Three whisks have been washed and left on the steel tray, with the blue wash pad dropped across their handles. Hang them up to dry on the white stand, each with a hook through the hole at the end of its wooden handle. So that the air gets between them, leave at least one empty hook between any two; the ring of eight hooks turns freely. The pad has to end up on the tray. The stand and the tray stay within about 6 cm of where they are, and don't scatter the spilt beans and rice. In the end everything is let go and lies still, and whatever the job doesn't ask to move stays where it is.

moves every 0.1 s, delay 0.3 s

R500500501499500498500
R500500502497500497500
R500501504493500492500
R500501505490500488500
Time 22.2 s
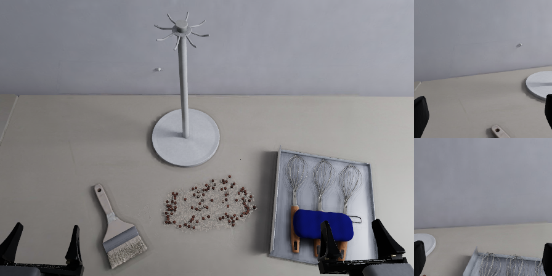C558 R566656300494502600599512506100 L419657299503508600599511496100

R501499507488499484500
R502500508487499481500
R504501509486498480500
R504502509486498480500
R505503509485497481500
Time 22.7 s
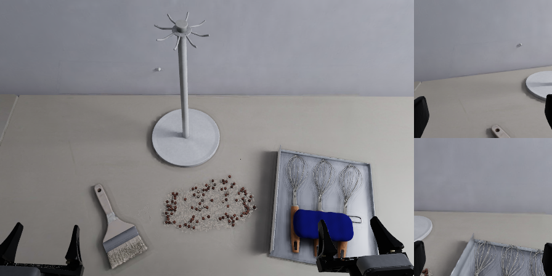C558 R565657302493517598600500507100 L419657299503508600599511496100

R505504509485496481500
R505504509484495481500
R505505509484494482500
R506506509484492483500
R506506509484492484500
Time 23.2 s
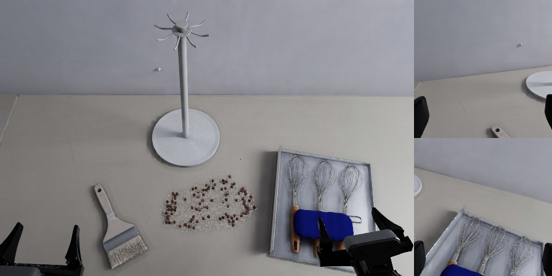C558 R566660305496540592596477515100 L419657299503508600599511496100

R504507509484490486500
R503507509484490487500
R504507508484489488500
R505507508484489488500
R506509508484488488500
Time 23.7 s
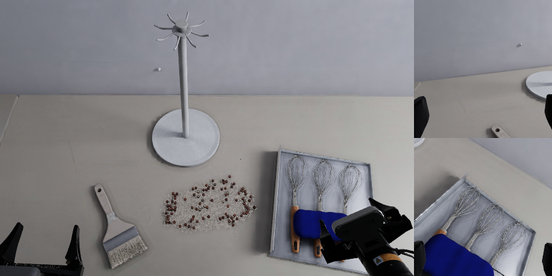C558 R568663308496561579586462533100 L419657299503508600599511496100

R505509508484488490500
R506510507484487490500
R506510506484486490500
R506510506484486491500
R507510506484485491500
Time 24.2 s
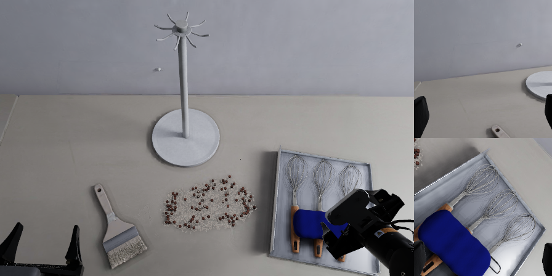C558 R569667310494578562574461555100 L419657299503508600599511496100

R507511505485485493500
R507511504485484493500
R506511504485483495500
R506511504484482495500
R506511503485482496500
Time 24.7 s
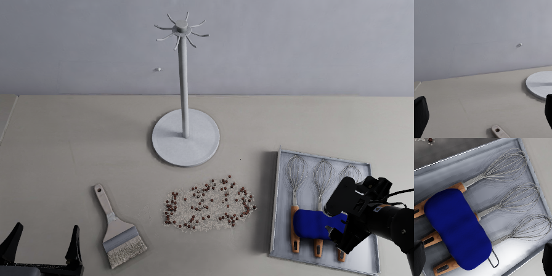C558 R571672312492590542556469577100 L419657299503508600599511496100

R505511502485482497500
R505507500490487498500
R504506500491488499500
R504507500490487500500
R504506500491488500500
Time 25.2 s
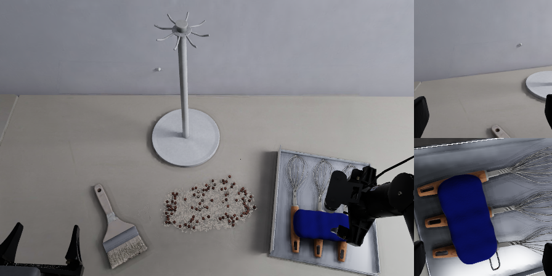C558 R572677314488597521534484593100 L419657299503508600599511496100

R504507500490488500500
R503507499490486501500
R503506499491488501500
R503504499493491500500
R504502499495495500500
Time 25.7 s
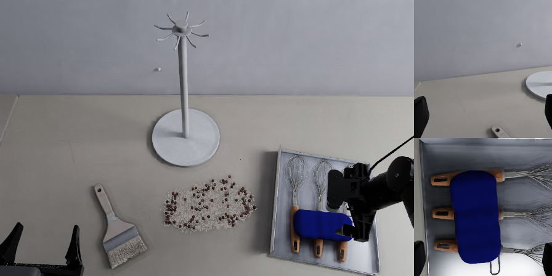C558 R572680314485599507518495598100 L419657299503508600599511496100

R504500500497497500500
R503499500497498500500
R503499500497498500500
R502499500497499500500
R503499500497499500500
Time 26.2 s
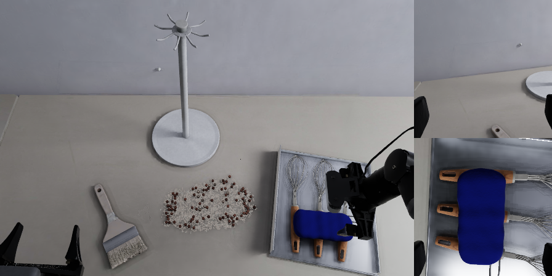C558 R572681314484599503511499599100 L419657299503508600599511496100

R502499499
R502499499
R501499499
hold
hold
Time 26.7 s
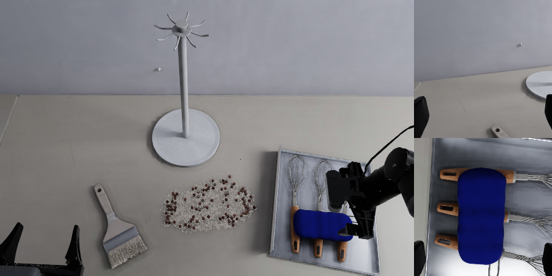C558 R573681314484599502511500599100 L419657299503508600599511496100

hold
R502507498499500498500
R504514498499500496500
R507528498499501493500
R509539499499501490500
R509539501500501490500
R508540502501501491500
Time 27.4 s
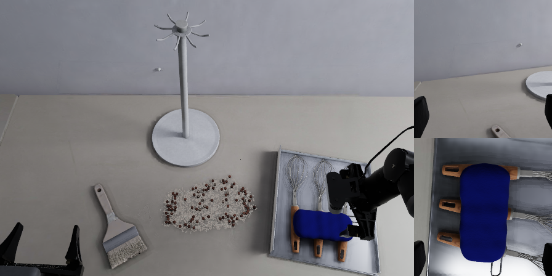C558 R574684313487599499510502599100 L419657299503508600599511496100

R507542502502501492500
R504536502502501494500
R502530503503501496494
R500526504503501498494
R499520502502500499488
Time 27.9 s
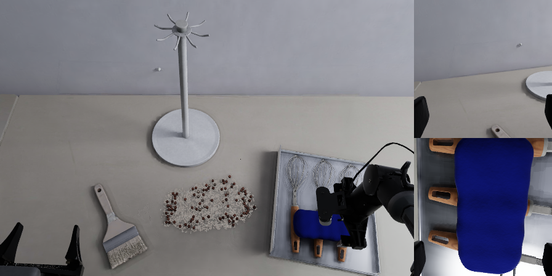C558 R578700312499600497511504599100 L419657299503508600599511496100

R498514502502500499489
R498507502502500499488
R498504502502500500488
R498503501502500500488
R498503501502500500488
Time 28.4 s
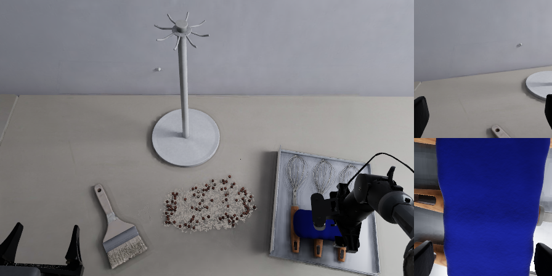C558 R578707312501600497512503599081 L419657299503508600599511496100

R498503500502500500488
R498503500501500500488
R498502500501500500488
R498501500500500500494
R499500500500500500494
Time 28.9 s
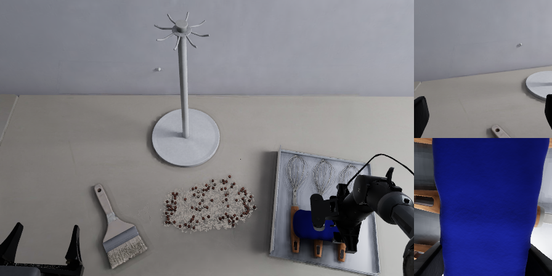C558 R578707312501600498512502599064 L419657299503508600599511496100

R499488500500500500494
R499475500500500500504
R500465501
R501458502
R501469502
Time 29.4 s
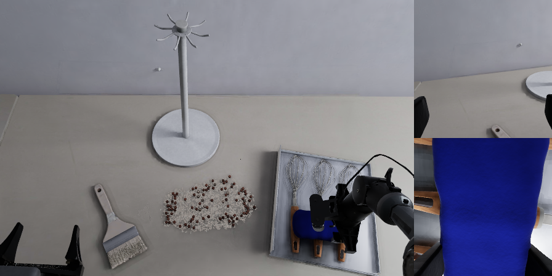C558 R578706312501600498511502599064 L419657299503508600599511496100

R501481501
R501490501
R501492502
R501492503
R501492503
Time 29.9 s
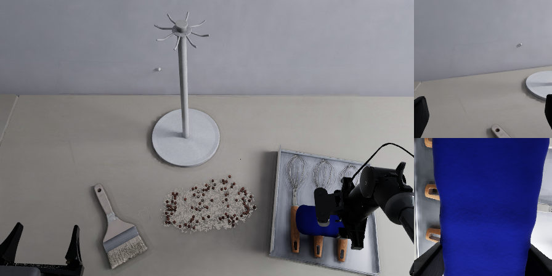C558 R578697312501600497511502599064 L419657299503508600599511496100

R501494502
R501496501
R501498501
hold
hold
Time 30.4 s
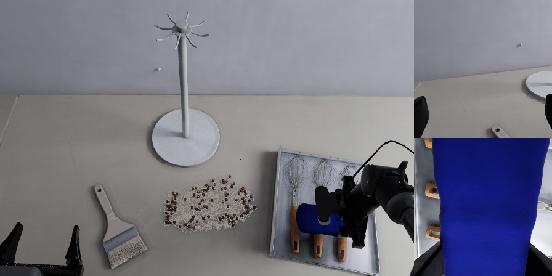C558 R578695312501600498511502599064 L419657299503508600599511496100

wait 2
R493500498
R486500496500501500500
R473499491
R464500486499503500500
R462502484499503500500
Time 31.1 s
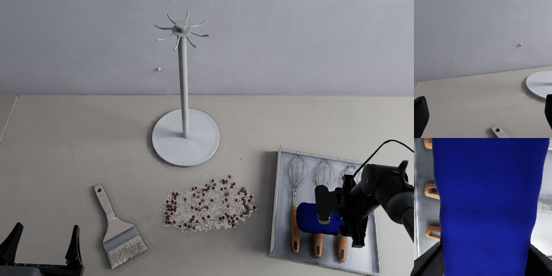C558 R576695313501600499511500599064 L419657299503508600599511496100

R462502483498504500500
R461502483498504500500
R461501482498504500500
R460502482499504500500
R460503482499504500500
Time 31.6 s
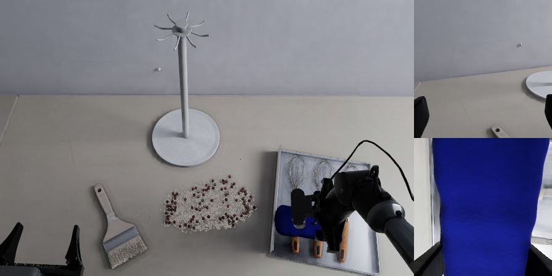C558 R560693309501600500514500599064 L419657299503508600599511496100

R460503482499504500500
R473503487499504499500
R473504488499504499500
R469505488499503499500
R463505488499503499500
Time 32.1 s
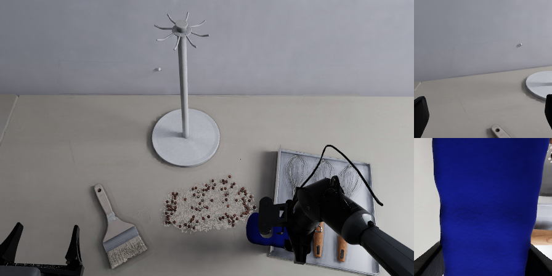C558 R543693303501600500518500598064 L419657299503508600599511496100

R460505488499503500500
R459505488499504500500
R459506488499504499500
R472505492499503499500
R473511492
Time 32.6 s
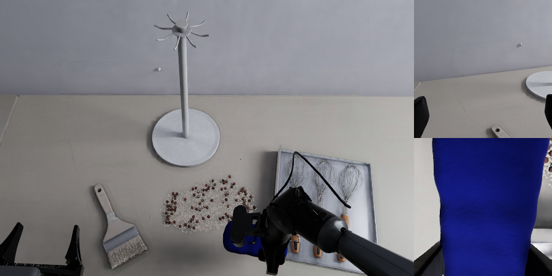C558 R529694298502600499521501598064 L419657299503508600599511496100

R470516491499502499500
R469517490
R472525493
R475533496501502501500
R479534497
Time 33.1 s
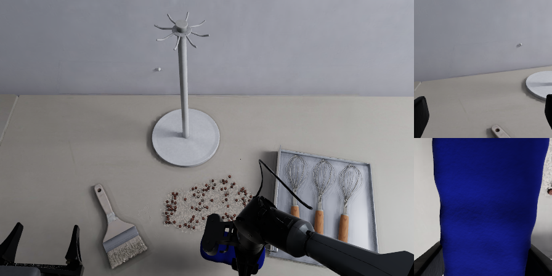C558 R516697293504600497524502597064 L419657299503508600599511496100

R485532498
R491532499
R496526499500500500514
R500519498500500500505
R502509498500500500514
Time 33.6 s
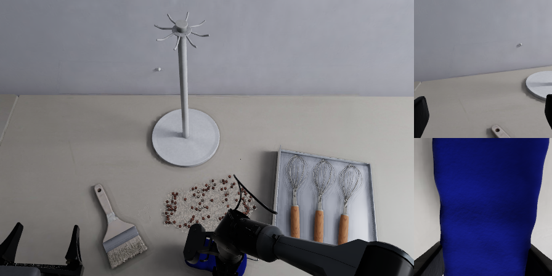C558 R508708292503600498526501597064 L419657299503508600599511496100

R502503498500500500511
R503488498500500499509
R503475498
R505466500500503499500
R507464502500506499500
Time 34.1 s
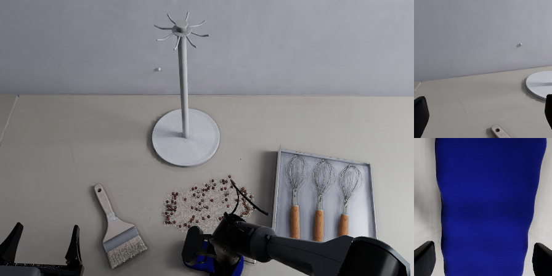C558 R508711292502600499526501597083 L419657299503508600599511496100

R514475504501512498494
R521486507501517497494
R526495510502522497491
R529499511502524496493
R531502509502524496492
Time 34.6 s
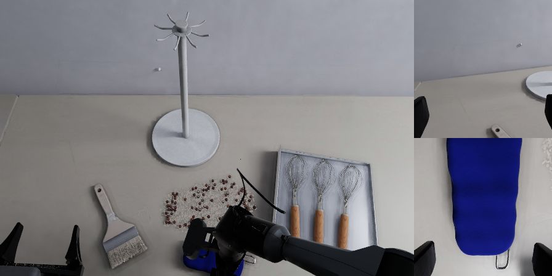C558 R510698293503600499536500593079 L419657299503508600599511496100

R531502508501524496495
R531502508501524496492
R531502509501524495494
R531502508501524495492
R531502508501524495494
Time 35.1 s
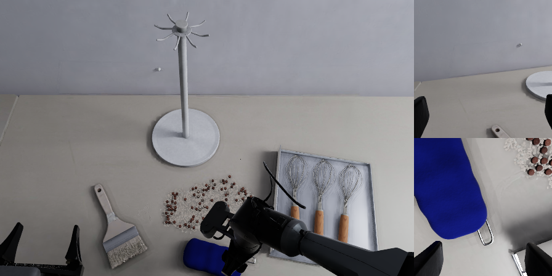C558 R520697297506600500565496576066 L419657299503508600599511496100

R532502507502524496492
R532502507502524496494
R532502507501524496492
R531501507501524496494
R531502507501524495493
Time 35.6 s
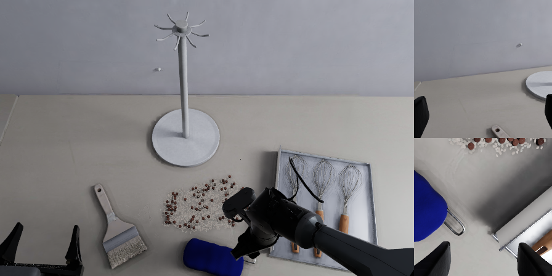C558 R531696301511599500586491550053 L419657299503508600599511496100

R531503506501524495495
R530505506501523495494
R528506505500521496495
R522506502500516497500
R519507501499513497500
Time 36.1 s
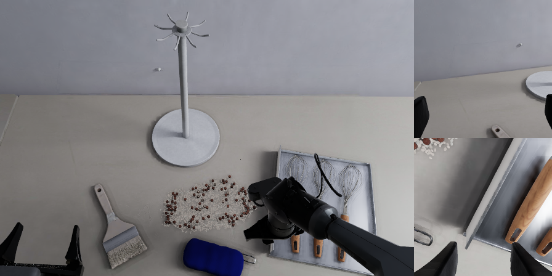C558 R541696305515599498597486518042 L419657299503508600599511496100

R517507500499511497500
R516507500499510497500
R515508499499509497500
R514508499499508497500
R514508499498507497495
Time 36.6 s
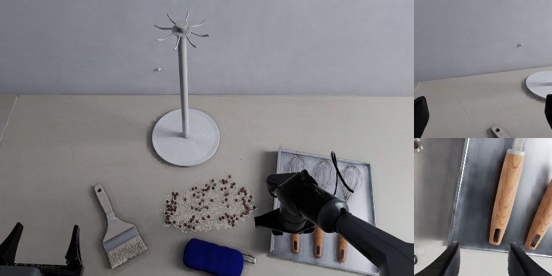C558 R547696307515599497599484498040 L419657299503508600599511496100

R513508500498507497495
R510508499498505497500
R508507498499503498500
R506506498
R505505498
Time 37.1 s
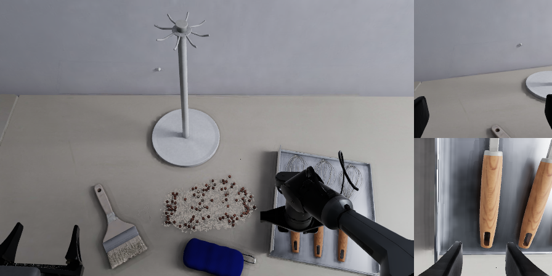C558 R550697308517598495598483488035 L419657299503508600599511496100

R505505498
R505505498
R504505498
R502504499
R500502499
R500501500
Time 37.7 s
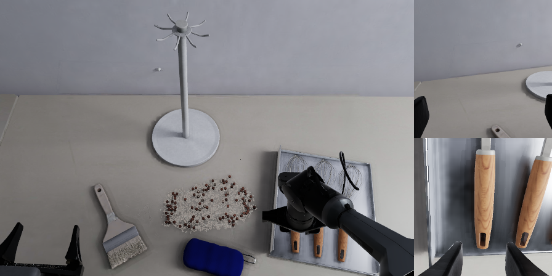C558 R552698307518598494597481487035 L419657299503508600599511496100

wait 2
R500507501
R501513501499500499500
R502524501499500498500
R504531501500500497500
R504531501
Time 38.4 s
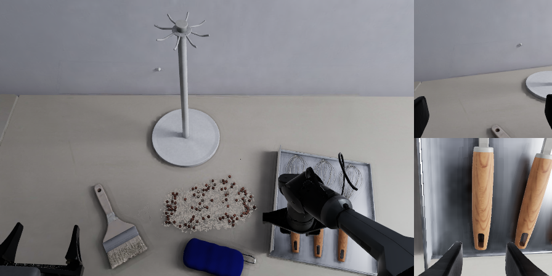C558 R552700307519598493597480487035 L419657299503508600599511496100

R504527501
R502517501
R501510501
R501504501500500500493
R500501501500501500493
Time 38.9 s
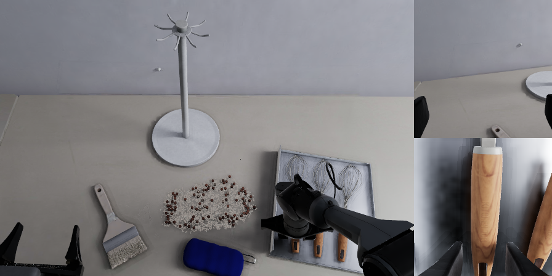C558 R554712307521597494597478487035 L419657299503508600599511496100

hold
hold
hold
hold
R501501500500500500471
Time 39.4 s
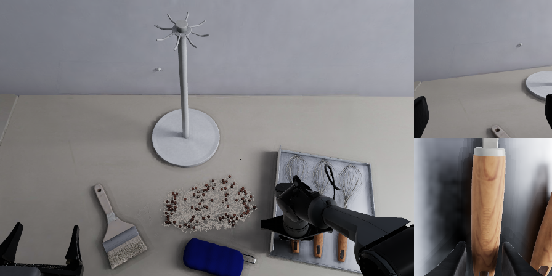C558 R554712307521598494597478487029 L419657299503508600599511496100

R500501500500500500471
R500500500500500500479
R500500500500500500479
R500500500500500500479
R499492500
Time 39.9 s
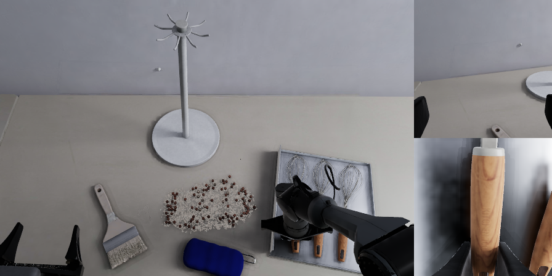C558 R554713307521597494597478487021 L419657299503508600599511496100

R499485500
R498472500
R496460501
R494459502
R493464501
R494477500
R495486499
R495491499
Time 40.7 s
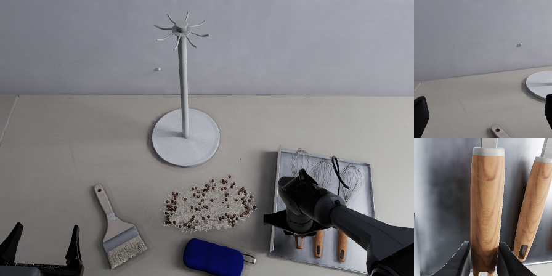C558 R554702308523597493596476486021 L419657299503508600599511496100

R495492500
R495492500
R495492500
R496494501
R497496501
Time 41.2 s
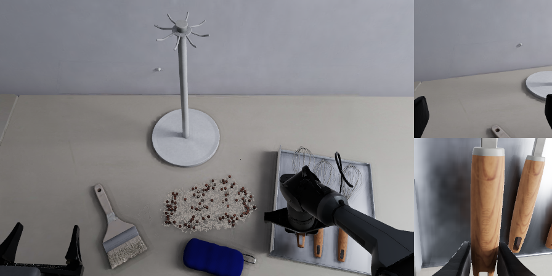C558 R554700307523597492596476486021 L419657299503508600599511496100

R498498500
hold
hold
hold
hold
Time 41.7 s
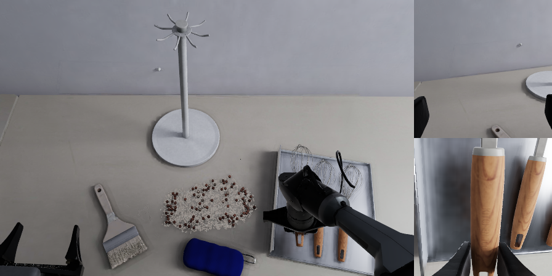C558 R553698308522597493597478486021 L419657299503508600599511496100

R500498501501502502490
R500496501502504503490
R499490502503508506490
R499485503505513508490
R499481504506517510490
R499479504507519511490
R498478505507520512490
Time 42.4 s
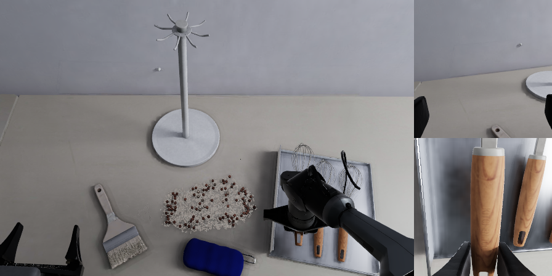C558 R552696308516599495597484480021 L419657299503508600599511496100

R497477507507520513490
R496476509507520514490
R496475510507520514490
R494474512506520515490
R494473514506520515490
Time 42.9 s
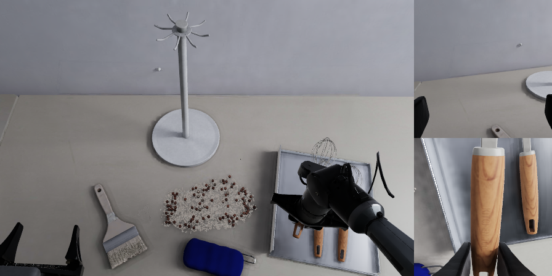C558 R551686310499600504589503455021 L419657299503508600599511496100

R492472516506520516490
R492471518506520516490
R491470520505519516490
R490469522505519517490
R489469524504517518490
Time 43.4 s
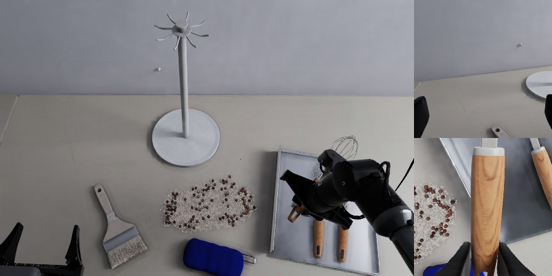C558 R547675316480597515571525434021 L419657299503508600599511496100

R488468525504517518490
R487467528503516519490
R486468530502515519490
R484469532500514520490
R483469534499514521490
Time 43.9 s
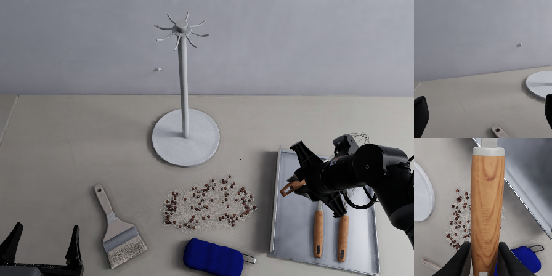C558 R542661325463589528546544423021 L419657299503508600599511496100

R483469536498513522490
R482469538498512523490
R481469539498511523490
R480469539497510524490
R480469540496509524490
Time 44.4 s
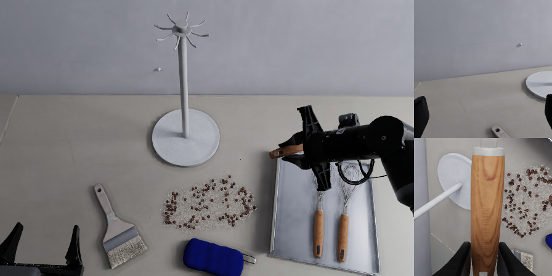C558 R534647338445575537518553417021 L419657299503508600599511496100

R481470540495508525490
R481472539495506525490
R482474537494505524490
R482475536494504524490
R482476535493504524490
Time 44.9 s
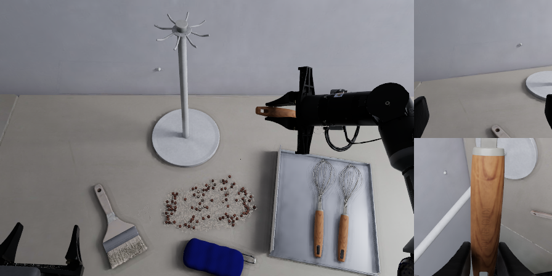C558 R525633354428555541491552415021 L419657299503508600599511496100

R482478533492502525490
R482480531491501525490
R483482528490500525490
R484484525490500524490
R485486522489499523490
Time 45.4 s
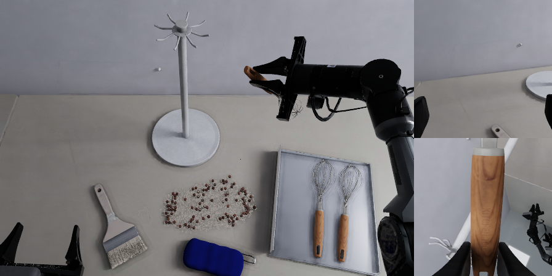C558 R518623368415533541472539412021 L419657299503508600599511496100

R485488519488498523490
R486490515487497522490
R487492512486497522490
R486495510487497519490
R486496509489497515490
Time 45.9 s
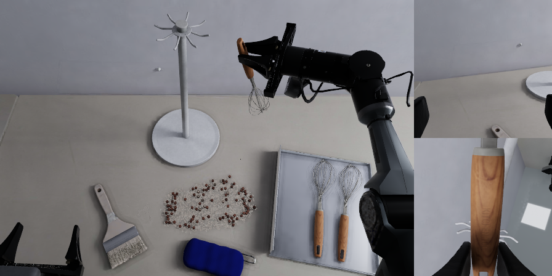C558 R512618377408510537465516408021 L419657299503508600599511496100

R490498506493498510490
R491499505495499506490
R492499505497500504490
R492500506497500503490
R492501507498500503490
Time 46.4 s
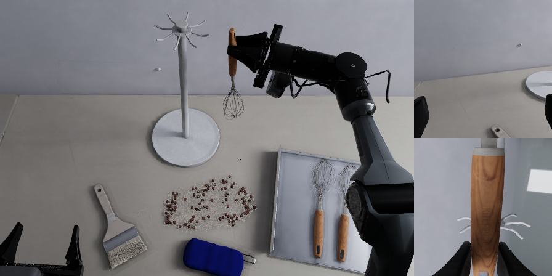C558 R507617380406498533467499406021 L419657299503508600599511496100

R494501507498500502490
R494502507498501502490
R494501507497501502490
R496502506
R499502506
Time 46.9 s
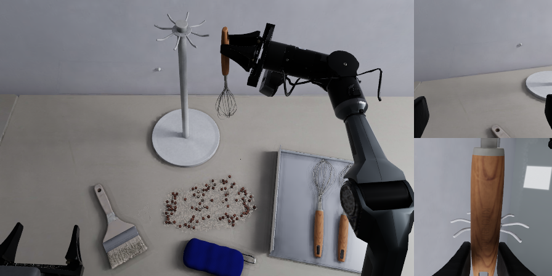C558 R503616380405497531469499405021 L419657299503508600599511496100

R501503507
R501503507
R501503507
R502503507
R501503505
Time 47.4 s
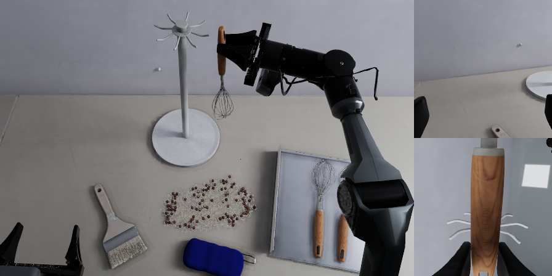C558 R502616380405497530470498405021 L419657299503508600599511496100

R501501503
hold
hold
hold
R499500500
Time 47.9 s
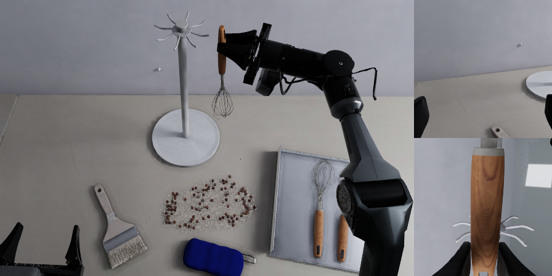C558 R502617381405497532468496405021 L419657299503508600599511496100

R498500499
R496500499
R493501498
R492501498
R492501498
R493501498
R493501499
R493501500
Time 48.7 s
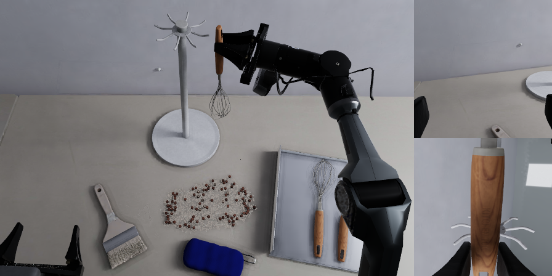C558 R500617381405497532468496405021 L419657299503508600599511496100

R493501500
R492501501
R490501502
R488502502
R487503502
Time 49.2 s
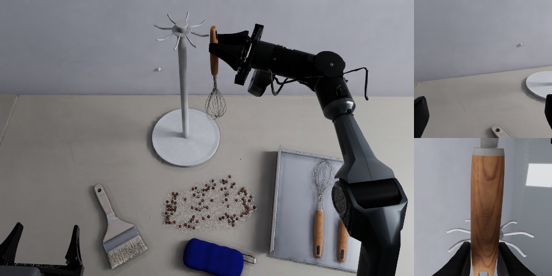C558 R497617382405497532468496405021 L419657299503508600599511496100

R489504499500506497490
R491504496499512495490
R494503493499518494490
R496498490500521493490
R497496489500522493490
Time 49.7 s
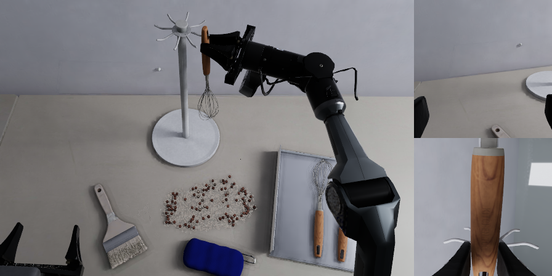C558 R493619382407498537463493407021 L419657299503508600599511496100

R497495489500522494490
R497496490500522495490
R497497490500523496490
R497498491500523497490
R496497491500523497490
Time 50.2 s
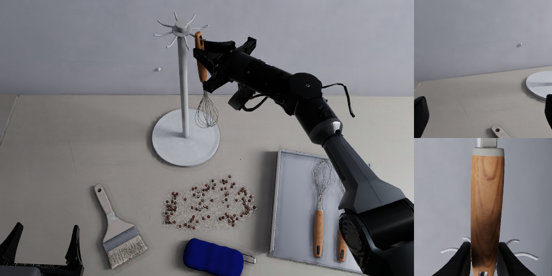C558 R490619379423507564436495423021 L419657299503508600599511496100

R496497492500523498490
R496497493501523499490
R496497494502522499490
R495496494503522499490
R495496496504523499490
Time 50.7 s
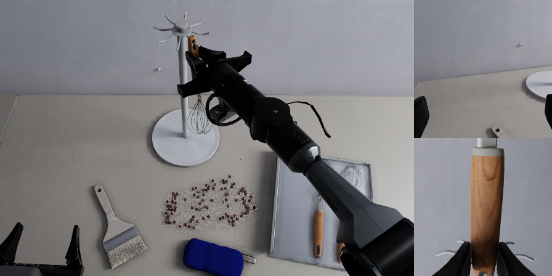C558 R487620376449511585414496449021 L419657299503508600599511496100

R494497498505524499490
R493497499506524500490
R493497500506524500490
R494497501507523499490
R495497501507521499490
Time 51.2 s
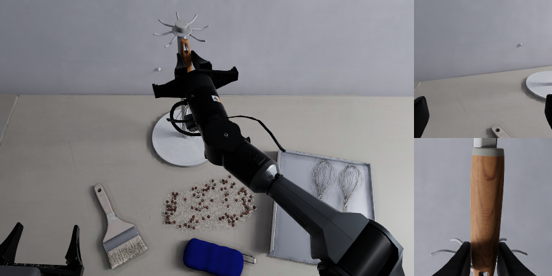C558 R483619375479507597402498479021 L419657299503508600599511496100

R497497500505516498490
R497498500506514497490
R497497501506515497490
R498496501506512497490
R499498499504508496490
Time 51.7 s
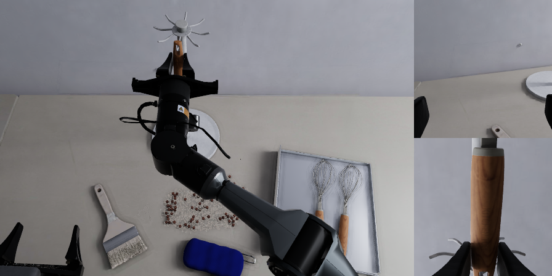C558 R480621375506500600400498506021 L419657299503508600599511496100

R500499499503504497490
R499499500502502497490
R499499500502501497490
R499499500502500497490
R499499500502500497490
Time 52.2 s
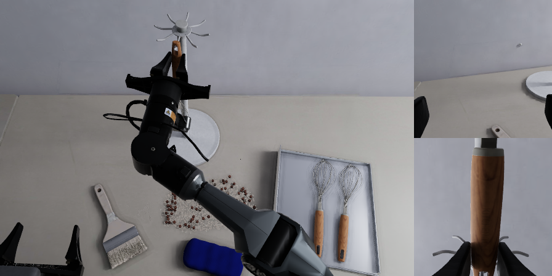C558 R480621376517496598402498517021 L419657299503508600599511496100

R499499500502500496490
R499499500501500497490
hold
hold
hold
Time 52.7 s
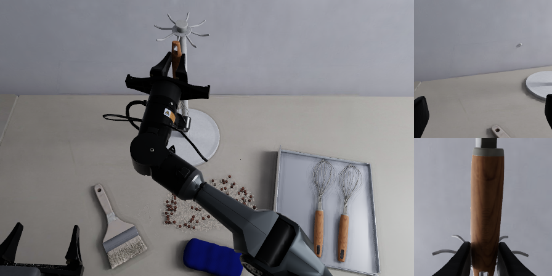C558 R480621376518495598402499518021 L419657299503508600599511496100

R499499500500500499514
hold
hold
R500498499500500501491
R500498499501500501490
R500498500500500501495
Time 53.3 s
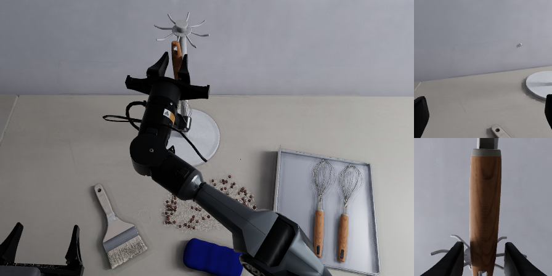C558 R479621376518495598402502518034 L419657299503508600599511496100

hold
hold
hold
R500503499500500500512
R500502498500500500512
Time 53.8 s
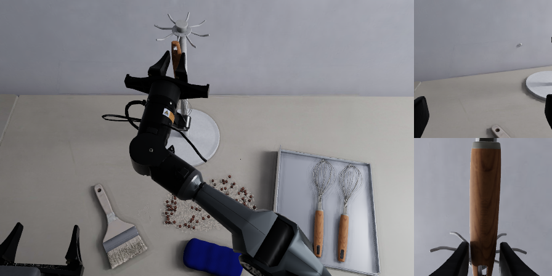C558 R479620376518494598402501518025 L419657299503508600599511496100

R499502491499500500512
R498499484500500500507
R499497478500498497500
R501495476501497493500
R503495480501494487500
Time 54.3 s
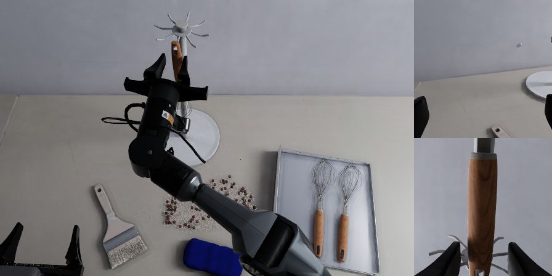C558 R478622374517495599401502517042 L419657299503508600599511496100

R505495484501492483500
R506497486500490481500
R504497488500489479500
R505499487500488478500
R508501487500488478500
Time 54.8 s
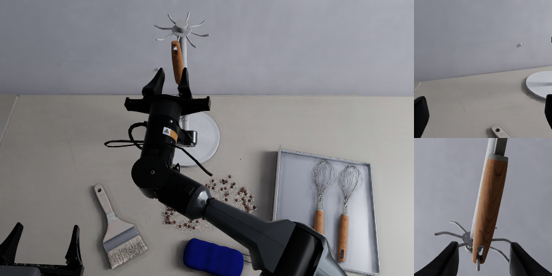C558 R479622365508494600402520509042 L419657299503508600599511496100

R511503487500488478500
R513504487501488478500
R515506486501487478500
R517507485501487478500
R519509484500487478500
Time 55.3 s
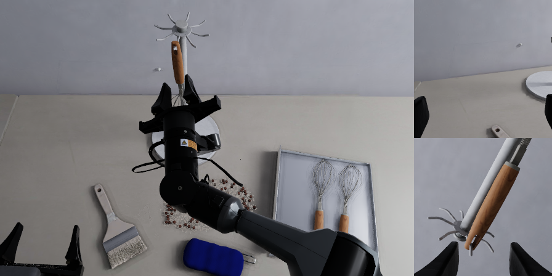C558 R481624359488496599413548491042 L419657299503508600599511496100

R520511482500488478500
R523514481501488478500
R525516481501488478500
R527518480501488477500
R529520479500488477500
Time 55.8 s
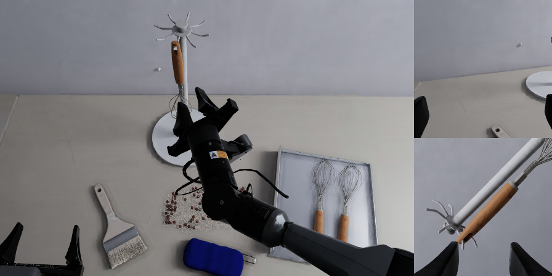C558 R489628352470503595433570477042 L419657299503508600599511496100

R531522478500489477500
R532524478500489477500
R523517484500493484500
R523518485500493484500
R527520483500493483500
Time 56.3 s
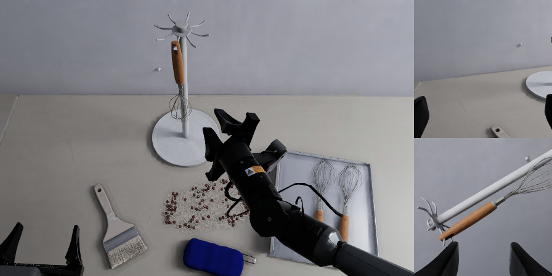C558 R500635343457514589461586467042 L419657299503508600599511496100

R525519485500494485500
R526521484499495484500
R529523483499495482500
R527521484499495484500
R529523484498495484500
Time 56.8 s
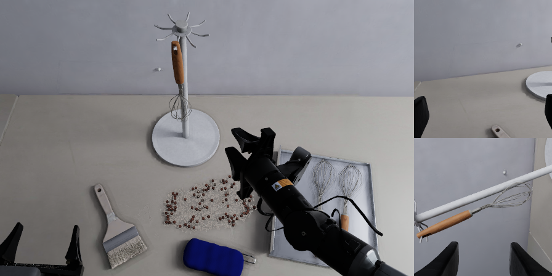C558 R510642336453524585482592464042 L419657299503508600599511496100

R531525482498495483500
R528524484498496484500
R528526483498496483500
R531527483497496482500
R528525484497497484500
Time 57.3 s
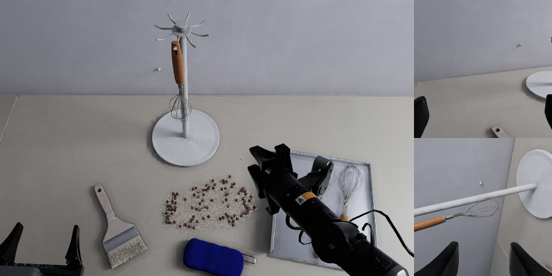C558 R521650330453536581505592462042 L419657299503508600599511496100

R529526484496497483496
R530528483495496481500
R527525485495497483500
R528527484494497483500
R530529483493497482500
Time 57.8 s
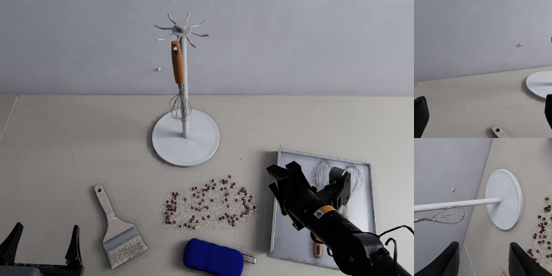C558 R532659324459549577526587459039 L419657299503508600599511496100

R525524486494497485500
R525526485492496484500
R527528485490496482500
R529531483487495481500
R529532483486494480500
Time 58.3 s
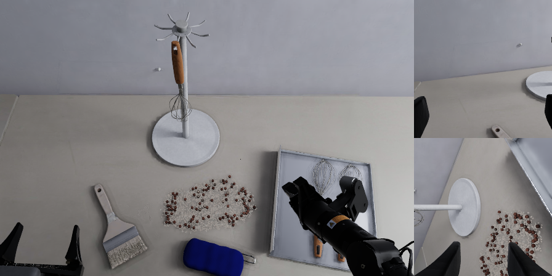C558 R542668318467563570546576454039 L419657299503508600599511496100

R527531484484493481500
R525528486484493482500
R523526488483492483500
R521524490483491483500
R519522491482490484500
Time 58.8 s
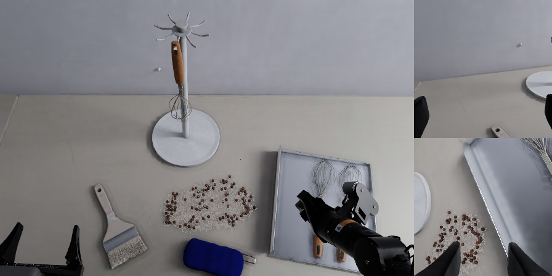C558 R553679312480581555567552447039 L419657299503508600599511496100

R517521491482490485500
R515520492482489486500
R514518492482489486500
R512517493482488486500
R511516493482487487500
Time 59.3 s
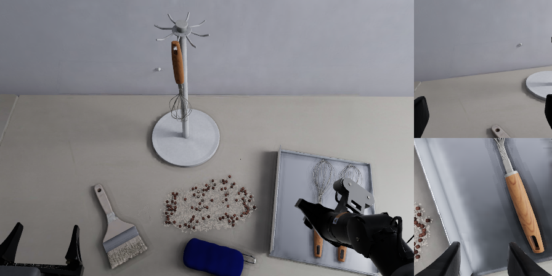C558 R560688308493595531582523448039 L419657299503508600599511496100

R507511495487491491500
R506510495488491492500
R505510495488490492500
R504509496489491492500
R504509495489491492500
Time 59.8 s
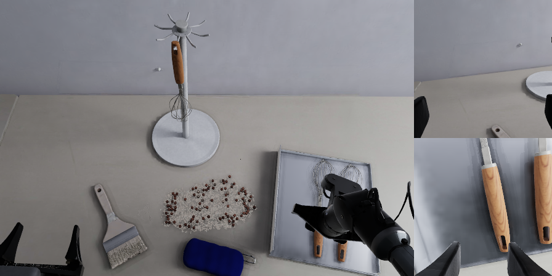C558 R563693307505599511591500458039 L419657299503508600599511496100

R504509495488491491500
R504508496489491492500
R504506496490492493500
R504505496492494494500
R503503496494496496500
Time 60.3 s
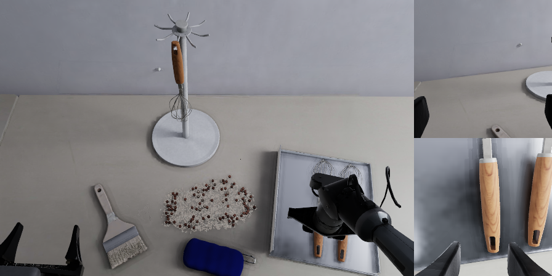C558 R564697306515599498595485472039 L419657299503508600599511496100

R503502497496498498500
R503501497
R502501497
R502501497
R502501497
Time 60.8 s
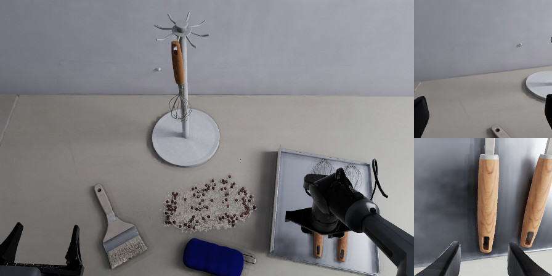C558 R565698306519598494596480478039 L419657299503508600599511496100

R502501498
hold
hold
hold
hold
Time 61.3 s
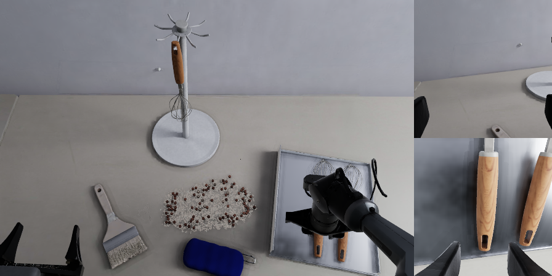C558 R565698305519598492596479479039 L419657299503508600599511496100

R502506499
R504512498
R506524498501501500495
R508534497501501500495
R508535497
R507531498
R504521498
R502513498
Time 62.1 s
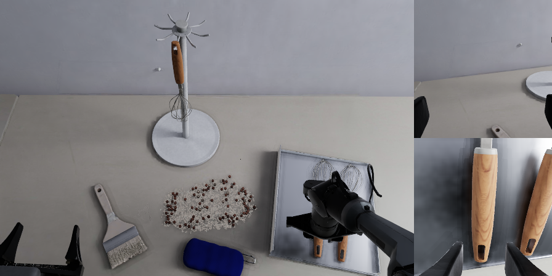C558 R568707304521597491595478480034 L419657299503508600599511496100

R501507498501501501493
R501504498500501501493
R500503497
R500503497
R499503498
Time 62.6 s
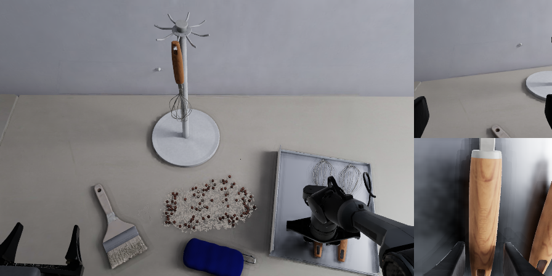C558 R569711305520598492595478479028 L419657299503508600599511496100

R500502498
R500502498500501500472
R500501499500500500472
R500501499500500500479
R500501499500500500479
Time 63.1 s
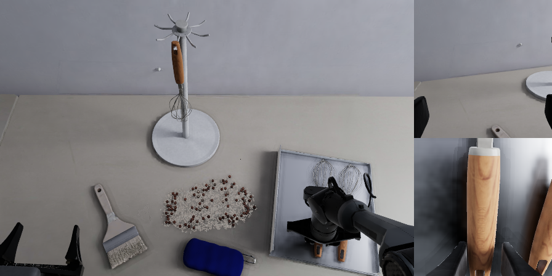C558 R569712304520598492595479479021 L419657299503508600599511496100

R500501499500500500479
R498493499
R497486499
R496472500
R494461501
R493460504
R493465504
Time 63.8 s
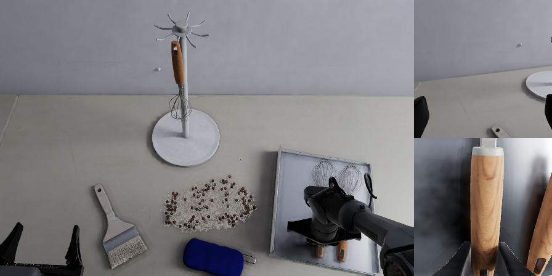C558 R569710303520598491595478479021 L419657299503508600599511496100

R495476504
R496485503
R497490504
R497491504
R497491504
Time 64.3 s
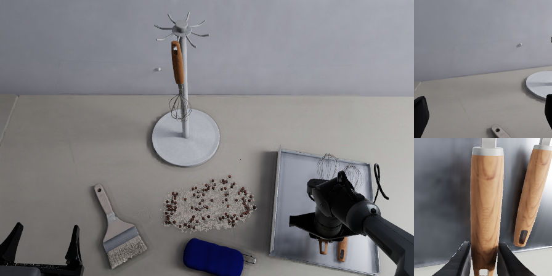C558 R568700303520597490595478478021 L419657299503508600599511496100

R497491505
R498493504
R498496502
R499498501
hold
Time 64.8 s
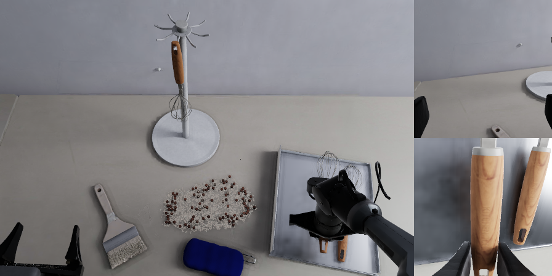C558 R567698304520598491595479479021 L419657299503508600599511496100

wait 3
R500498500501502501490
R500496500502504502490
R499491501505509505490
R499486502507513507490
R499482503508517509490
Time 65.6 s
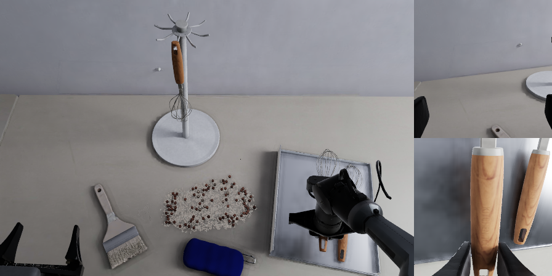C558 R566697305519598493595480478021 L419657299503508600599511496100

R498480504509519510490
R497478505510521511490
R496477507510521511490
R495476509510521512490
R494476510510520512490
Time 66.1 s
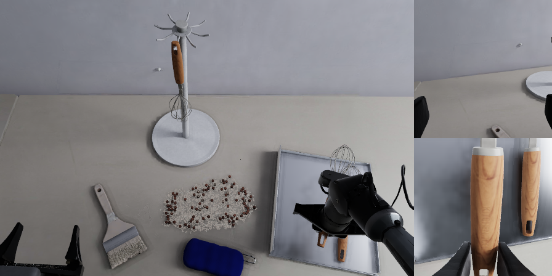C558 R565690306506600502590495457021 L419657299503508600599511496100

R493474512509519513490
R491473514509519514490
R490472516509519515490
R489471518509518516490
R487469521508518517490
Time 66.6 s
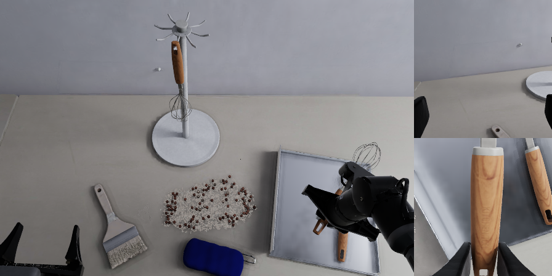C558 R562680310492598516575516436021 L419657299503508600599511496100

R485467524508517518490
R483466526507516519490
R482466527506516519490
R480465530504514520490
R479466533503514522490
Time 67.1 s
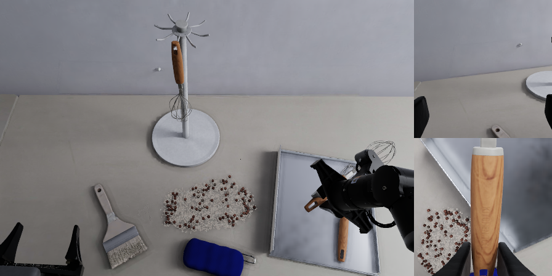C558 R556667319475592530552539424021 L419657299503508600599511496100

R478467535501512523490
R477468536500511523490
R475468538499510524490
R474467539498509524490
R473468540498508525490
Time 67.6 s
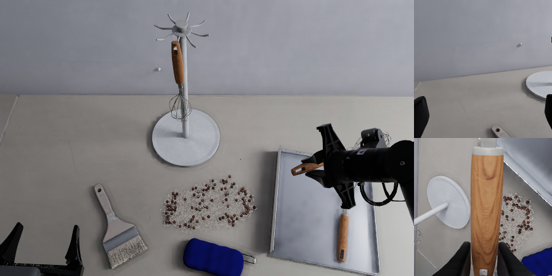C558 R546651332456580541524555420021 L419657299503508600599511496100

R473469539497507525490
R472471539496505525490
R471471539495504525490
R471473537494503525490
R471475535494502525490
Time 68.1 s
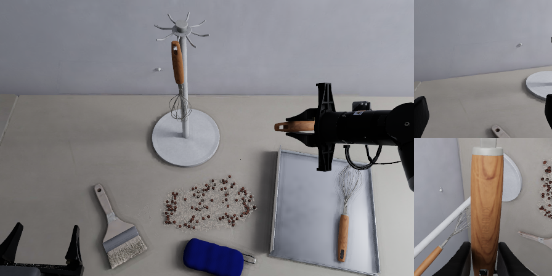C558 R536637348437562546497557418021 L419657299503508600599511496100

R473477533493501525490
R473478533492501525490
R482485522494501518490
R483487520493500517490
R482486522493499519490
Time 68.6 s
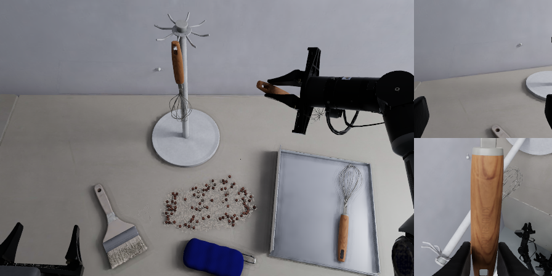C558 R525626363420541544477547415021 L419657299503508600599511496100

R479485524491498522490
R478486523489498524490
R480488520488498523490
R483489518487497523490
R485491514486497522490
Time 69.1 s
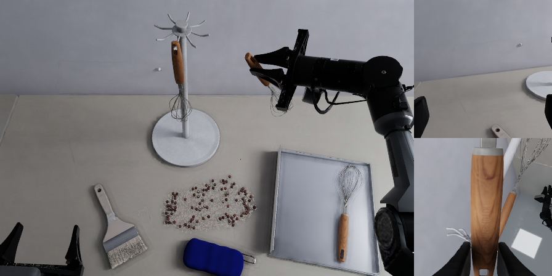C558 R517620372412523541467531411021 L419657299503508600599511496100

R486493512486497522490
R485495509487497519490
R485496508489497515490
R489497506492497510490
R491498505495498506490
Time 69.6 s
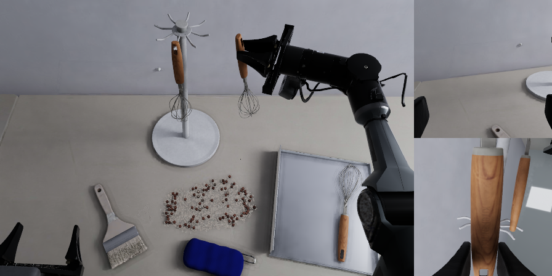C558 R511617378407503536464507407021 L419657299503508600599511496100

R492500504497499504490
R491500504497499503490
R491501504497499502490
R493501505497500502490
R494502506
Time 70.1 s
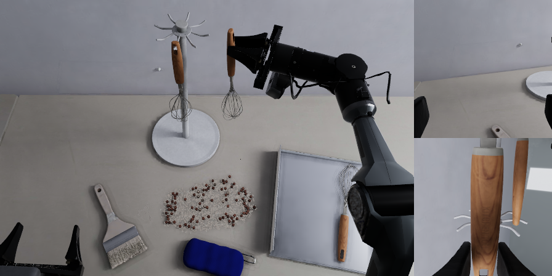C558 R506616379406498533467499405021 L419657299503508600599511496100

R494502506
R496503506
R498503506
R500503506
R501503507
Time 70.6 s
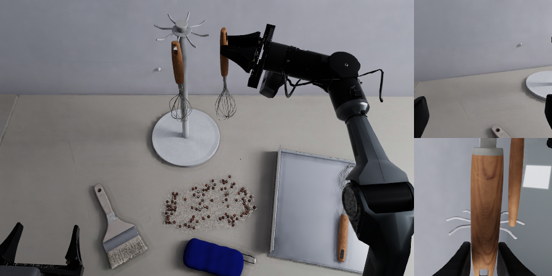C558 R503615378405497530470498405021 L419657299503508600599511496100

R501503506
R501503506
R501503505
R501502503
R500501502
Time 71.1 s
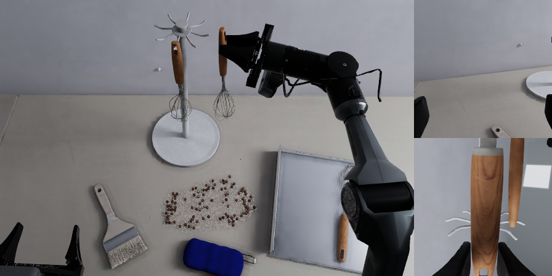C558 R503616379405497531469497405021 L419657299503508600599511496100

hold
hold
hold
hold
R499500500
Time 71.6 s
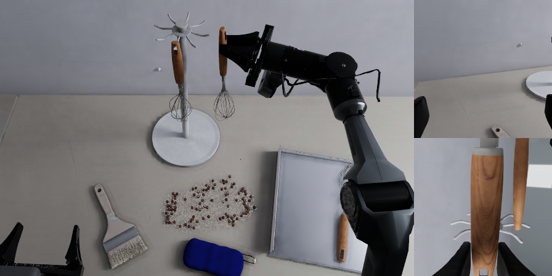C558 R503616380405497532468496405021 L419657299503508600599511496100

R498500500
R496501500
R494501501
R493501501
R493501501
R494500501
R494500501
R495500502
R495501502
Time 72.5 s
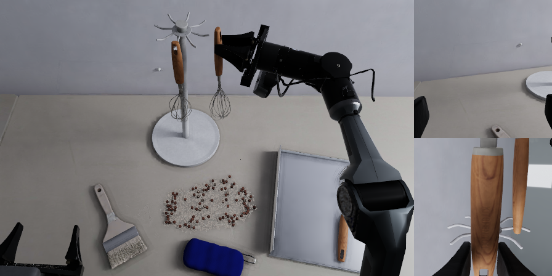C558 R500617380405497532468496405021 L419657299503508600599511496100

R494502502
R492502502
R490503503
R488504503
R489505501500503498490
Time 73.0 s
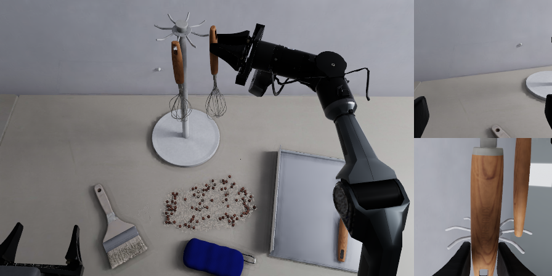C558 R498617381405496532468496405021 L419657299503508600599511496100

R491506499499507497490
R494505496498514495490
R496501492499519494490
R498497489500522494490
R498496489500522494490
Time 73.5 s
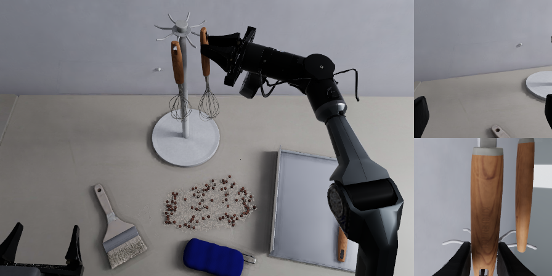C558 R493620382408499538462493408021 L419657299503508600599511496100

R498496490499522495490
R497497490499522496490
R497498491499523497490
R497499491499523497490
R497498492500523498490
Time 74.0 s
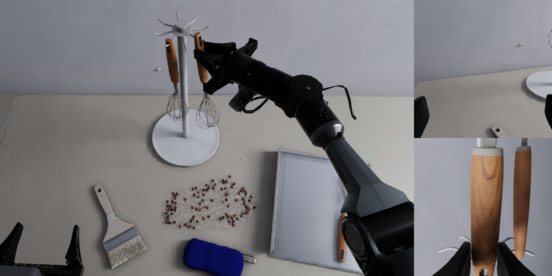C558 R491619378424508565435496424021 L419657299503508600599511496100

R497498493500523499490
R497498494501523500490
R497498494501523500490
R496497495503522500490
R495498497504522499490
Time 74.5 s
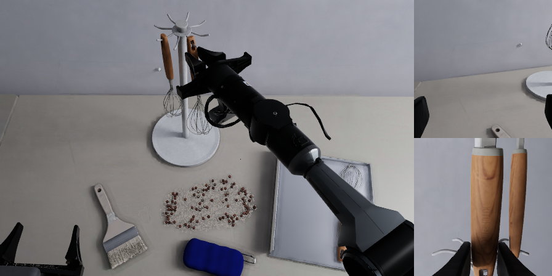C558 R487619375450511586414497450021 L419657299503508600599511496100

R494499499504523500490
R494499500505523500490
R494500501505523500490
R495500501505522499490
R498499501504516499490
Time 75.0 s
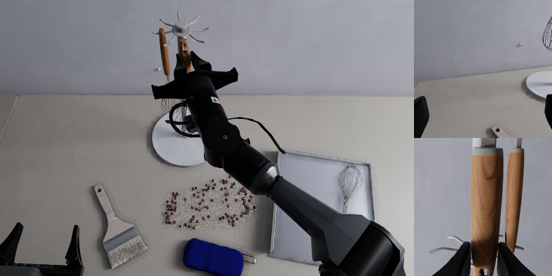C558 R483619374478506597402498478021 L419657299503508600599511496100

R499499501505515498490
R498498501506515498490
R497498502506514497490
R498498501505513496490
R498497501505511496490
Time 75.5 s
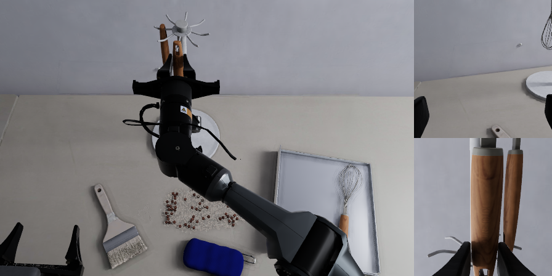C558 R480620374503501600400497503021 L419657299503508600599511496100

R500496500504507497490
R500497500502504497490
R500496500502502497490
R500496500501501497490
R501496499
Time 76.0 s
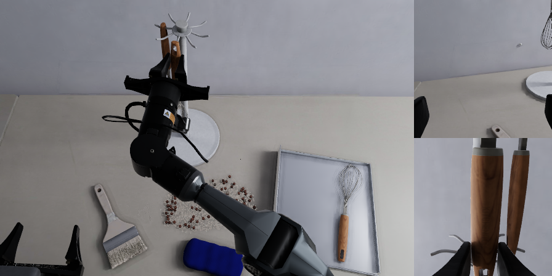C558 R479621375517496598401498517021 L419657299503508600599511496100

R500496499
R500497499
R500497499
R500497500
R501497500
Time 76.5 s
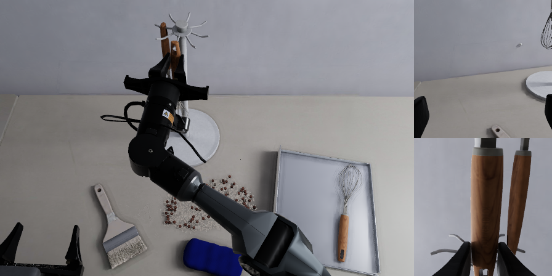C558 R479621375518496598402500518021 L419657299503508600599511496100

R501498500
hold
hold
hold
hold
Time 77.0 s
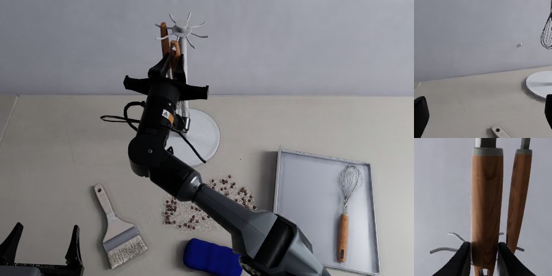C558 R479620375518495598402501518021 L419657299503508600599511496100

R500500500500500501514
hold
R500500499500500500512
R500500498
R499501492500500500508
R497502486500499500508
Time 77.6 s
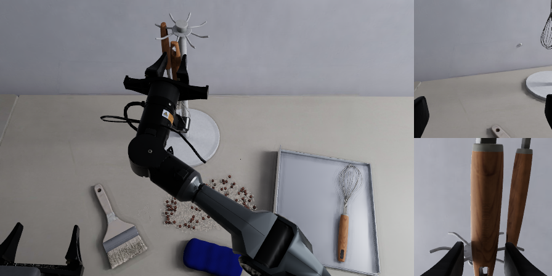C558 R479620375518495598402501518034 L419657299503508600599511496100

R497503481500498497505
R497503478500497494500
R500503481499495488500
R501503485499493484500
R502503488499492480500
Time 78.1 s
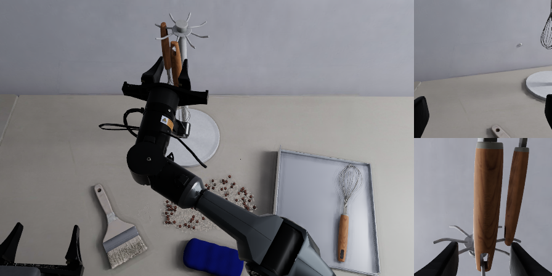C558 R478620369515494599401504515043 L419657299503508600599511496100

R501503489499490478500
R502505489499489477500
R504507489499489477500
R508508489500489477500
R510509489500489476500
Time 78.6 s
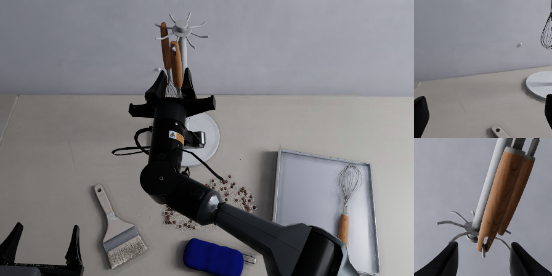C558 R480620362502493600404529504043 L419657299503508600599511496100

R513511488500489477500
R514512488500489477500
R517513487500489477500
R519515486500489477500
R521517484500489477500
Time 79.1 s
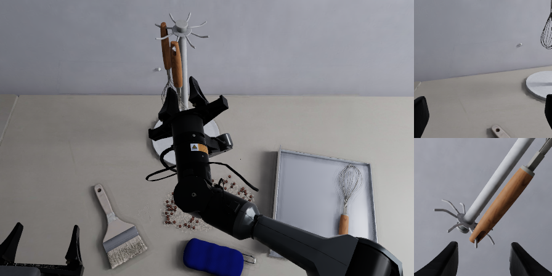C558 R484623356483496598418557488043 L419657299503508600599511496100

R523518483500489477500
R526521482500489476500
R529522482500490476500
R531524482500491476500
R532525482500491477500
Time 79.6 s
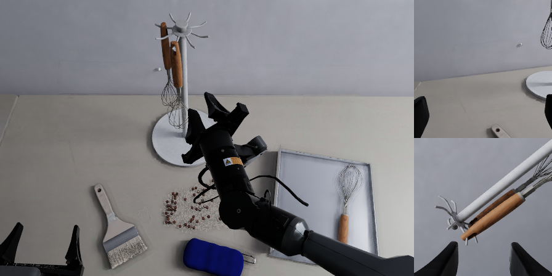C558 R494628348467503594442578477043 L419657299503508600599511496100

R523519487500494483500
R523520487500494483500
R526521486500494482500
R525521488500495483500
R527522487500496483500
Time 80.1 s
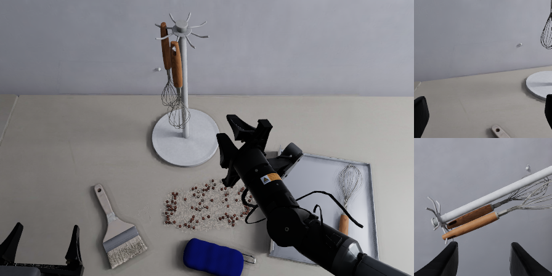C558 R506635340458513590467590472043 L419657299503508600599511496100

R530524486500496482500
R529523486499497483500
R529524486499497483500
R531525485499497482500
R529523487499498484500
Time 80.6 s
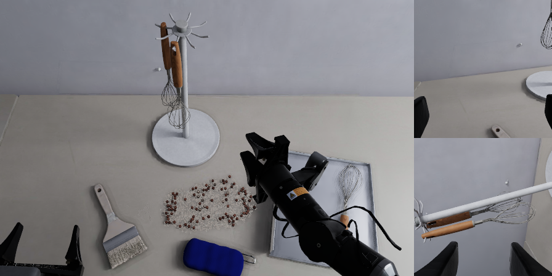C558 R518643333455522587490595470043 L419657299503508600599511496100

R530525487498499484496
R532526486497499484500
R531525487497500484500
R532526486496500483500
R533527486496500482500
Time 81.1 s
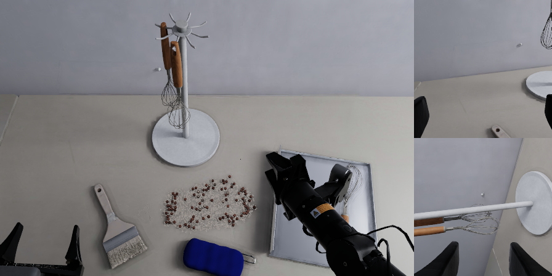C558 R530651327459533585512594469040 L419657299503508600599511496100

R531526487496500483500
R531527487494499483500
R532528487493500483500
R528524488493500486500
R527525487492500486500
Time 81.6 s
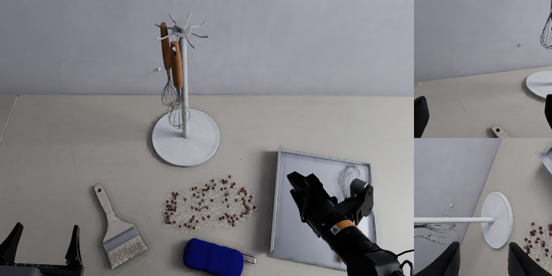C558 R544660321469545583534587465040 L419657299503508600599511496100

R529527487490500484500
R523523489491500487500
R524524489489499486500
R527525488488499485500
R528528487484498483500
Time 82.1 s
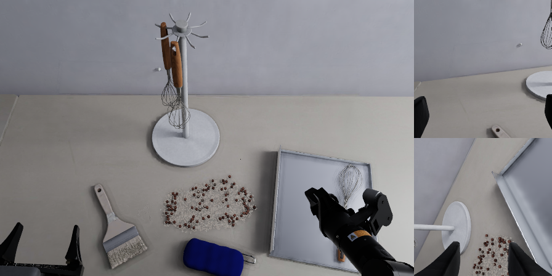C558 R555670315480559578550574456040 L419657299503508600599511496100

R528528487482497483500
R526527488481496485500
R524524491480495486500
R521522492480494487500
R520521493479493488500
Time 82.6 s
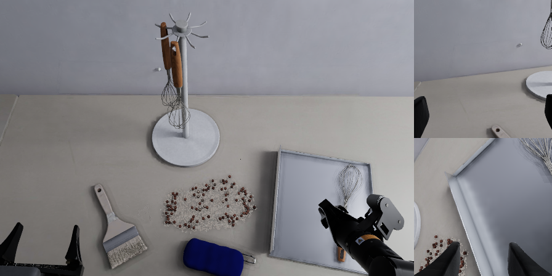C558 R566679309493576564566552445040 L419657299503508600599511496100

R518520494479492489500
R516519494479491490500
R513518495479490491500
R512517495479490491500
R510517496479489492500
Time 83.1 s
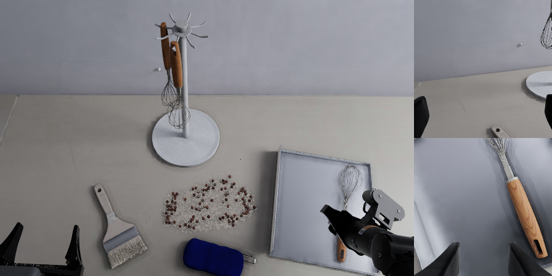C558 R574688306502592540578524442040 L419657299503508600599511496100

R509516496480488492500
R505511498485491495500
R503510498486491495495
R501510499486490496495
R501509499488491496500
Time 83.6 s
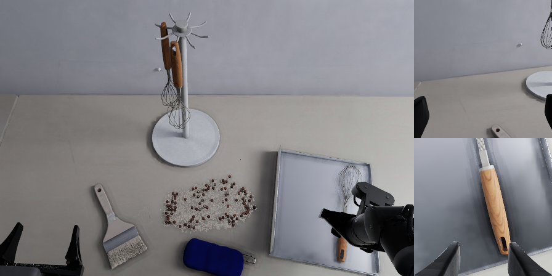C558 R579694303509598515587499451040 L419657299503508600599511496100

R501509498487491496500
R501509498486490496500
R501509499487491496500
R501508499489492497500
R501507499491494498500
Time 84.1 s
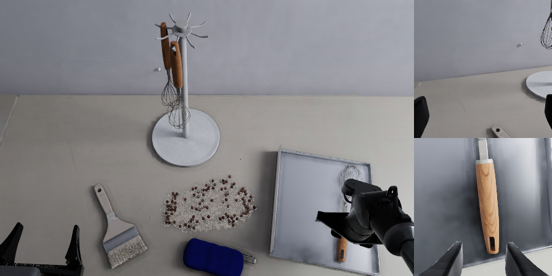C558 R580697303515599501592487463035 L419657299503508600599511496100

R500505499493496499500
R499504499495498499500
R499503500497499500500
R499503500
R499502500
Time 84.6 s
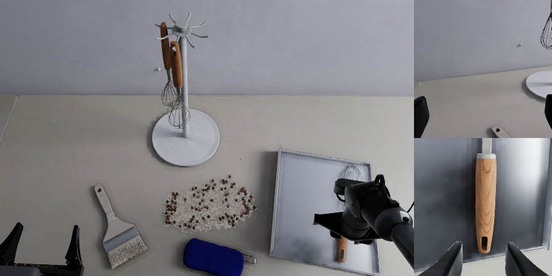C558 R580698303518598493594480472035 L419657299503508600599511496100

R498502500
R498502500
R499502499
R499501499
hold
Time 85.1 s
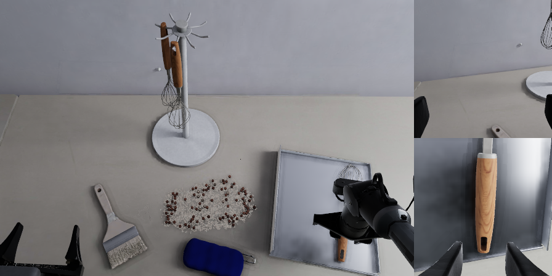C558 R580699303519598492594480472035 L419657299503508600599511496100

hold
R500507499
R502513498
R504524498
R507534496
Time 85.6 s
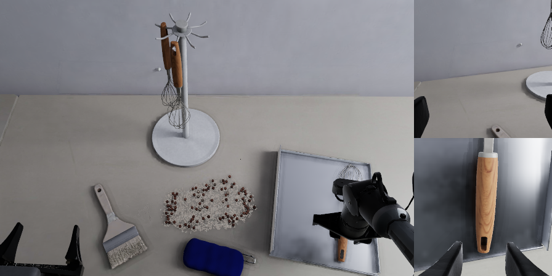C558 R580699303519598491594480473035 L419657299503508600599511496100

R508534496
R508530497
R506519499
R505512500
R503506499501501500493
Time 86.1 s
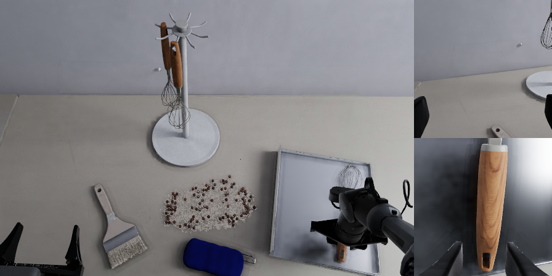C558 R582710301518598490594480474035 L419657299503508600599511496100

R503504498500501500493
R502503497
R502502497
R502502498
R502502498
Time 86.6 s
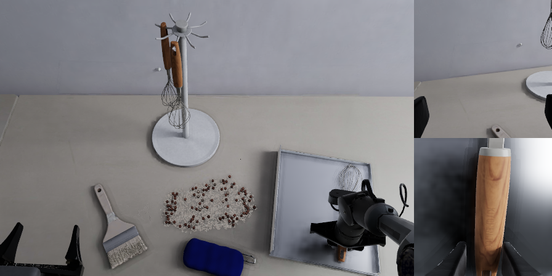C558 R582712302518598490594480473029 L419657299503508600599511496100

R501502498501500500471
R501502498501500500471
R501501499500500499479
R501501499500500499479
R501501499500500500479
R500493499
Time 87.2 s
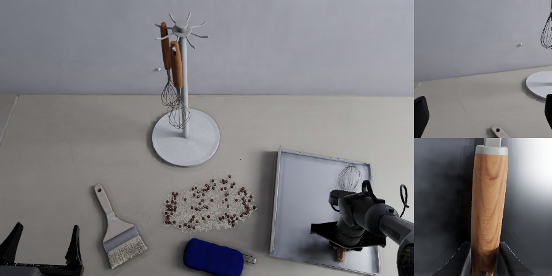C558 R583713301518598490594480473021 L419657299503508600599511496100

R499486499
R498473500
R496462501
R495461503
R494465504
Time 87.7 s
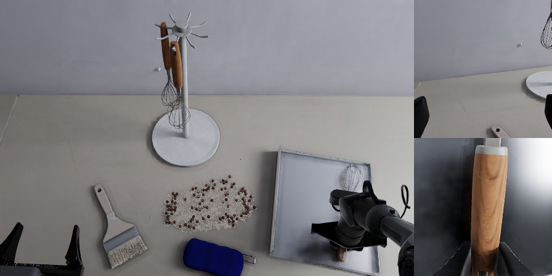C558 R583710301519598490594479473021 L419657299503508600599511496100

R494477504
R495486504
R496491504
R496492504
R496492505
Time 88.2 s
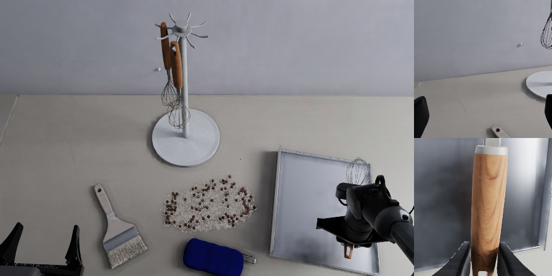C558 R583701301519598489594479472021 L419657299503508600599511496100

R496492505
R497494504
R498496502
R499498501
hold
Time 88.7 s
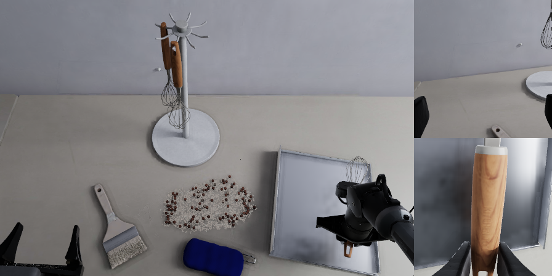C558 R582699301518598490594480472021 L419657299503508600599511496100

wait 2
R499498501501502500490
R499496501503504501490
R498490501506509503490
R498486502509514505490
R498482503511518507490
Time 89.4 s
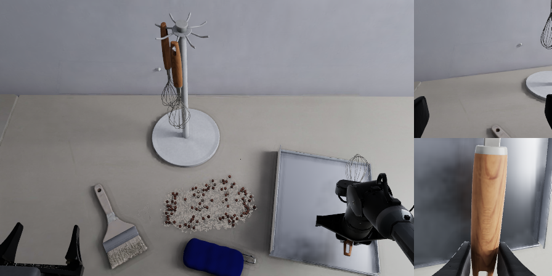C558 R582698302518598491594481472021 L419657299503508600599511496100

R498479504512521508490
R496477506513521509490
R495476507513521510490
R493475509513520510490
R491474511514520511490
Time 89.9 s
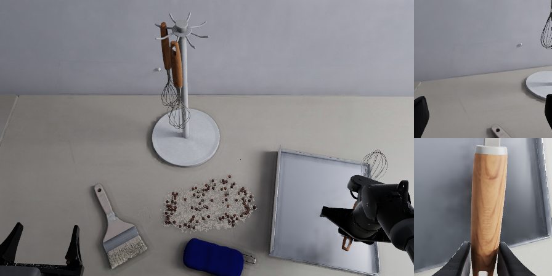C558 R580690304508600504587495450021 L419657299503508600599511496100

R490473513513519512490
R489473515513518513490
R486471518512517514490
R484469520512517515490
R481466523511516517490
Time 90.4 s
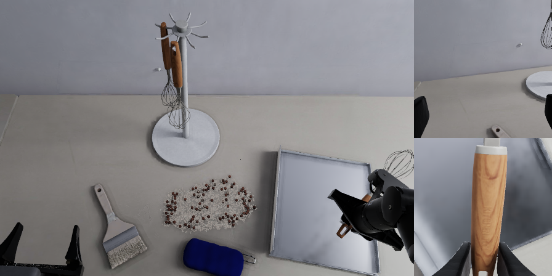C558 R575680308496598522570518431021 L419657299503508600599511496100

R479464525511515519490
R476463528510514520490
R474463531509513521490
R471463533507511523490
R469465535505510524490
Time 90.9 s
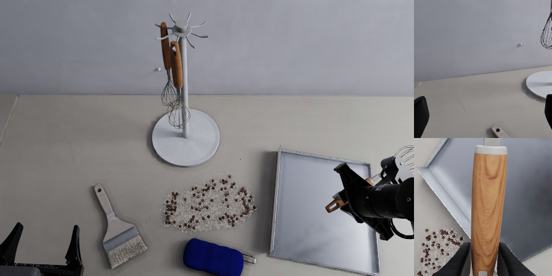C558 R567666317480590539548543424021 L419657299503508600599511496100

R466466537502508525490
R465467538501507525490
R464468538500505526490
R464468538499504526490
R464470539497503526490
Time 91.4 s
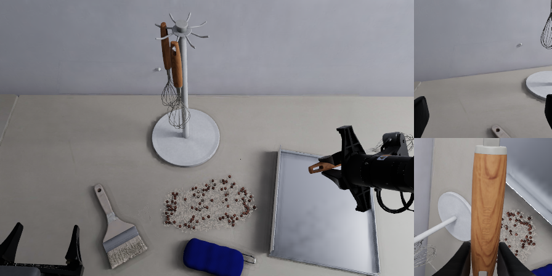C558 R554649332460576550520561423021 L419657299503508600599511496100

R464471539496503526490
R466474535495502524490
R469477532495502523490
R476483525496501518490
R477484525495501518490
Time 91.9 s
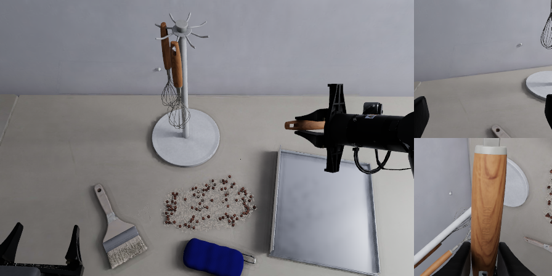C558 R539636348438559551495562422021 L419657299503508600599511496100

R475483527494500519490
R479486522494500516490
R478486523493500518490
R475485525492500520490
R481489520494500516490
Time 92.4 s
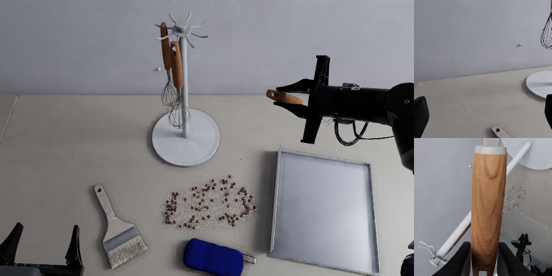C558 R529628358425545548480555419021 L419657299503508600599511496100

R480489519493499517490
R479487521492499520490
R477486523490498522490
R477488522488498523490
R479489519487497523490
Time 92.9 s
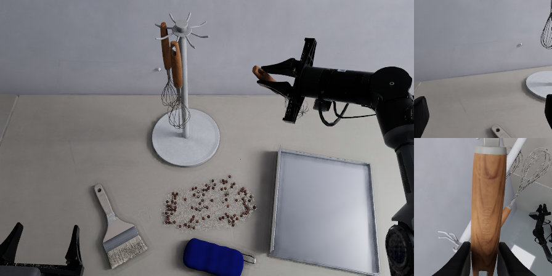C558 R521622367416530545470543415021 L419657299503508600599511496100

R481490517486497523490
R483492514485497522490
R485494512484497522490
R485495510486497519490
R485497508488497515490
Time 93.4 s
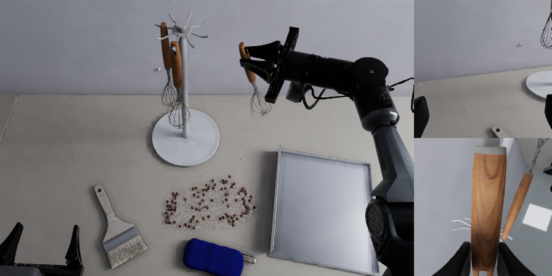C558 R512618375409510539463519409021 L419657299503508600599511496100

R489498506492498510490
R491499505495498506490
R492500505496499504490
R492501505497499503490
R492501505497499503490
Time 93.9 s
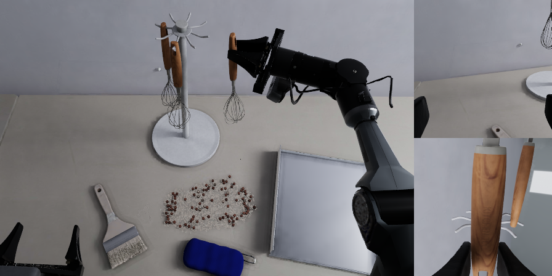C558 R507617377407498535465500406021 L419657299503508600599511496100

R494501506497500503490
R494501506497500502490
R494501506498500502490
R496502506
R499503506
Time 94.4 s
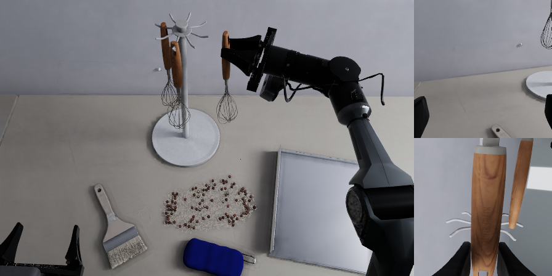C558 R503616378406497533467499406021 L419657299503508600599511496100

R501503506497502501490
R501502506498502501490
R501502506498502501490
R501502505
R501502504
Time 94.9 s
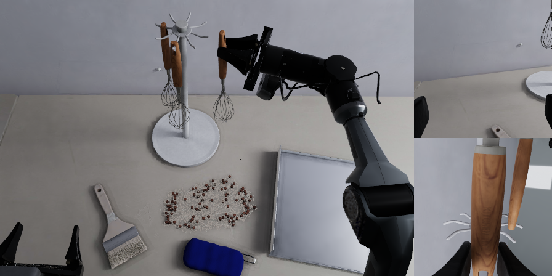C558 R502616378405497532468498405021 L419657299503508600599511496100

R501502503
R500501502
hold
hold
hold
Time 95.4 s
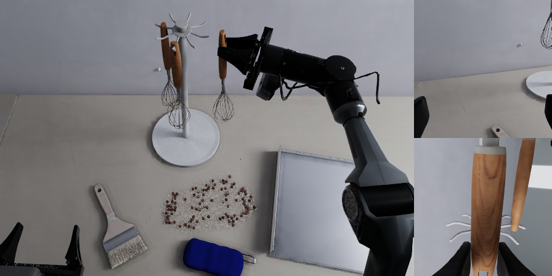C558 R502617379406497533467497406021 L419657299503508600599511496100

hold
R499500500
R498499500
R496499501
R495499501
R494498501
R494498501
R494498502
R494499502
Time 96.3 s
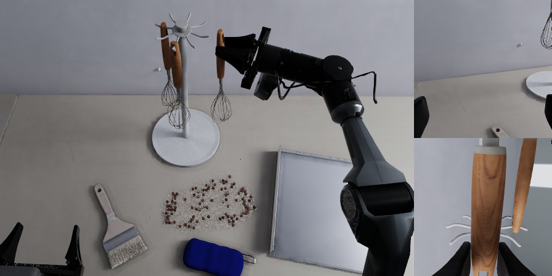C558 R501617379406497533467496406021 L419657299503508600599511496100

R495500502
R495501502
R495501502
R494502502
R493503502
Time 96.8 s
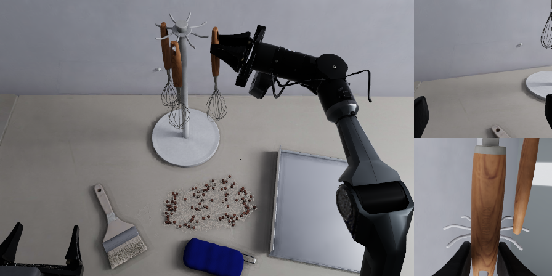C558 R498616380406496533467496406021 L419657299503508600599511496100

R491504503
R491504503
R491504503
R492504502
R495505502
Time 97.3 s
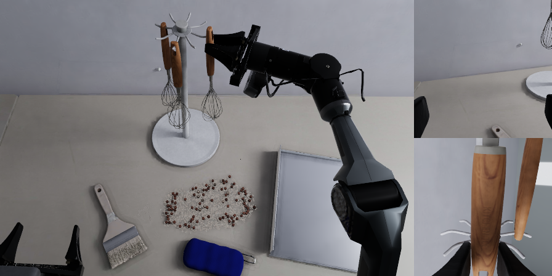C558 R495617381406496533467496406021 L419657299503508600599511496100

R496506502
R498506501
R499506501
R500504500
R500504500
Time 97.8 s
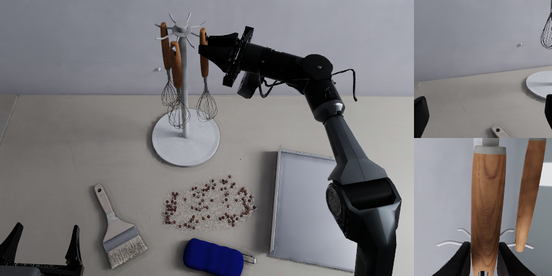C558 R492619382406496533467495406021 L419657299503508600599511496100

R500504500
R500503500
R500503500
hold
hold
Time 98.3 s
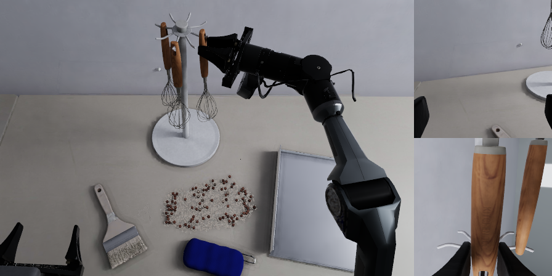C558 R492619382406496533467496406021 L419657299503508600599511496100

hold
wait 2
R500499500500500500514
hold
hold
R500499500500500500490
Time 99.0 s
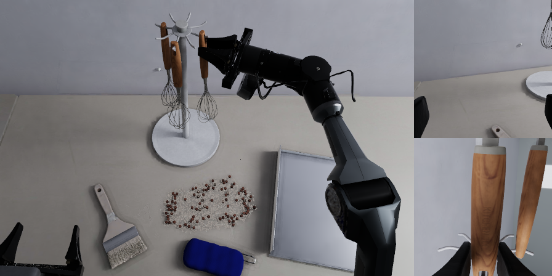C558 R492620382406497533467496406023 L419657299503508600599511496100

R500499500500500500490
R501499500500500500495
hold
hold
hold
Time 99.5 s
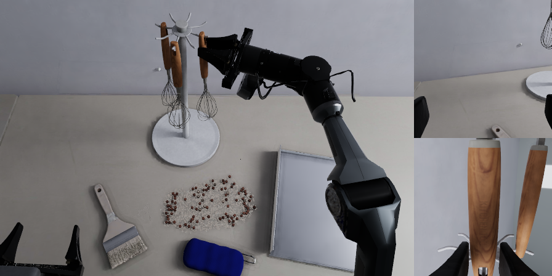C558 R492620382406497533467496406024 L419657299503508600599511496100

R501499499500500500511
R502499499500500500511
R508500497500500500513
R513500495500500500508
R519501492503500497506
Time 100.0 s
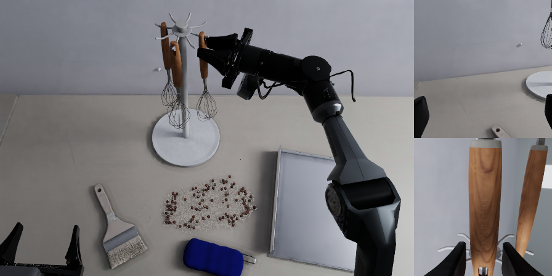C558 R492620382406497533467496406034 L419657299503508600599511496100

R524501490505500495500
R522502487510501491500
R518505485513501487500
R514508483515500484500
R512510482516500482500
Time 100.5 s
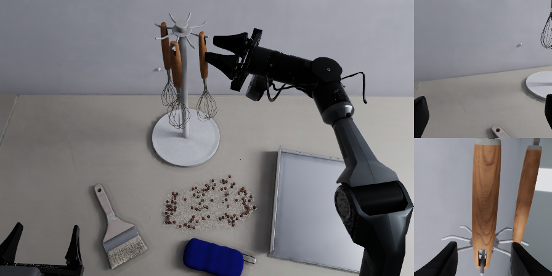C558 R499619379406499535465502406044 L419657299503508600599511496100

R512512480516499481506
R511514479515499481506
R510516478515498481506
R510517477515497481500
R509518476515496481500
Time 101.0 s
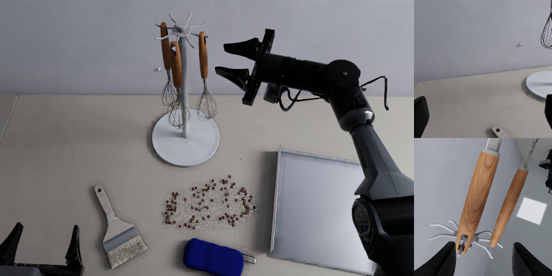C558 R503621371408513536469530410049 L419657299503508600599511496100

R508519475514496481500
R506520473514495481500
R505521472514493480500
R504522472514492481506
R503523471514491481506
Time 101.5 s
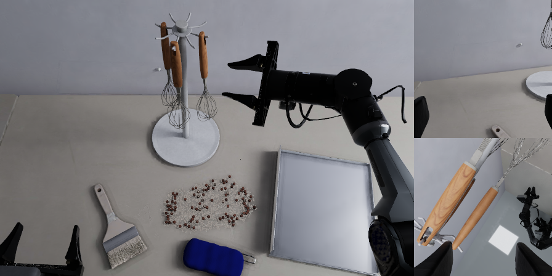C558 R506626360411529535485554417052 L419657299503508600599511496100

R502524470514490481505
R501525470514489481500
R501525470513489482500
R501525471513488483500
R501525471513487483505
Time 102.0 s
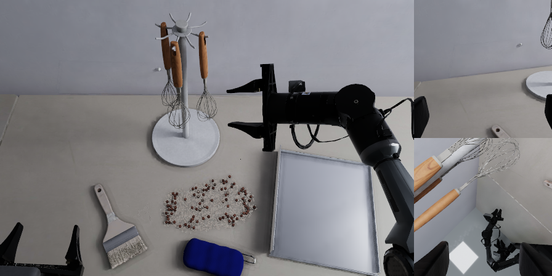C558 R507633348416545531511570429060 L419657299503508600599511496100

R501525471513486483505
R501525471513485483500
R501525472512485484500
R500525473512485485500
R500525473511484485500
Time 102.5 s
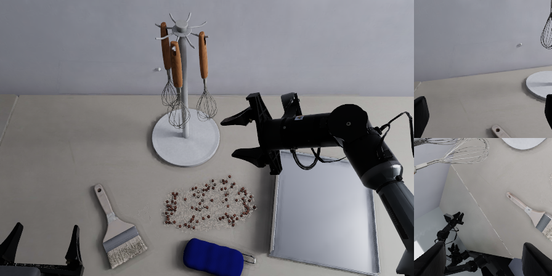C558 R506641335422558525539575447064 L419657299503508600599511496100

R500525474511483485505
R500525474511482485505
R500525475511482486500
R500525476511482486500
R501525477511481487500
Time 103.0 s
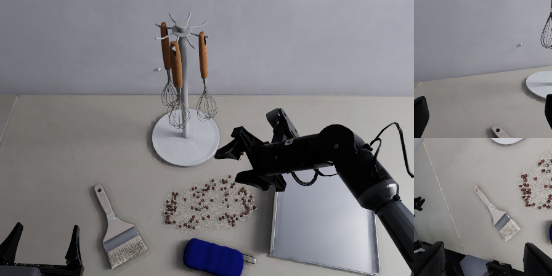C558 R506649323430569517563572469068 L419657299503508600599511496100

R501525477511480487500
R501524478511480487506
R500523479510480488506
R500523480510480488500
R501523481510479488500
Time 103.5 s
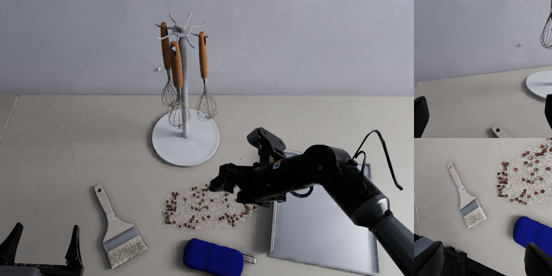C558 R505658313438578510579562498071 L419657299503508600599511496100

R501523482510479488500
R501522483509479489500
R501522484509479489505
R501523485509479489505
R501524486508479489500
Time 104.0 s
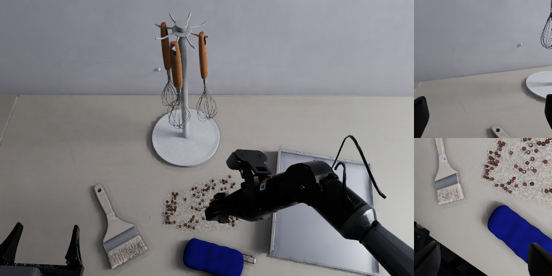C558 R504665305449586504583548529074 L419657299503508600599511496100

R502524487508479489500
R502525488508478488500
R502525489507478488500
R502525490507478489500
R502525491507478489500
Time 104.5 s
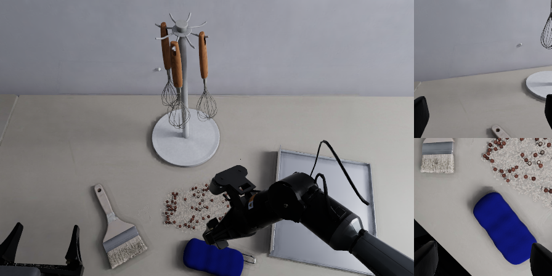C558 R503671299459591501575534557078 L419657299503508600599511496100

R503525492507477489506
R503524493507477489506
R503519495505484491500
R503518496505485492500
R503518497505486492500
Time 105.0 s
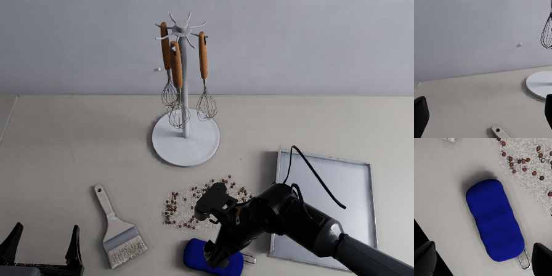C558 R503678295471596499558518580083 L419657299503508600599511496100

R503517498504486492500
R504517498504487492500
R504517498504486493500
R503516498504486493500
R503514499502489494500
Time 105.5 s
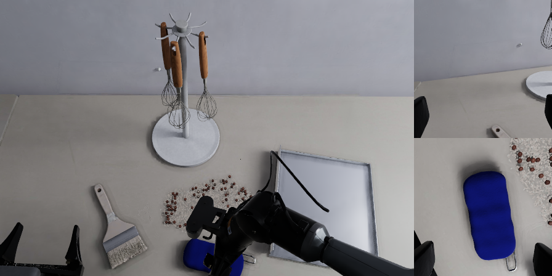C558 R503682294478598501543509590084 L419657299503508600599511496100

R504513499502491494500
R504512499502492495500
R503510499501494496500
R503509500501496497500
R503508500500498497500
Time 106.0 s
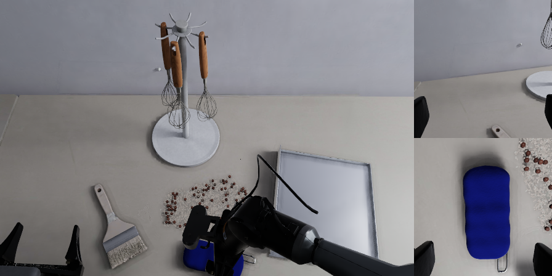C558 R503685293483599502531503595084 L419657299503508600599511496100

R504508500500498497500
R504508500500498497500
R503508500500498497500
R503506499
R502504499
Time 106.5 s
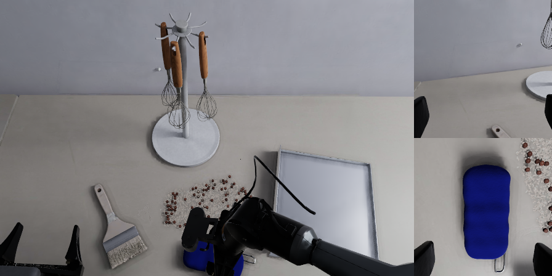C558 R503686293484599503529502596084 L419657299503508600599511496100

R501502500
hold
hold
hold
hold
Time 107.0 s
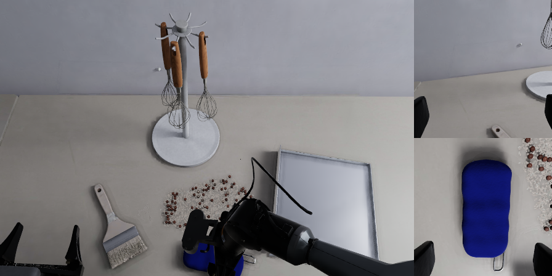C558 R504687293486599502528502596084 L419657299503508600599511496100

R499507500499501499500
R498514501499501497500
R496527502498501493500
R494536503497501491500
R494535503498501491500
R492534505499502493500
R491534506500502495500
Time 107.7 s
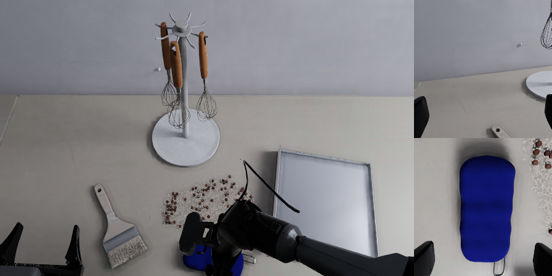C558 R504696293494600499527502596084 L419657299503508600599511496100

R491528505500502497500
R493523504
R494519504
R495513504
R497509502
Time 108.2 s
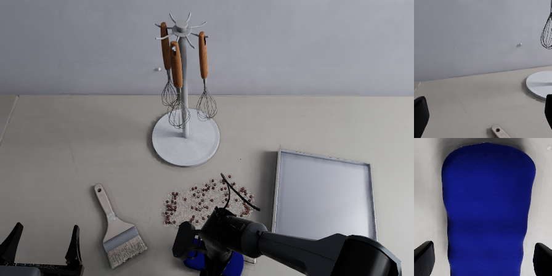C558 R503710294504600497528502596084 L419657299503508600599511496100

R500504500500501500494
R500501500500501499494
R501500500500501499488
R501500500500501500488
R500499500500501500488
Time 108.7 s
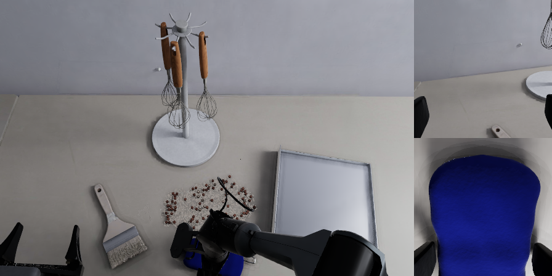C558 R501714295503600498528501596079 L419657299503508600599511496100

R500499500500501500488
R500499500500501500488
R500499500500501500488
R500499500500500500494
R500500500500500500494
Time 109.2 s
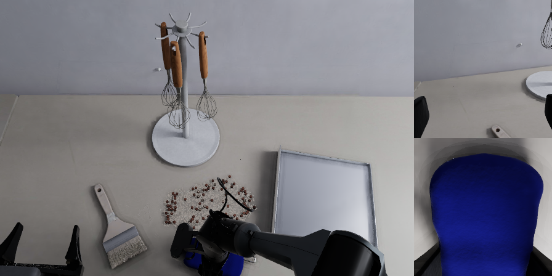C558 R502714295503600498529501596063 L419657299503508600599511496100

R500487500500500500494
R500474500500500500504
R499464500
R498458501
R498470501
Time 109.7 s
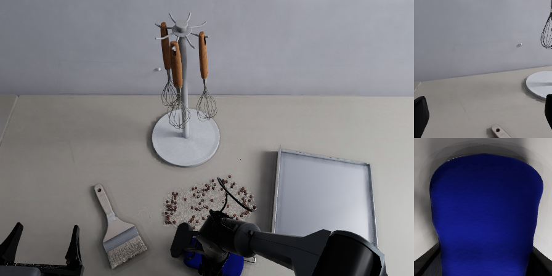C558 R502712294503600497529501596063 L419657299503508600599511496100

R499483501
R498492501
R498494501
R497494502
R497495502
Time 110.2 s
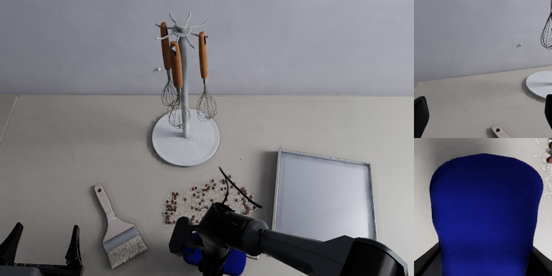C558 R502703294504600497529502596063 L419657299503508600599511496100

R498495501
R499497501
hold
hold
hold
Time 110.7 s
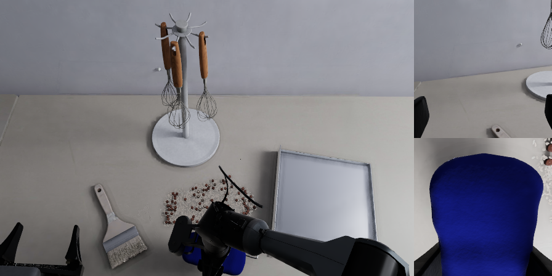C558 R501702295503600498529501596063 L419657299503508600599511496100

R507498502
R513497505
R526495508
R539496511
R542496511
R543497511
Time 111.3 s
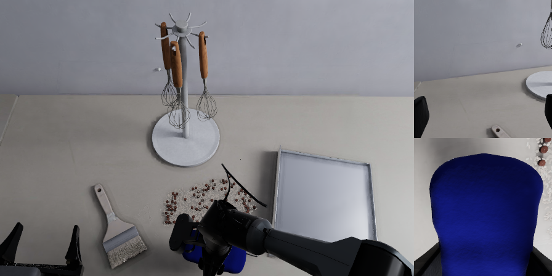C558 R503700296501600499529501596063 L419657299503508600599511496100

R544499511
R545500511
R545502511498498499500
R545503511499497499500
R544504511499497499500
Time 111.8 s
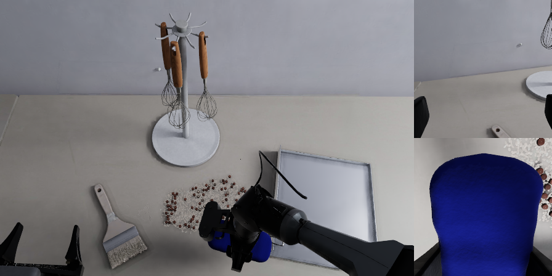C558 R520697302501600499530501595063 L419657299503508600599511496100

R543505511
R544505512
R544505512499497500500
R543505512499497500500
R542505512499497500500
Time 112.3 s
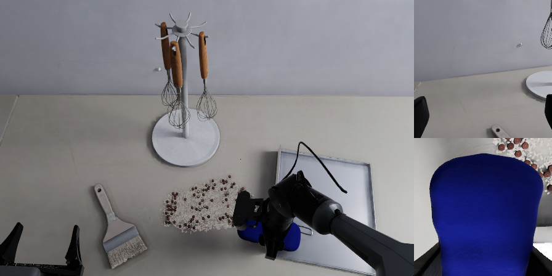C558 R538697308502600498528502596063 L419657299503508600599511496100

R542505512
R530505507
R530508508
R533510510500498500500
R537512512
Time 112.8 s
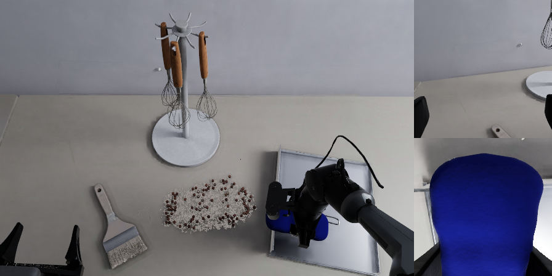C558 R555697313502600497526502597063 L419657299503508600599511496100

R535521512
R533528513
R525527511
R517529506
R510532503
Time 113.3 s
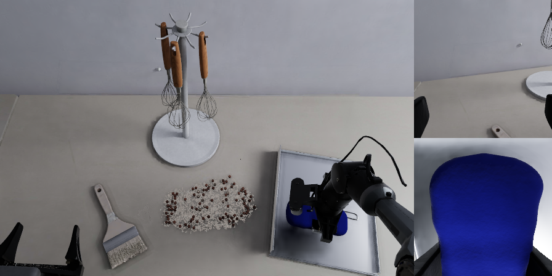C558 R568701317501600497525502597063 L419657299503508600599511496100

R506527500499499500514
R503521497
R502511496499499500515
R502505495498500500507
R502491495498500500508
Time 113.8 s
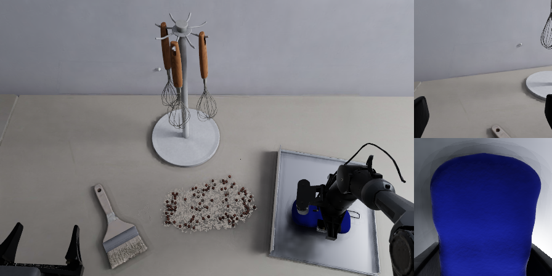C558 R572710320501600499524501597075 L419657299503508600599511496100

R502479495498500500505
R502462496499500500506
R502451497
R502458497
R502469496
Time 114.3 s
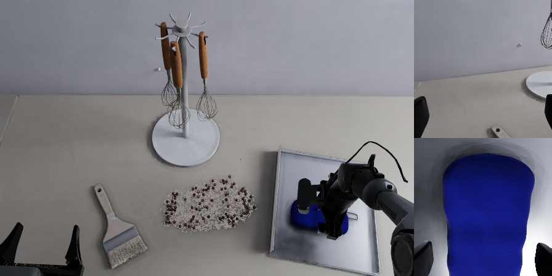C558 R572704320501600499524501597088 L419657299503508600599511496100

R502485496
R502495496
R502500497
R502501498
R502501499
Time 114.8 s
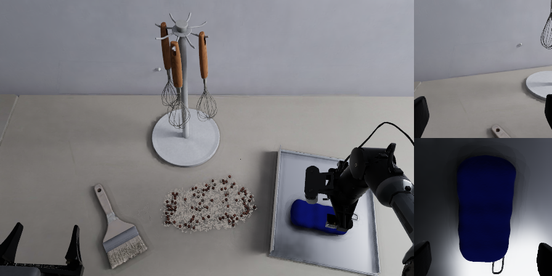C558 R572691320501600499524501597090 L419657299503508600599511496100

R502501499
R502501499
hold
hold
hold
hold
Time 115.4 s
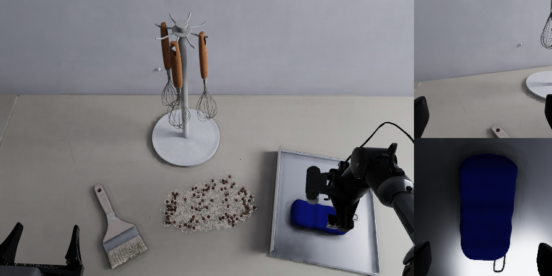C558 R573691320501600498524501597090 L419657299503508600599511496100

hold
hold
hold
hold
hold
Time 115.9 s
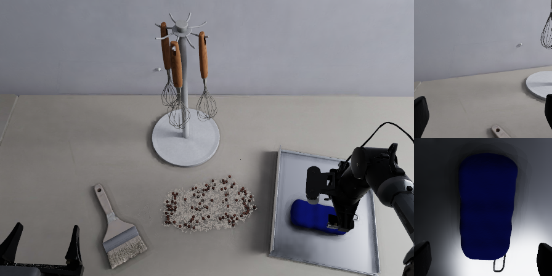C558 R573691320501600498524501597090 L419657299503508600599511496100

hold
hold
hold
hold
hold
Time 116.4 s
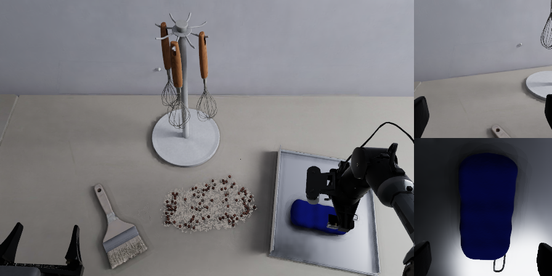C558 R573691320501600498524501597090 L419657299503508600599511496100

done
